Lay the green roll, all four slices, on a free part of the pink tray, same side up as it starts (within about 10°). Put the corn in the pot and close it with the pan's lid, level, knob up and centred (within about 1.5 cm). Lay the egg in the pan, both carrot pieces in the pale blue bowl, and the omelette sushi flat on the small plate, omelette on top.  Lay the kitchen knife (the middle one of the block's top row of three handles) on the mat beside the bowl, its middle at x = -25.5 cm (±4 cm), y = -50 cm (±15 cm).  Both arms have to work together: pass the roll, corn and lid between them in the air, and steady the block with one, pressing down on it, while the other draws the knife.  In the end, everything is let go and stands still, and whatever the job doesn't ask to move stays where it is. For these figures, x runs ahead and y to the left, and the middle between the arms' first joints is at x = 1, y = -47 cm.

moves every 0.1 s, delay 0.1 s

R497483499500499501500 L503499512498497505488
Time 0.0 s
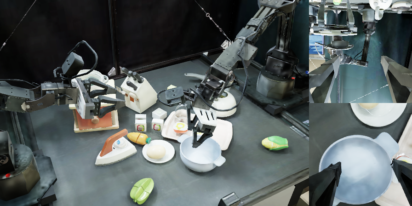C535 R529646411471596496495503600063 L480610413591517537461506592063

R494467498500498501500 L505498524497494510488
R489462501503490501500 L506498536495491516493
R486463502506483501500 L506499541493490520500
R486471504508478501493 L502500540492490521500
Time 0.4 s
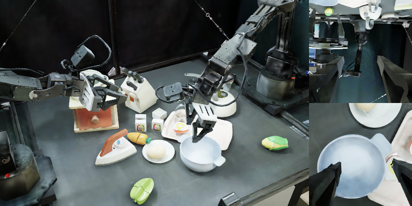C535 R527639413473596500484496599063 L481613423582537544451503587052

R487476504509476500493 L499499537491491520500
R487481504510474500500 L496498534490491518500
R487483504511474499500 L494496533490492517500
R486484505512472499500 L491495532490492517500
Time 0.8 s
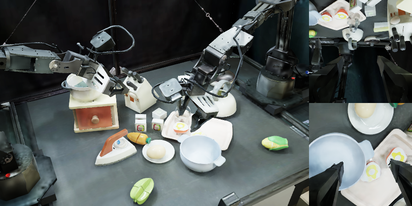C535 R524634415474596504456485589056 L480615434566559546443500582052

R486483505513470498500 L488494532489491516500
R486482505513469498500 L484494531488491517500
R486483506513469497500 L481495530488491517500
R487484505511473497500 L478494528487492516500
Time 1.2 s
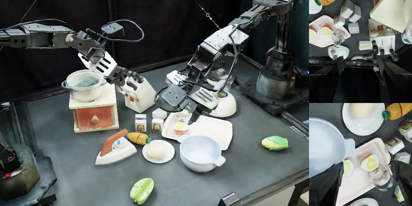C535 R520631418475596511425474560056 L474617444545579541434498575052

R488485504509476497500 L477494525487492515500
R488484504510475496500 L476494523486492514500
R487483505511472495500 L476495520486493513500
R487482506512470494500 L474496519486493513500
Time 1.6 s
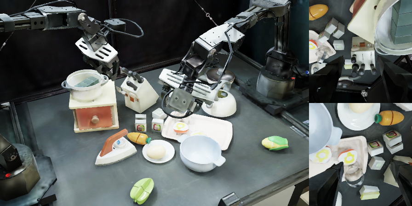C535 R517627421477596517407473526056 L465618453524593528428498569052

R486482506512469493500 L472497517485492513500
R486482506512469493500 L469497516483491513500
R486482507512468492500 L466498515482491513500
R487482507511470492500 L469499510484493511500
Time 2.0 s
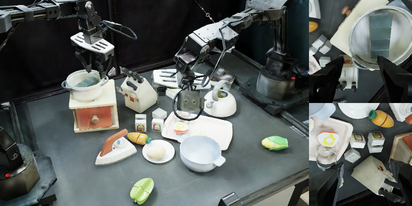C535 R512623423478594524403482482056 L455620458505600508421499562052

R487483507511472492500 L475499505485495509500
R492487504509477494500 L487496502492498505500
R497488502507481495500 L495493502
R500492499504489498500 L500492502
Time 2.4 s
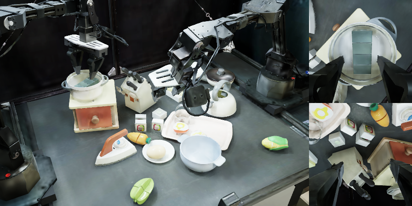C535 R509620426479593531414497449056 L447622459494599490418501557052

R500493498501495500500 L501491503
R500494496 L501491503
R500494496 L501491503
R501494497 L501493502
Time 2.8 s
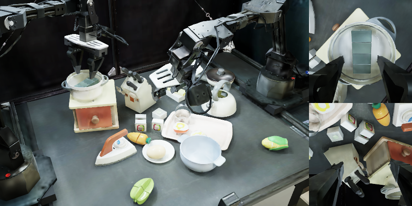C535 R508619427478592532417500444056 L447622460494599491418500557052

R501494496 L500494500
R501495497 L501495500
R501495497 L501496500
R501497498 L501497500
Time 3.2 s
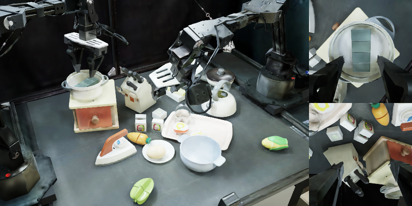C535 R508618427478592532418500443056 L447621460494599491418500557052

R501498498
R501498498
R500498499
hold
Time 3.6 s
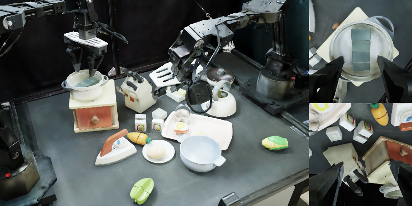C535 R508618426478592532418500443056 L447620460494600492418500557052

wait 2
L497513499499498501500
L494526499497498501500
L493534498497498501500
L494537497497498501500
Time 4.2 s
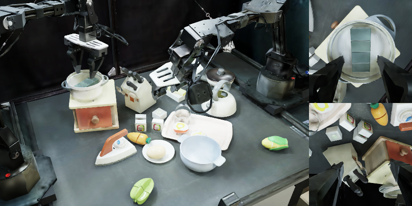C535 R508618426478592532418500443056 L447623460495600493418500557052

L498529498498499500500
L501521500499500500500
L501514499
L500512497
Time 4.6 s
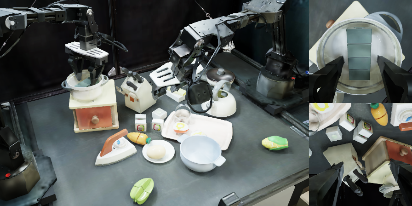C535 R508618426478592532418500443056 L447630461496600494417500556052

L499510496497500501495
L498509495497500501495
L499509496497500501495
L498509495497500502500
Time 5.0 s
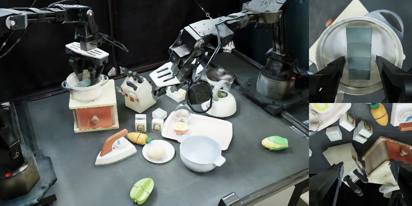C535 R508618426478592532418500443056 L447630461496600494417500556047

L499507497
L499505498
L499502499499500500480
L500501499500500500480
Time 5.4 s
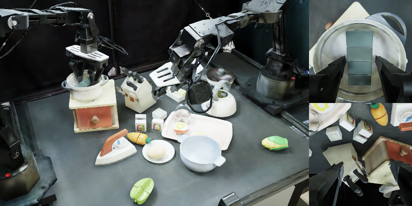C535 R508618426478592532418500443056 L447632460495600492417501556041

L500501500500500500489
L500500500500500500491
L501484502501500500491
L502467504503500499491
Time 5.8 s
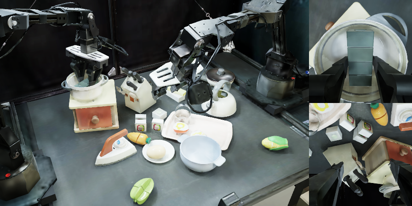C535 R508618426478592532418500443056 L446632460495599491417501556035

L502450504503500498490
L502440504504500498490
L508443500503498498490
L513450498503496498490
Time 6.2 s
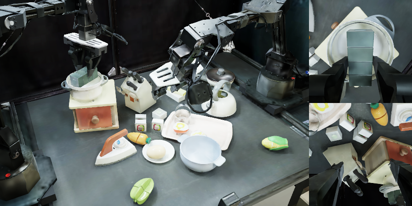C535 R508618426478592532418500443056 L447617460494599491417500556035

L526469492502487499490
L538485488501479499490
L550497485501472498490
L557502484502468498490
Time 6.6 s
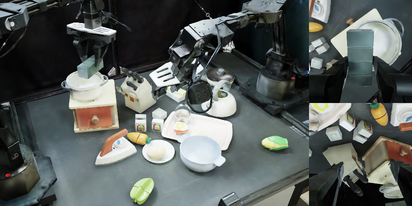C535 R508618426478592532418500443056 L458612456496599490406500533035

L560502483502466498490
L561502481501466498490
L559502480501466498490
L559502480501466498490
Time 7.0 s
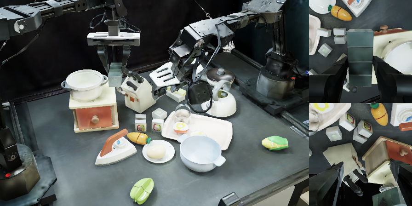C535 R508618426478592532418500443056 L478615449501599489401500488035

L557502481501467498490
L555502482501469498490
L542501486501475498490
L528500489500480499490
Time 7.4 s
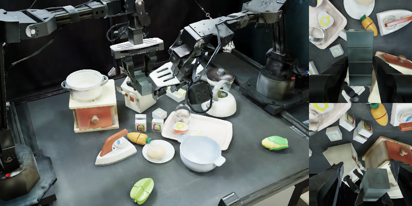C535 R508618426478592532418500443056 L494617442505599490412499453035

L515497495500488499490
L507495500501495499490
L504493502
L504493502
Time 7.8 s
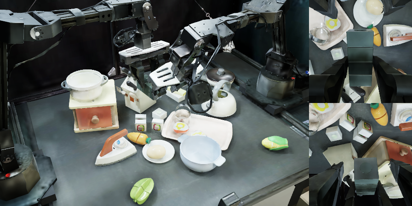C535 R508618426478592532418500443056 L499619440505599490419498441035

L503493503
L503494502
L502495502
L501496500
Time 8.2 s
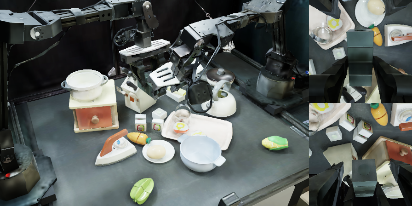C535 R508618426478592532418500443056 L499618440506599491419499441035

L501497500
hold
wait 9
R497502511
R492505521500501499500
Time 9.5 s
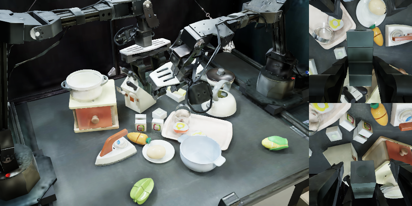C535 R508618426477592531418499442056 L500617440507599491419500441035

R487505529
R483506533
R485503524
R489502515500500500500
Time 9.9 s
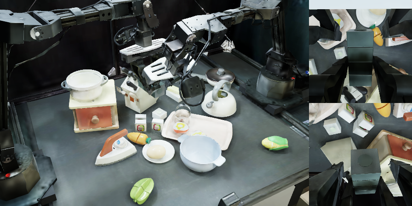C535 R504618434478592531418499443056 L500617440507599491419500441035

R495502506500500500495
R498503503500500500495
R499502503501500499492
R500502502501500499494
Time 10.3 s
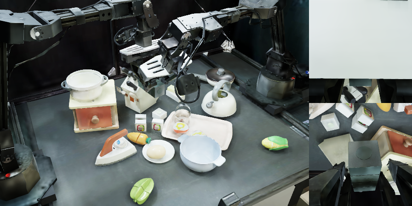C535 R502618436477592531418499443051 L500617440507599491419500441035

R500503502500500499492
R499503502500500500495
R499502503500501500480
R500503503501501499482
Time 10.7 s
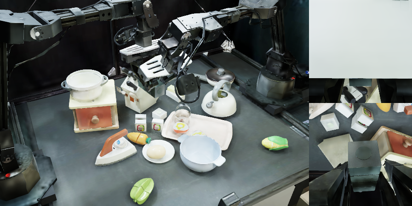C535 R502618436477592531418499442036 L499617440506599491419499441035

R500502502501500499489
R500502501500500500490
R500502501500500500490 L500500500500500500524
R500502501 L500500500500500500524
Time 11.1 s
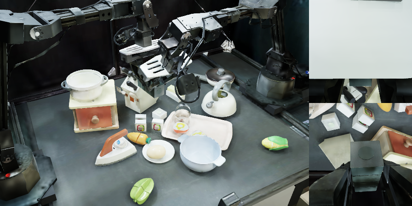C535 R502618436477592531418499442035 L499617440506599491419500441042

R500502501 L501500499500500500516
hold
R511510489502500498490 L495491508500499500500
R520517479502499497490 L491480516
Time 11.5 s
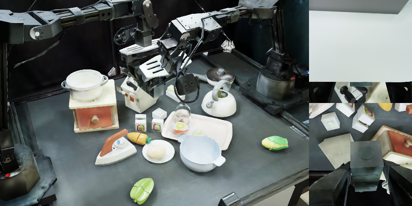C535 R502618437478592531418499443035 L500616441507599491419500441057

R531519475501497498490 L489500505500494505486
R538518474500495500490 L489525492499489510486
R547519490498492500490 L493546479499485514492
R555521504497490500490 L495554473500483515500
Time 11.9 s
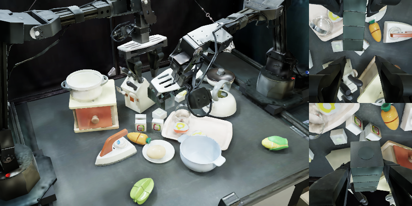C535 R512626431479592532419502441035 L497617442502600492426497433045

R554524513497491499490 L496555474501484515500
R552525514498491499490 L495555477502484515500
R548524512498491499490 L493561477503483516500
R546524510499492499490 L491566475503482516500
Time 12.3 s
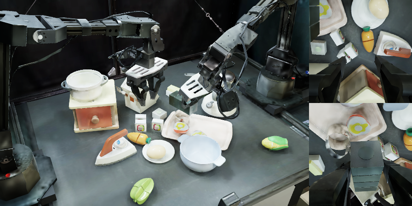C535 R532635436477594526427501431035 L497635433489599495448490415045

R551528513499491499490 L491555483502488511500
R558533516499490499490 L491542493501493507500
R551537514499490499490 L491527499500497504500
R541540510500492499490 L492517499500499504500
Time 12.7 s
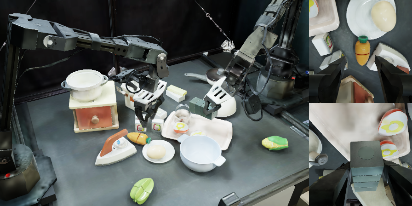C535 R547643440475594522433500425035 L497647429483599496459489410044

R524543507501495499490 L491513499499500504500
R513544504502497498490 L491511498499500504500
R503535500502499499490 L492511498498500504500
R498526497501500500490 L492511498498500504500
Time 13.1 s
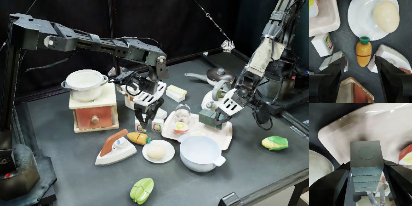C535 R554656442474595519437499422035 L497648430483599497459490409044

R499516498 L493508498499500503500
R501511500 L495505499
R503508502 L497503500
R503507502
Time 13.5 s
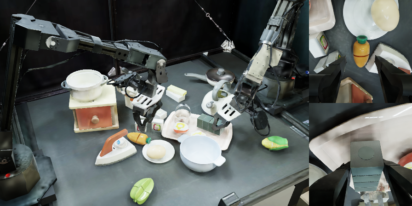C535 R553659441473594518437497422035 L496650429481598496459488409044

R503507503
R504507502
R503506502
R502503501
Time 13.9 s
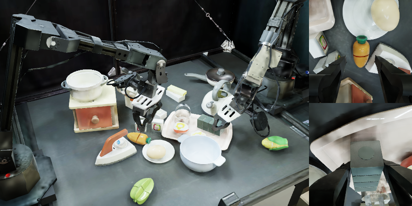C535 R554660441474594520437498422035 L495651429480598496460488409044

R502502500
R501502501
R501501501
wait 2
R501501500500500500514 L494513499499500502504
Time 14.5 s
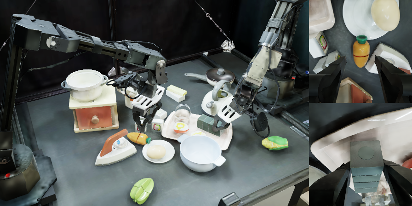C535 R554661441474594520437499422035 L495651429480598496460488409044

R500501500500500500514 L488525498498499503500
R500500500500500500510 L488531499
L489532499
R500485494499500501500 L497523500501500499500
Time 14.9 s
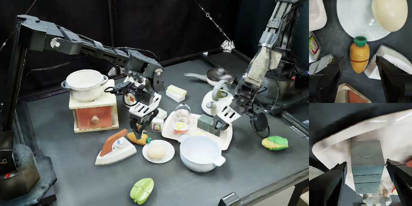C535 R554661441474594520437499422048 L492659429478597494461486409048

R499471488498499502500 L503515499501501498500
R505458484497497502500 L504507499
R510453484496496501500 L502503499
R528467487498491497512 L502501498500501500493
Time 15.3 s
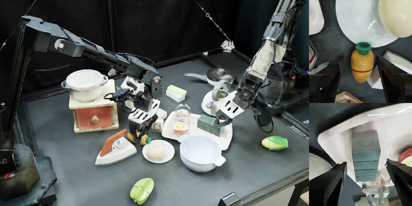C535 R556653440474594521438500422048 L492663429480598495461487409048

R544483491500487494512 L501501498500501500493
R555492486500483494506 L501501498500501500492
R558494482499480494500
R550493481497482495500 L501501498500501500481
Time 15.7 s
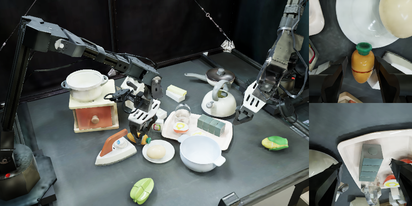C535 R571648436477596517451503413059 L492664429480598495461487409039

R543494484497485495500 L500501498500501500482
R546493482497484496500 L500500498500501500489
R552493478497481496500 L500500499500500500491
R552497476496480496500 L507483499501501499491
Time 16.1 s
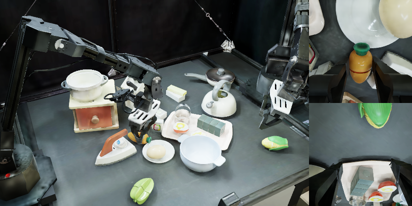C535 R587646429479597510470503405059 L492664429480598495461487409030

R547501476496482496500 L514468500501501498491
R528507481496489497500 L522448499502503497490
R512513486497494498500 L528435497502504496490
R502510492 L532444491502507496490
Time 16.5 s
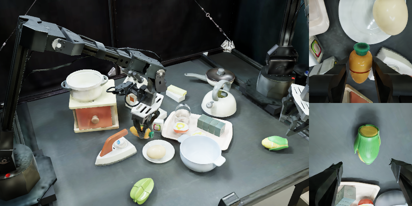C535 R601648422482598503488500401059 L495655429479598496459487410030

R500505496 L534458486502508496490
R500502498 L543467479503511496490
L552473474503514496490
L552480474503514496490
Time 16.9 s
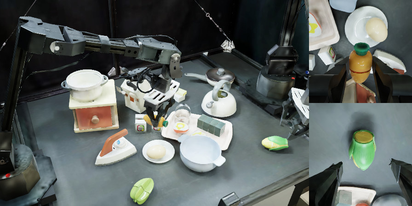C535 R602649421482598501489499401059 L509641422481598501448491415029

L548486475503513496490
L549491476504512496490
L554495474504513496490
L550504475504513496490
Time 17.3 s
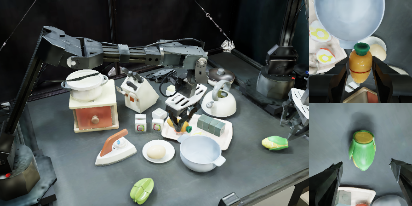C535 R602650421482598501489499401059 L526639413484599507436495424029

L544510477503512496490
L527532484502509499490
L514549489501506501490
L506548496501503500490
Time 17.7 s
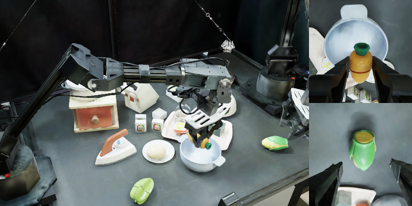C535 R602650421482598501489499401059 L536649406485598510428497431029

L502540499
L504522503501500497490
L506510505501500496490
L505502505501499497490
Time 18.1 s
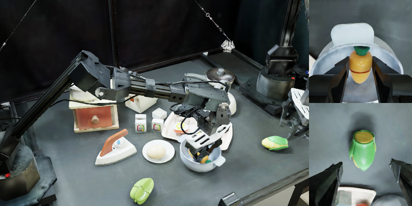C535 R602650421483598501489500401059 L537662405486598511427497432029

L503499504
L502497503
L502497503
L502497503
L502496503
L502497504
L502497503
L502497502
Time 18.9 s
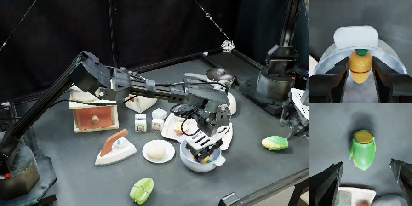C535 R602650421483598501489499401059 L538663406487598512427499432029

L502497501
L501497501
L501497500
L501498500
hold
L500498500
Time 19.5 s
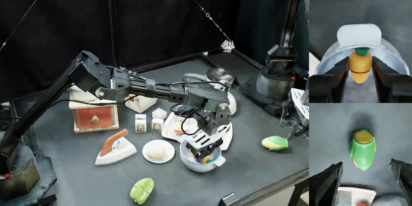C535 R602650421483598501489499401059 L538663406488599512427499432029

hold
hold
R497511504501501500500 L500500499499501500514
R495524510502501500500 L499500499499500500514
R493533511 L500500499500500500510
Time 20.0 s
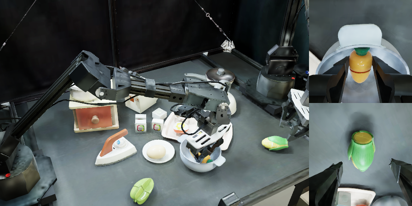C535 R601651421483598501489499401059 L538662406488599512427499431037

R494535509
R496527502 L503483499500501499500
R498519498499500501500 L508465496500501497500
R499511499 L506449500500500497500
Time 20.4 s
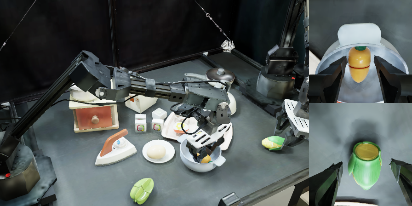C535 R599661421483598501489499401059 L538661406488599511427499431042

R500506502 L502442504500500497500
R500504506502500500493 L484455515497500497518
R500504506502500500493 L469468525495500496518
R500504506502500500491 L455475539493499495510
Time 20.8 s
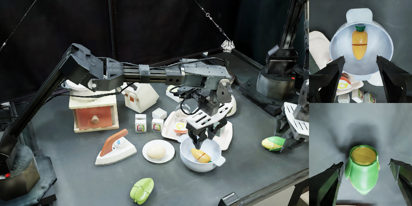C535 R599662420482598500489498401055 L536646408490599509427499432054

R500503506502500500495 L449475545491498493500
R500502504501500500475 L451474543491498492500
R500502503501500500477 L454476539492499492500
R500501502501500500482 L460480531493499493500
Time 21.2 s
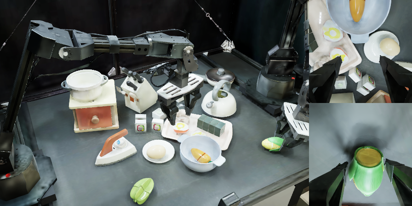C535 R599663420482598500489498401044 L518635426500600499427499431059

R500501503501500500483 L465483526494499494500
R502485497499500500483 L461481528492500494500
R504469493498499500490 L454479533490500494500
R499454492497501500490 L453473542491499492500
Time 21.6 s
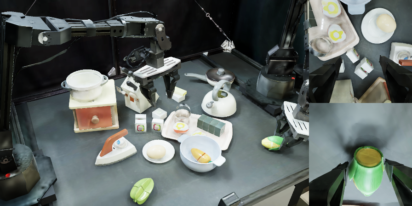C535 R599661422482598502488500401043 L506628435507599492427499432059

R493445491496503500490 L456468545493499490500
R474452496496506501490 L467478533493500492500
R458461499497509501490 L477486522494500495500
R440470502498513501490 L491494510496501497500
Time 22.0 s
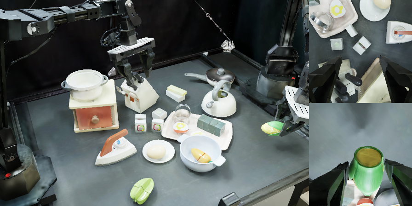C535 R592646423482598503483500402043 L490619451517597482428500431059

R431475504499515501490 L500497503
R426476505499516501490 L503501500
R425476505499516501490 L503501500
R430476504498514502490 L503502501
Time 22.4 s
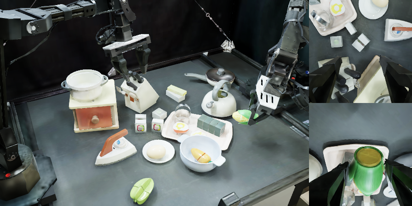C535 R568639428483598509464502407043 L489618451518596481427500431059

R434477504498513502490 L504502500
R442479502498511502490 L503502500
R447479502498510503490 L501503500
R441478502498511503490 L501503500
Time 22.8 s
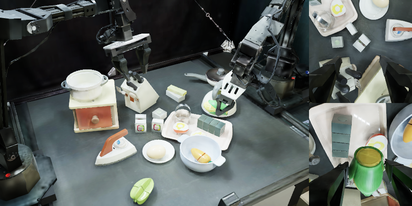C535 R547634431484598512450502413043 L489618451518596481427500432059

R432475504499512503490
R425473507499514504490
R423472509499515504490
R425472508499514505490
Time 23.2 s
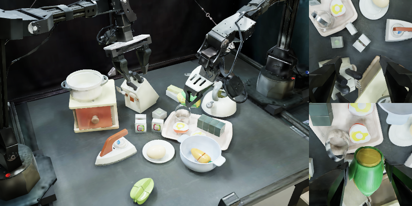C535 R527630435484598515438502421043 L489619452518596480427500432059

R428472508499514505490
R444475504499510504490
R459479501499507503490
R477482498499503504490
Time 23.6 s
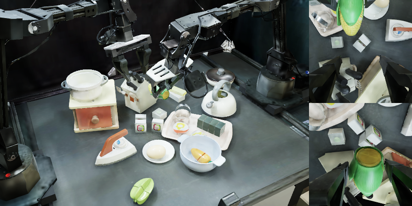C535 R506625439486597519426502432043 L489619452518596480427500432059

R488485496498501504490
R493485496498500504490
R495485496498499504490
R496486497498499503490
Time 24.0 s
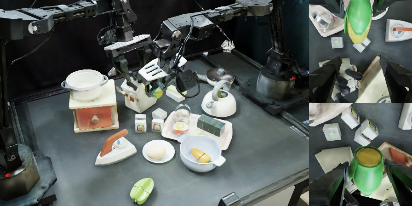C535 R502624439486597520425503434043 L489619451518596480427500432059

R495486497498500503490
R497488498498500503490
R498492499
R500494499
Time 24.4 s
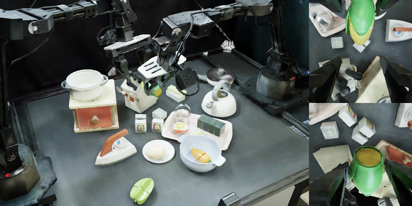C535 R501623438484597519425501434043 L490619451518596480427500432059

R500494499
R500494499
R500496500
R500497500
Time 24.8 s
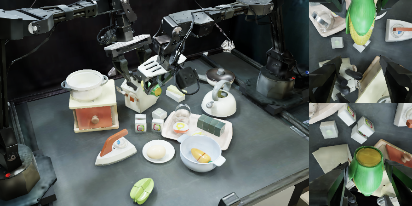C535 R501622438484597518425500434043 L490619451518596480427500432059

hold
hold
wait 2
L506503491
L513506482499501501500
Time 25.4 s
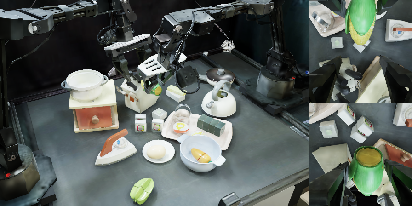C535 R501621438483597518425499434043 L490619451518596480427500432059

L520506473
L521503470
L516502479500499500500
L511498487
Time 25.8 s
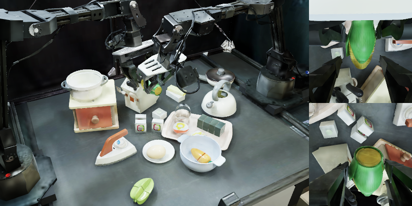C535 R501621438483597518425499434043 L497620444517596480426499433059

L505498494
L500498498
L499497499500499500493
L499498499500499500493
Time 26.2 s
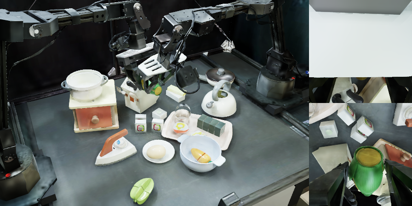C535 R501621438483597518425499434043 L499620442517596480426499433058

L499497499500499500491
L499498500500499500495
L500498500500499500475
L499498500501499500477
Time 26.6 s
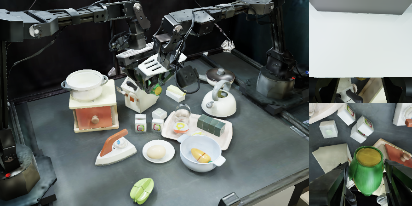C535 R501621438483597518426499433043 L499620442517596480427499432044

L500498500501500500483
L500497500501500499486
R500501501500501500516 L499498500500500499487
R501500500500501500516 L499499499500500500487
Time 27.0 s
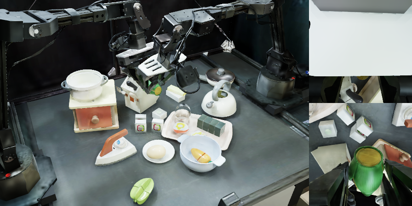C535 R501621438483597518426499433044 L499620442517596480427499432040

R500501500500500500511
hold
R512500492501499499500 L493493510500500499490
R524499483 L486485519501499499490
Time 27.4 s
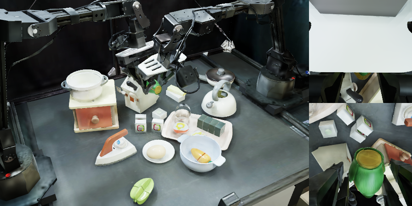C535 R501620438483597518425499434057 L499619441518596480427500432040

R521498491496505501500 L469481528
R514499500491510504500 L454482531501498501490
R503500519485517508500 L439492527501499503490
R497503531481522511500 L430503519501499505490
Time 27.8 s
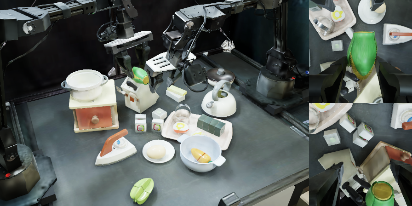C535 R507618437478597510419488443057 L485613450518597482427501432040

R493504539478525511500 L427506516501499505490
R494505540476525511500 L428505517502499504490
R495506536477523509500 L431503518502499503490
R495506532478521507500 L433503517502499503490
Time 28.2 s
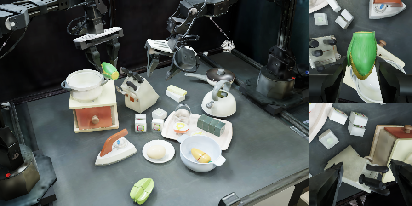C535 R504617450465594494411465472057 L464614456514598485427500432040

R497508527479518504500 L446511515501498503490
R497508525480517503500 L457518513502499503490
R495508528477518503500 L475533508500499502490
R494508532474520503500 L487545503498500502490
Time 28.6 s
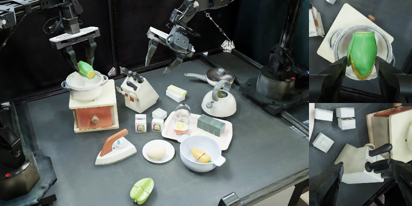C535 R503616461453586478412454507057 L446618461512599488428500431040

R494507533473519502460 L494543501
R495506531475518500460 L495539500497500501490
R494512526476516498460 L499528502499500501490
R492518525476515497476 L501520503500501500490
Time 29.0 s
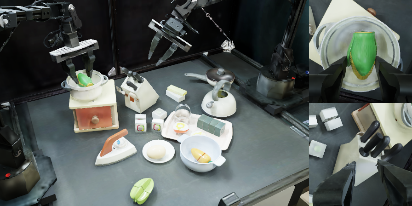C535 R501616472445576466418456535017 L445628461511599489427500431040

R477518525478514499491 L501513503
R463518525480513501500 L500511500
R465524514486508500500 L499509499
R471529503492503498500 L499509499
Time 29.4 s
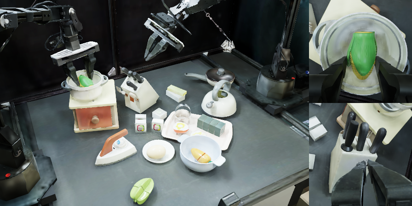C535 R493618481437565458425464556000 L445630462512599491427502431040

R483525497496500497500 L499509499
R491516496497500498500 L499509499
R496511496 L499507499
R497509496 L499503500
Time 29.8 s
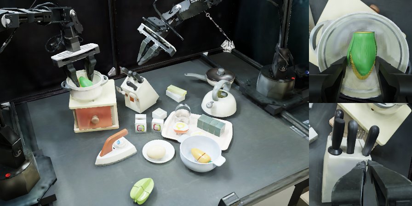C535 R488623483436564456426467559000 L445632462511599489427501432040

R498510496 L499502500
R498511497
R499508497
R499505497
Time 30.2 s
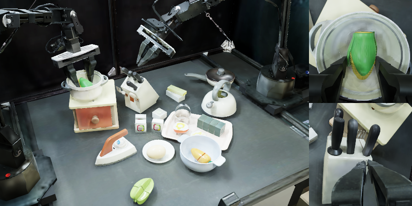C535 R488625482437564456426468560000 L445632462511599489427500432040

R499502497
R499500498
hold
hold
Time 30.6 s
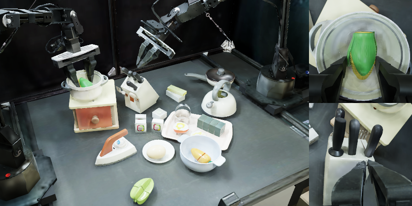C535 R488625482437564456426469559000 L445632462511599489427500432040

hold
hold
L500500500500500500514
L500500500500500500510
L500501500500500500506
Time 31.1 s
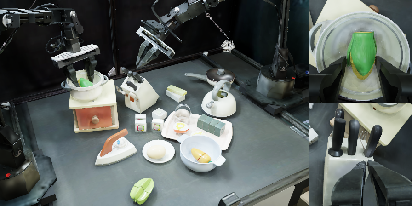C535 R488625482437564456426469559000 L445632462511599488427500432049

hold
L499485504501499500500
L497471507502499500500
L499454509504499498500
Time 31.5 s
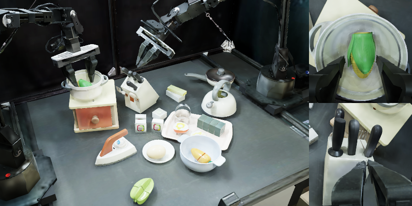C535 R488625482437564456426468559000 L445630462511599487427499432049

L502443509505499496500
L517446507508500492484
L530454505510501488484
L541471500510501484490
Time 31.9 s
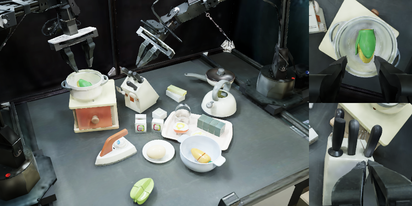C535 R488625482437564456426468559000 L447617464516598491427506432038

L549484496509501482500
L549493497509501482500
L547496499509500483500
L549503501512500481500
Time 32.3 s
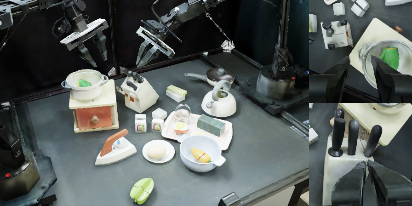C535 R488625482437564456426468559000 L462613464535594501430527433033

L552509502514500479500
L544511504512500482500
L534509507510499485500
L520503506506499491500
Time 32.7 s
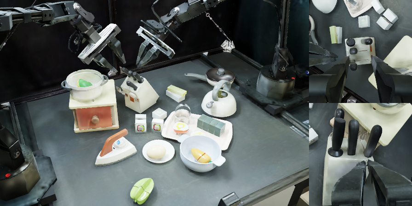C535 R488625482437564456426468559000 L477617465554583513438549439033

L510500503503499495500
L506499499
L505499498
L504498499
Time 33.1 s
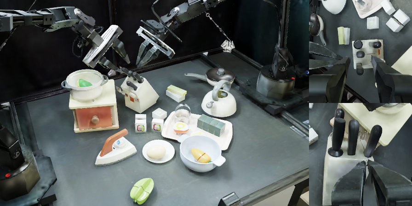C535 R488625482437564456426468559000 L479618467558580517442555439033

L504498499
L503499498
L502500499
hold
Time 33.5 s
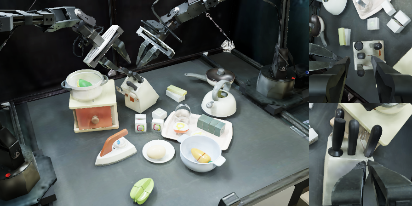C535 R488625482437564456426468559000 L480618466559579516442555440033

hold
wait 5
R492505494 L505507503500501500500
R483508487501498501500 L510514507
R485514487 L514518510
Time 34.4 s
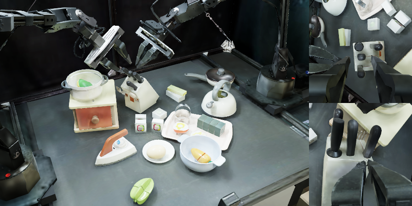C535 R486626481437564456426468559000 L481619467559579516442555440033

R493517488500499499500 L513517514501500500500
R499516496 L508514513
R502513501 L503511510
R504510501 L501505507
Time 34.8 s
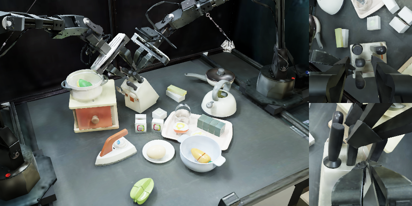C535 R483630479437564455425467557000 L484626470559579516441555441033

R504508500498501498500 L500503504
R504508500499501498500 L499501502499499500492
R505508500 L499500503499499500492
R504507501 L499499503499499500491
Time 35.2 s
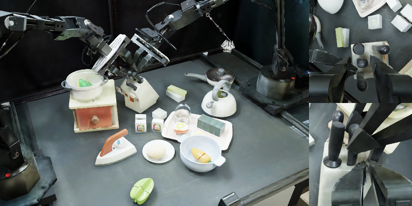C535 R483630479437563455425467558000 L485627470559579516441555441026

R505508500 L499499503500499500495
R504507500 L500497503500499500484
R504506501 L500497503500499500486
R504506502 L499498502500500500492
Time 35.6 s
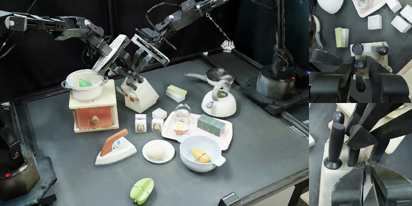C535 R483631478437563455426468558000 L485627470559579516441555440015

R503506502 L499499502500500500493
R503506501 L499499502501500500493
R503506502
R504506502
R504505500
R503506502
R503506501
R503506502
R503506501
R504506500
R504505501 L493493495499499500490
R503506501 L488486489
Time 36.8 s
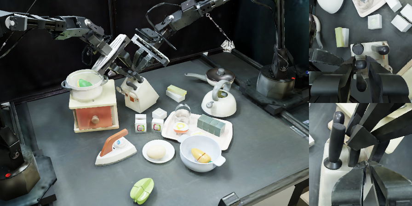C535 R483631478437563455426467558000 L485627470559579516441555441015

R504506501 L483477484
R504506501 L481474480498499500490
R504506501 L481465478
R504507502 L481458477499499500490
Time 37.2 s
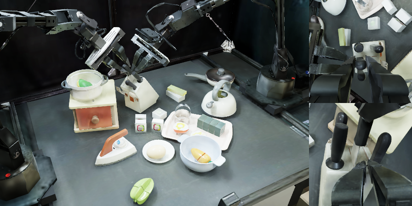C535 R483631478437563455426467559000 L480618466559579516442556441014

R504507502 L481449477501500500490
R504506502 L483442477503501499490
R503506502 L493454457506508500490
R504507502 L503469438508515501490
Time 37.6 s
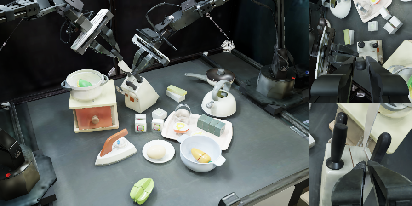C535 R483631478437563454425468558000 L473601459560578519442558443014

R503506502 L516477428514521501490
R503506502 L522481427518524501490
R505492506 L528492429522524501490
R506477510500501500500 L533505430523525502490
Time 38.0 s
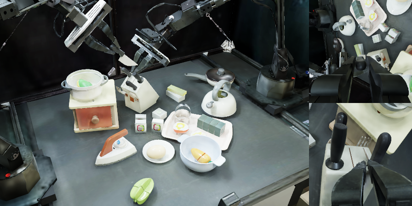C535 R484631478438564454425468558000 L479588434565573522431569476014

R523477512500501499500 L538519433523524502490
R538478512500501499500 L539528438523522503490
R554480514504499498500 L536534450520519504490
R562481517509496498500 L532537458518517505490
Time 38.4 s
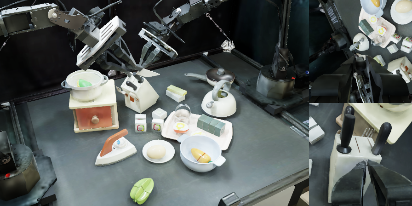C535 R495625482440566455424470557000 L492592412572566524430570515014

R566492524518492497538 L531541463518515506490
R566504529525488496538 L533542460520516505490
R565513531528485494527 L538548455524519506490
R564515534530484494508 L540553454527521506490
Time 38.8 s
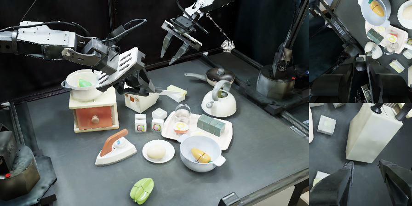C535 R515624489447577465417462541033 L502602401574562526433564536014

R560516531527484493500 L540558457529522506490
R555515529525485492500 L539562461530521506490
R548514525521487492500 L543559467531520504490
R544512524519488492500 L547553472532518502490
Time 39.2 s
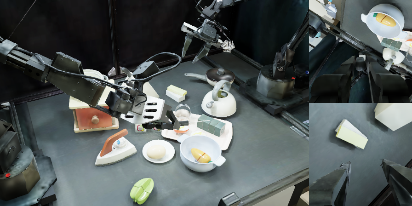C535 R536628498460590483409461510037 L518619388577556529442546567014

R549515527520485490500 L547554475532518501490
R557517530522483488500 L546556476531517501490
R562518532523481485500 L537560479527515501490
R564518533523480484500 L530562482522513501490
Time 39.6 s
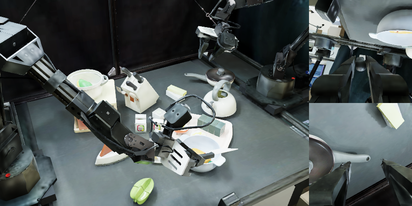C535 R556633509474597503405475479037 L535642380582547532458513590014

R556519531521482485500 L518553487513508500490
R548520529519485487500 L508544492507504499490
R528522521513490491500 L499533497503502499490
R511523515508494495500 L494526500502501500490
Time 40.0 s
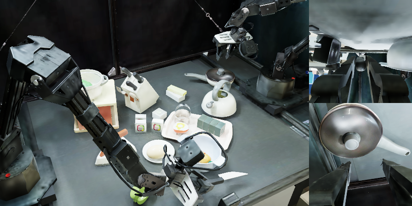C535 R572638518486597521409496458037 L539659378584544532464502593014

R503517509503496497500 L494515501
R502510504501498497500 L494508500
R504507502500499497500 L495504500
R503505501 L495503501
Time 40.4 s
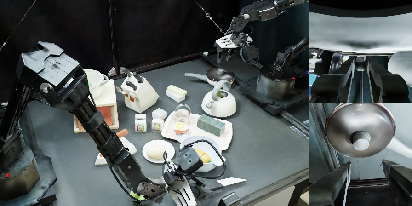C535 R572641520486596524411498455037 L539662378584544531464501593014

R503505501 L494504500
R503505501 L495503499
R503504501 L497502499
R502503500 L498501498
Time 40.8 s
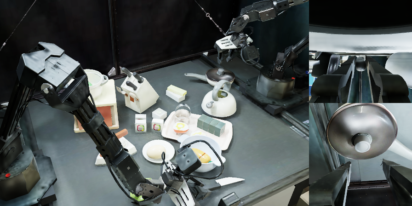C535 R573642520487596523411499455037 L538663379584544532464501593014

R500501500 L499501498
L500499498
hold
hold
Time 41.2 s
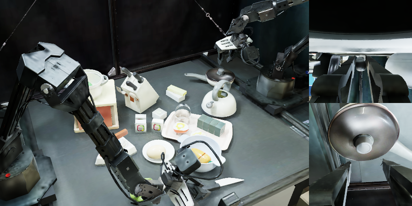C535 R573643520488596523411500455037 L538663378584544532464501593014

hold
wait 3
R502512499499501499500 L500500499500500500518
R505524498499501498500 L500500499499500500518
R505528499 L500501499500500500514
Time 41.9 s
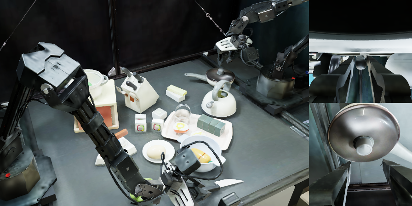C535 R574646519489597523411500455037 L538663378584544532464501593029

R503526499
R499516501500500501500 L491492496500500501500
R494508502501500502500 L482483491500501502500
R496503502 L476463489496500501500
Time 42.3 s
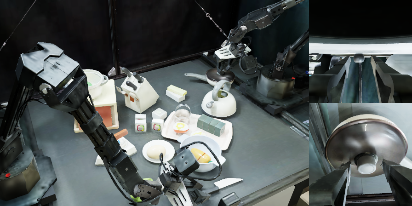C535 R573652520488597523411500455037 L536663378583545532464500593031

R499502500 L474446490493498500500
R500501499 L480435497483491499507
R501501499 L487430504474485498507
R501501499500500500495 L488429505468482499500
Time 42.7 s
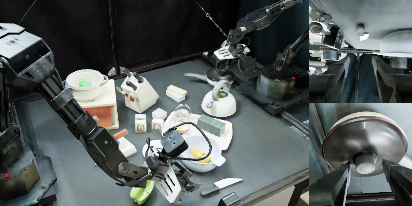C535 R573653520488596524411500455037 L526643375580552531457513589037

R501501499500500500495 L490427503466482499500
R500500499500500500495 L487432505465480499500
L484435507465480500500
R500499499500500500481 L481444513465480501500
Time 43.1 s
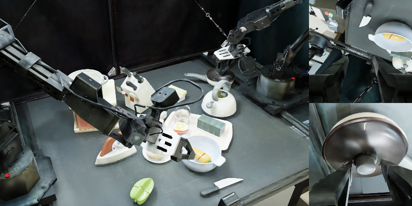C535 R573653520488596524411500455031 L520622377572565526438542567038

R500500500500500500482 L480450517466480501500
R499499500500500501490 L480459524468479502500
R500500500500500500490 L480465530470479502500
R497483502500500501490 L483476532476482502500
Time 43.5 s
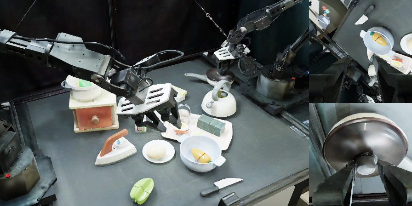C535 R573653520488596524411500455024 L511610385561577515422556530038

R494467504501500502490 L487483532481484502500
R487449496501498503490 L488491537481483503500
R483441486500496502490 L487495543480481505500
R475437473500493501490 L486496554480477507500
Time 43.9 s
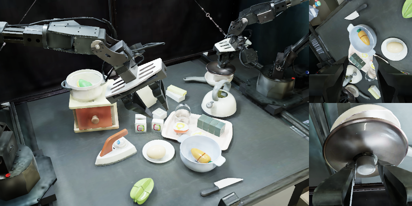C535 R572642519487596524411499454024 L505608395554584509416554503038

R471436466499493501490 L486496559479475508500
R466437461499492501490 L487496562479474509500
R465439460499492500490 L488495563480474509500
R461444456500492500490 L488496564480473510500
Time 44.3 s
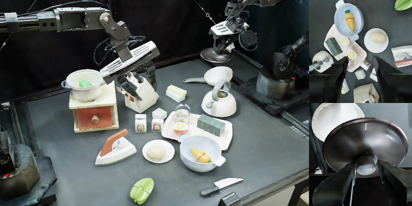C535 R560619505485597521416499446024 L497608417539592499415536460038

R459449453500492500490 L489496565480473511500
R456455449500492501490 L489496564482473510500
R453460447500492502490 L490496561483474510500
R457467451500493502490 L493498547487480508500
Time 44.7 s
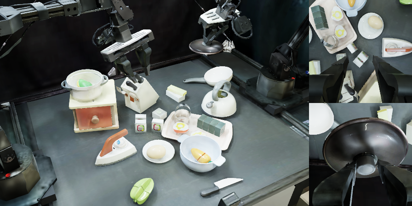C535 R546604488485597520421500438024 L493608437527595487430510429038

R462474456499494502490 L495499535490485506500
R463478458499495502490 L499498520495492503500
R462481457499495502490 L501497511498496500500
R456487449499494502490 L502495508
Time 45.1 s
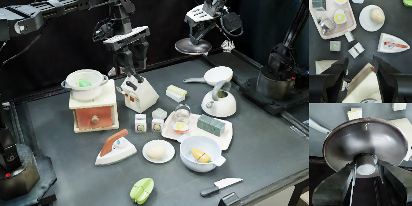C535 R532598473484597519426501433024 L491609444522596480438498421038

R451491443499493502490 L502495507
R450500440499492503490 L502496508
R450507441499492503490 L502496508
R453517445498492504490 L501497506
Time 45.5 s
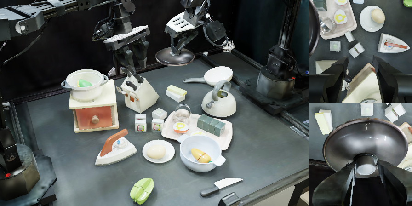C535 R517600456482597518432501427024 L491609445523595480439498421038

R456523449498493504490 L501497504
R466520463498495503490 L501499501
R476516476499496502490
R486503489499498502490
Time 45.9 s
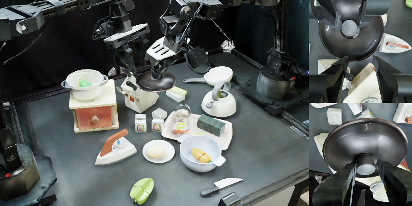C535 R504612440482597517437502422024 L491608446524595481440499420038

R492493495499499503490
R496488497498499503490
R497486498498499503490
R497486498498499503490
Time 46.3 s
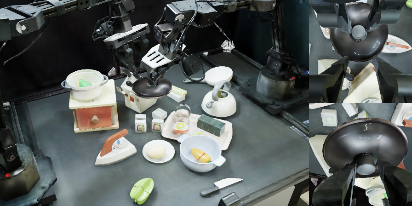C535 R502615439482597518437503422024 L491608446524595481440499420038

R498487498498499503490
R498488499498500503490
R499491499
R500491500
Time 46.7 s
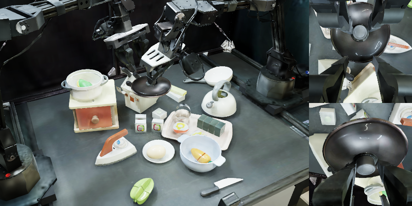C535 R501613439481597517438501422024 L492608446524595481440499420038

R500493500
R500494500
R500497500
hold
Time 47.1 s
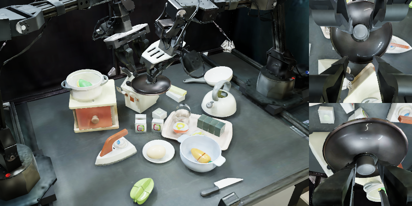C535 R501612439479596516438500422024 L491608446524595481440499420038

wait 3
L506508493499501501500
L514517485499501502500
L519518481
L520516479499502502500
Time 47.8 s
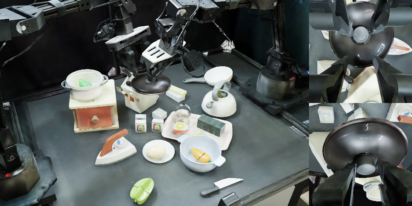C535 R501611439479596516438499422024 L494610444524595481441499420038

L515506487500502501500
L511498494501501499500
L507497498
L505498500
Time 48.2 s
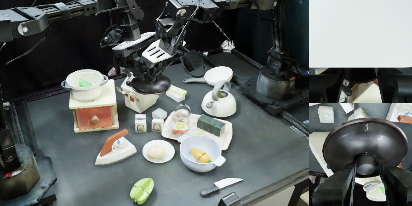C535 R501611439479596516438499422024 L498612441523595481440499420038

L505498499
L505499498
L504499499501500500495
L505499498501501500495
L503499499500501500495
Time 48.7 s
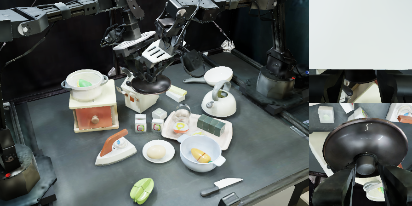C535 R501611439479596516438499422024 L498611441523595482440499420034

L502499499
L501500499500500500481
L501500500500500500482
L500501499500500500490
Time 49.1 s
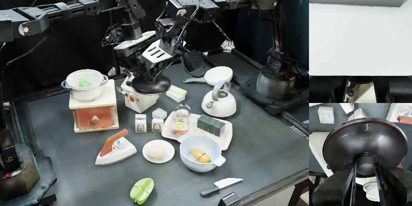C535 R501611438479597516438500422024 L499611441523595482440499420024

L500500499500500500490
L500501499500500500490
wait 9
R499501500500500500518
R500500500500500500518
R500501500500500500513
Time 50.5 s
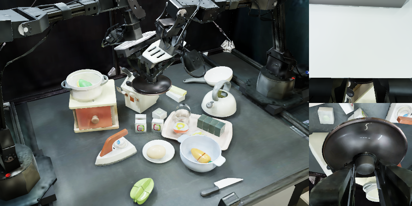C535 R501611438479597516438499421034 L499612440524595482440500420024

hold
R513495494501500499500
R525491486501499498500
R529489478499504499500 L484499504499499501490
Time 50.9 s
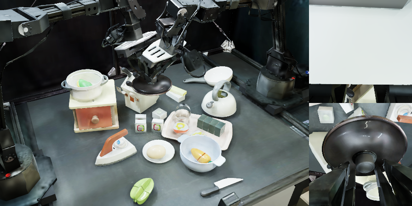C535 R503609437479596516437499422041 L499612440524595482440500420024

R527489474497509500500 L470499509498499502490
R515504476494519500519 L451493517
R503513478492526501519 L439490525
R496523482491531500510 L432490528
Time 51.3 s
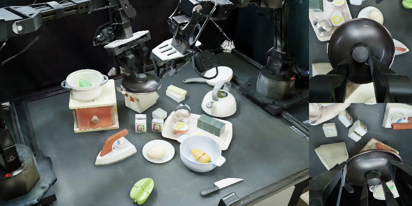C535 R509607430479597514425493434054 L489611443522596480439498421024

R495531486492533499500 L429493528
R495532487492535498500 L427499527
R495531488492535498500 L427502527500498499490
R494530491492534498500 L432510526499498500490
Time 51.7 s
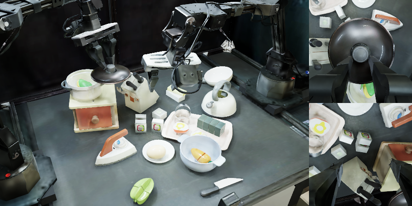C535 R507616425484598510403486479059 L462610454523595481439499421024

R493528493493533498500 L438515524498498500490
R493525494494529498500 L456521517
R495522494495525498500 L472526513499498500490
R496524492495527497500 L489520508501499500490
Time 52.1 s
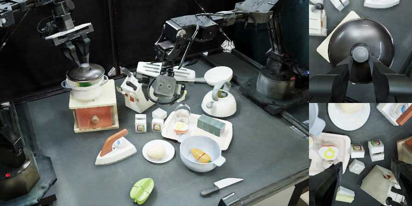C535 R505622423487599508402486513059 L446614460524595481440498420024

R496527490494531497500 L498512506502501500490
R495529490494534496500 L498507504
R495529490494536496500 L499504503
R495529489495536496500 L498504501
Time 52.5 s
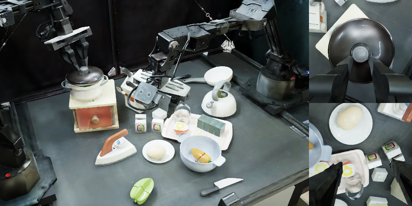C535 R504630419491600504414490551059 L445617461524596483440501420024

R495530489495536496500 L498504501
R495531489496533496500 L498504501
R495531490496531496500 L498504501
R499534493498522496500 L498504501
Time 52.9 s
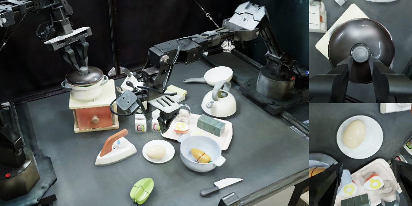C535 R503639415496600501445497583059 L445617462524596483440501420024

R504535495499513497500 L498502501
R505526498500506497500
R506518501501502497500
R505512501
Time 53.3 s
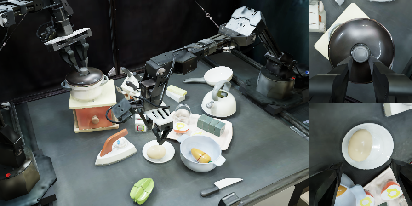C535 R503646413497600499458500591059 L445618462523596482439500420024

R504510501
R504509501
R504510502
R503507502
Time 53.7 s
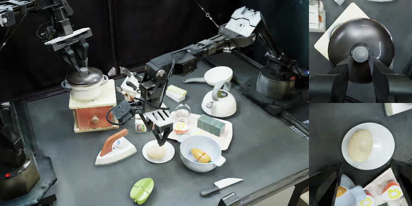C535 R503648413499600500459500591059 L445618462523596482439500420024

R502504500
R501502500
hold
hold
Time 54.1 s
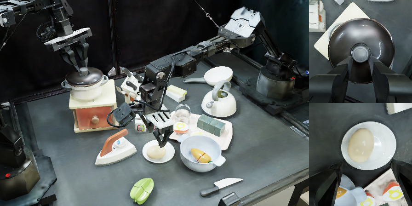C535 R504649414499600500459500591059 L445618462523596482440500420024

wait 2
R503514500500500499500 L501500500500500500516
R506528501501500498500 L501500501500500500516
R504535501 L500500500500500500511
R502535500
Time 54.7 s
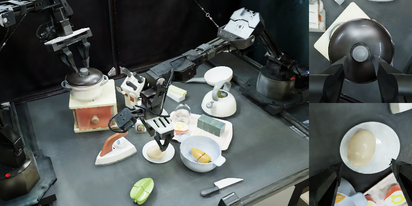C535 R505655414501600501459500591059 L445618462523596482440500420038

R497523499499500501500 L498486503501499500500
R494512496498500502500 L495473506503499499500
R495504497 L489465503503499499500
R497502498 L484463498503499500500
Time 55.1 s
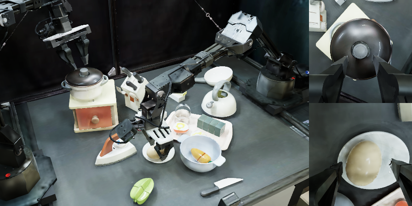C535 R504662414501600500459500591059 L443614462524595482440500420038

R498499498500500501494 L473475481500499500500
R498499499500500501494 L463487468498500500500
R498498499500500501493 L457492463
R498498498 L456492464
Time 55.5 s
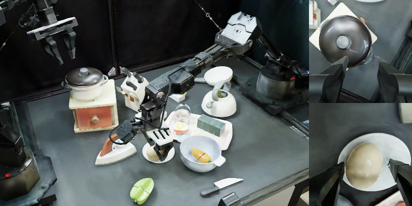C535 R504663414501600500459500591053 L432607454524595480440499420038

R498498499499500501494 L466491474501500501500
R498497498 L475492483502500501500
R498498499500500501481 L487495491
R499498500500500501482 L495498495
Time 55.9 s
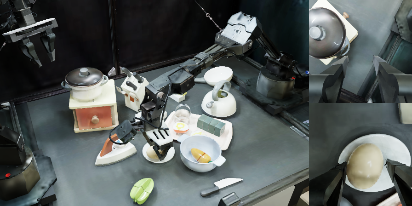C535 R504663413500600500459500591045 L422604448524595482440500420038

R499498500500500501488 L499499498
R500499499500500500489 L499499498
R498480498499500501489 L500500498
R496464497498500502490 L500499498
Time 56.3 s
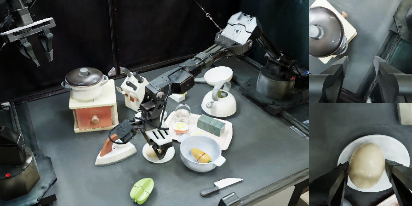C535 R504662413500600500459500591042 L422604447524596482440500420038

R498448504498502502490
R501436512498504502490
R515444530499510501490
R526456547500515500490
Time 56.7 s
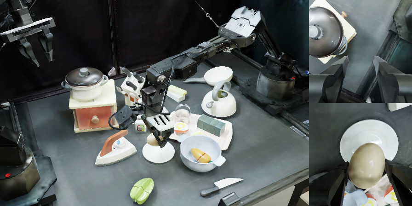C535 R505649415500600500462500592042 L421604447523596482440500420038

R535464560501519499490
R538468565501521499490
R541474566500521500490
R542480567500521500490
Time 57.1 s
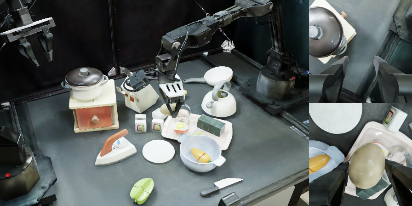C535 R517636434500600500484500599042 L421604447523596482440500420038

R544487567500521500490
R545493567500521499490
R541497561500519499490
R538501556500517498490
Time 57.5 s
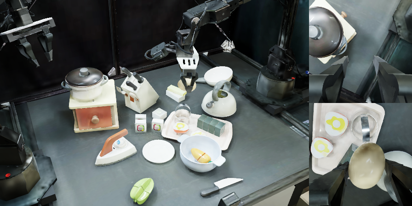C535 R533629459498600499512501599042 L421604447523596482440500420038

R535505550500516498490
R533506547500515498490
R537509553501517498490
R542511560501519498490
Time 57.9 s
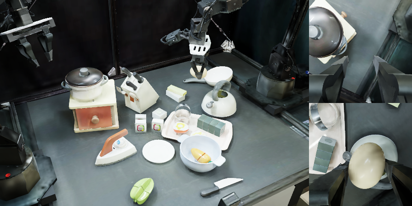C535 R543628474498600499528501596042 L421604447523596482440500420038

R545515564500521497490
R545518565500522497490
R545526563500522497490
R544531560499521497490
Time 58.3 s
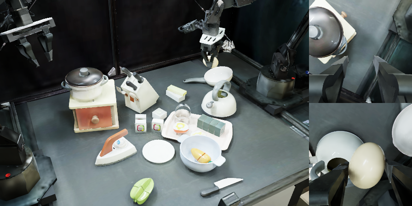C535 R557631497497600500552501585042 L421604447523596482440500420038

R543538557499520496490
R542543553498520495490
R533550537498515496490
R525555523497511496490
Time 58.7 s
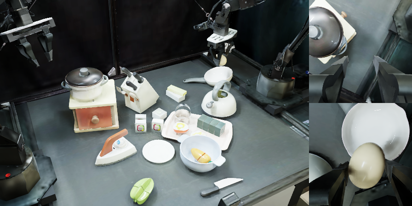C535 R572643519498600502573501568042 L421604447523596482440500420038

R515553507497504496490
R510548499497501496490
R505537497498500498490
R501527498499499499490
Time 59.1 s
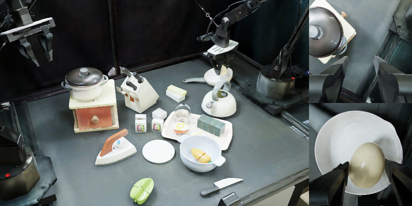C535 R573656522498600501575501566042 L421604447523596482440500420038

R503518497
R506513495498499497490
R509510494497499496490
R509509493497499496490
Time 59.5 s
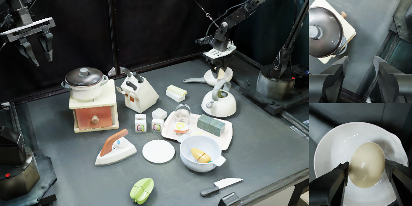C535 R571659523496600503575501566042 L421604447523596482440500420038

R509509493497499496490
R508509494497499496490
R506507495498499497490
R504504496
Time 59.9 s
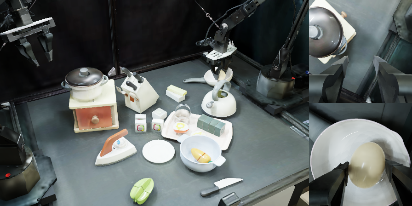C535 R573661522498600501575501566042 L421604447523596482440500420038

R502502498
hold
hold
hold
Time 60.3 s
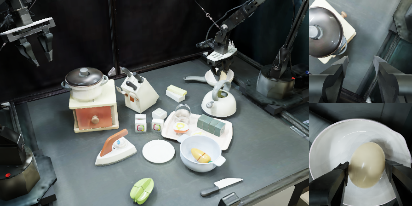C535 R573662522499600500575500566042 L421604447523596482440500420038

hold
hold
R500500501500500500514
R500500501500501500514
R501500500500501500510
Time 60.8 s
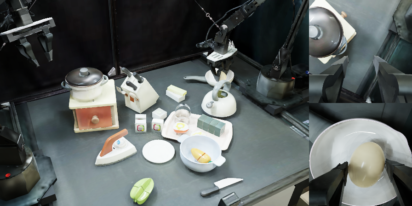C535 R573662521499600500575500567049 L421604447523596482440500420038

hold
R496484503501500501500
R494469505502500502500
R487458502502500503500
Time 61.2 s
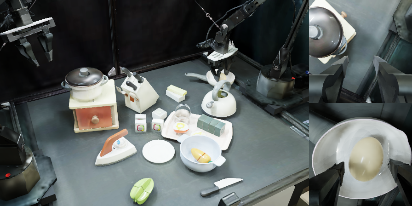C535 R574660521500600500574500567054 L421604447523596482440500420038

R482454497503499504500
R468468486503499504505
R455481478504500504505
R444489472504500505500
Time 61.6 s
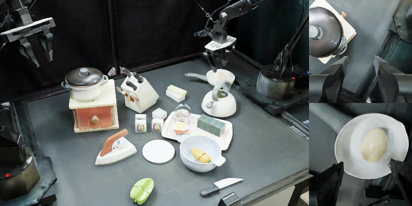C535 R568649518498600502575500566057 L421604447523596482440500420038

R439491468504500505500
R444492471504500506500
R450493475504500505500
R449493473504500505500
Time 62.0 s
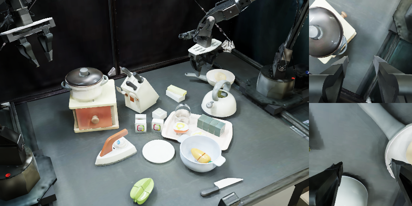C535 R550647507494600506575501566059 L421604447523596482440500420038

R442492468504500505500
R443494468504500505500
R446496471504500505500
R463506485503500504500
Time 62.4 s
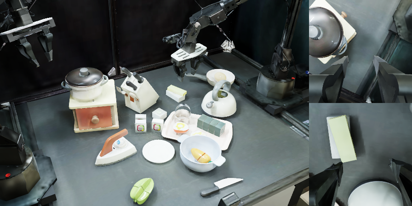C535 R532647497491599510576500565059 L421604447523596482440500420038

R478515496502501503500
R488510503501502502500
R492501503
R493495502
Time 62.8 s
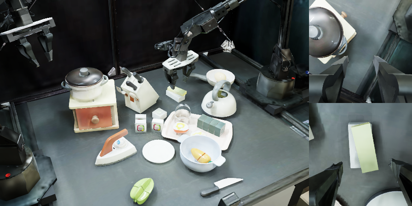C535 R526653494490599512576499565059 L421604447523596482440500420038

R493494502501501503500
R493494502501501503500
R494494502
R496496501
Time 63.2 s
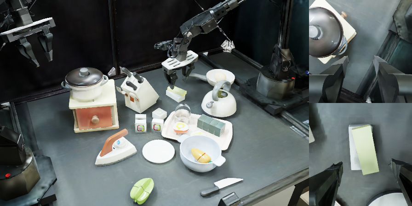C535 R525652494489599513576500565059 L421604447523596482440500420038

R497496501
R499497501
R499498500
R499498500
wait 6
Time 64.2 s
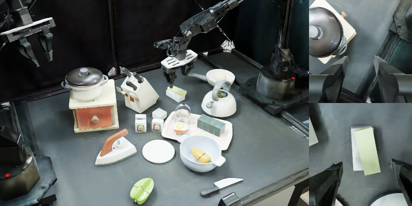C535 R524651494488598513576501565059 L421604447523596482440500420038

R503513504500500499500
R506525507500501498500
R507535508500501497500
R508541507500501496500
R502533503500500497500
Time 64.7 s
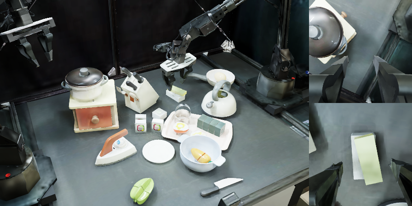C535 R523657496487598513577502564059 L421604447523596482440500420038

R498524500500499499500
R500516500500499499496
R502511500
R504508500500500497492
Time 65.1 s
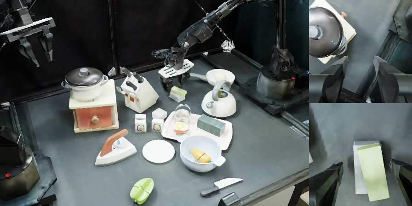C535 R522662496486598513576503565057 L421604447523596482440500420038

R506508500500500497494
R505507500500500498491
R503506500500500498493
R503504500500500499479
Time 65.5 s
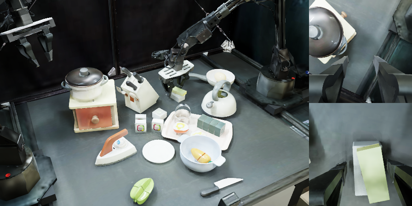C535 R522663496487598513576502565046 L421604447523596482440500420038

R503502500500500499482
R503502500500500499489
R503501500500500499490
R499486497500500501490
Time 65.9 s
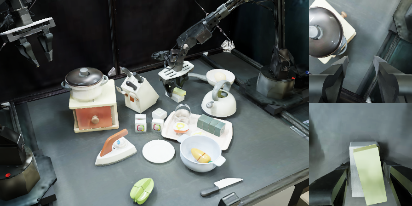C535 R522664496487598513576501565038 L421604447523596482440500420038

R495471496500499502490
R494452490500498503490
R492441486500498504490
R490444468499496504490
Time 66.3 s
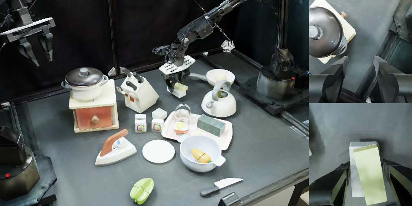C535 R523656496489598513577500564038 L421604447523596482440500420038

R487451454499494503490
R485464439499493501490
R482472431499492501490
R482481429500492501490
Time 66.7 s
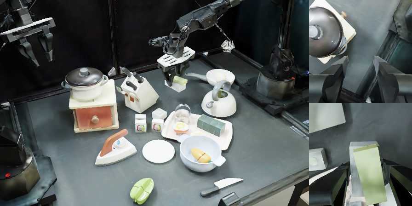C535 R519642478488599512572501569038 L421604447523596482440500420038

R483485430500492501490
R484488439500493502490
R485490448500494502490
R484491447499495502490
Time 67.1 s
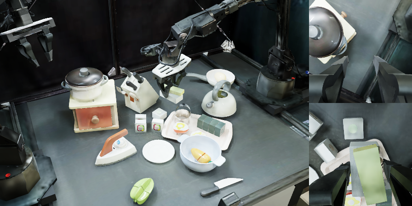C535 R514640456488599511567500574038 L421604447523596482440500420038

R484492440499494502490
R483496431499493502490
R483499425499492502490
R485506430499492502490
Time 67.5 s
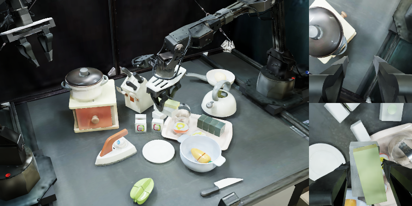C535 R509641436487599511562500579038 L421604447523596482440500420038

R486511437499493502490
R491525456499495501490
R495536472499497501490
R498537487500499501490
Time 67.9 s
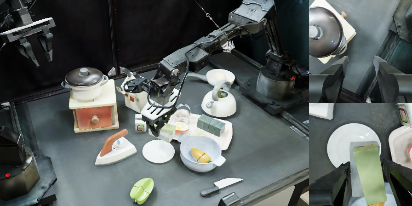C535 R506650421488599510557499582038 L421604447523596482440500420038

R501535496
R499521498
R494510498498500503490
R494500497498500503490
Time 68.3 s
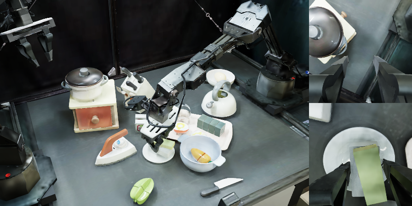C535 R505662419487599510557499582038 L421604447523596482440500420038

R496498498
R499498499
R499498498
R499498499
R499497499
R499498499
R499498500
R500499500
R500498499
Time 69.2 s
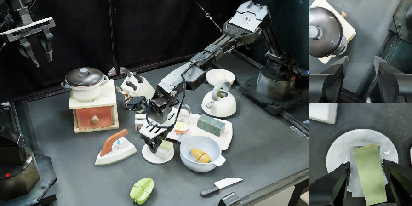C535 R504662419485599509557501582038 L421604447523596482440500420038

hold
R500498500
hold
R500497500
hold
hold
R499498500
hold
hold
R499498501
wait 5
R499498499500500500515
R500499500500500500515
R500498499500500501510
hold
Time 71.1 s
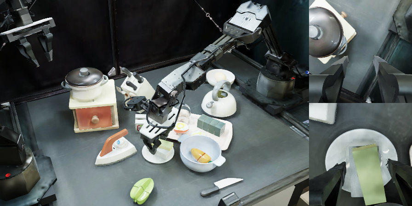C535 R505662419486599509557501582051 L421604447523596482440500420038

R499482495499500501500
R498464491498499502500
R502445493498499503500
R509435493498498503500
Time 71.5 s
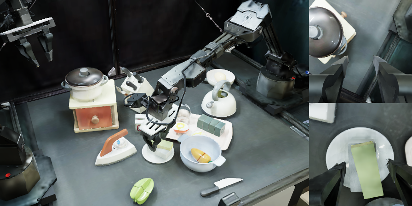C535 R505655419486598510558500581051 L421604447523596482440500420038

R526443507500498500500
R539454518501498498500
R534466520500499499500
R523472516
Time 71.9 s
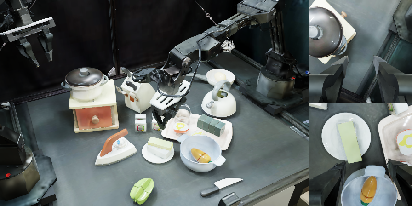C535 R515637424486599510558500582051 L421604447523596482440500420038

R512484508
R505494503
R502500501
hold
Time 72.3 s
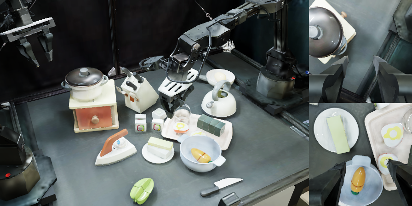C535 R517633426485598509557501582051 L421604447523596482440500420038

hold
hold
hold
hold
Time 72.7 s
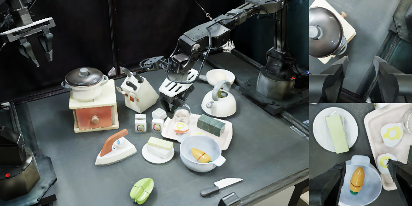C535 R517633426486599509557501582051 L421604447523596482440500420038

hold
hold
hold
hold
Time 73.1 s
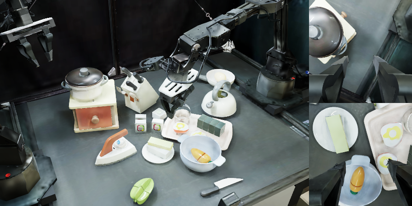C535 R518633426486599509557501582051 L421604447523596482440500420038

hold
hold
hold
hold
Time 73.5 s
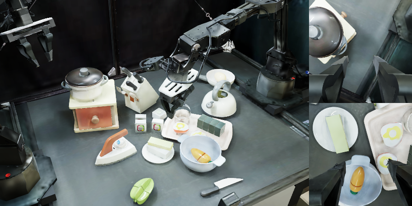C535 R518633426486599509557500582051 L421604447523596482440500420038

hold
hold
hold
hold
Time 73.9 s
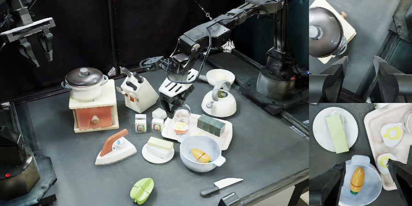C535 R518633426486599509557500582051 L421604447523596482440500420038

done
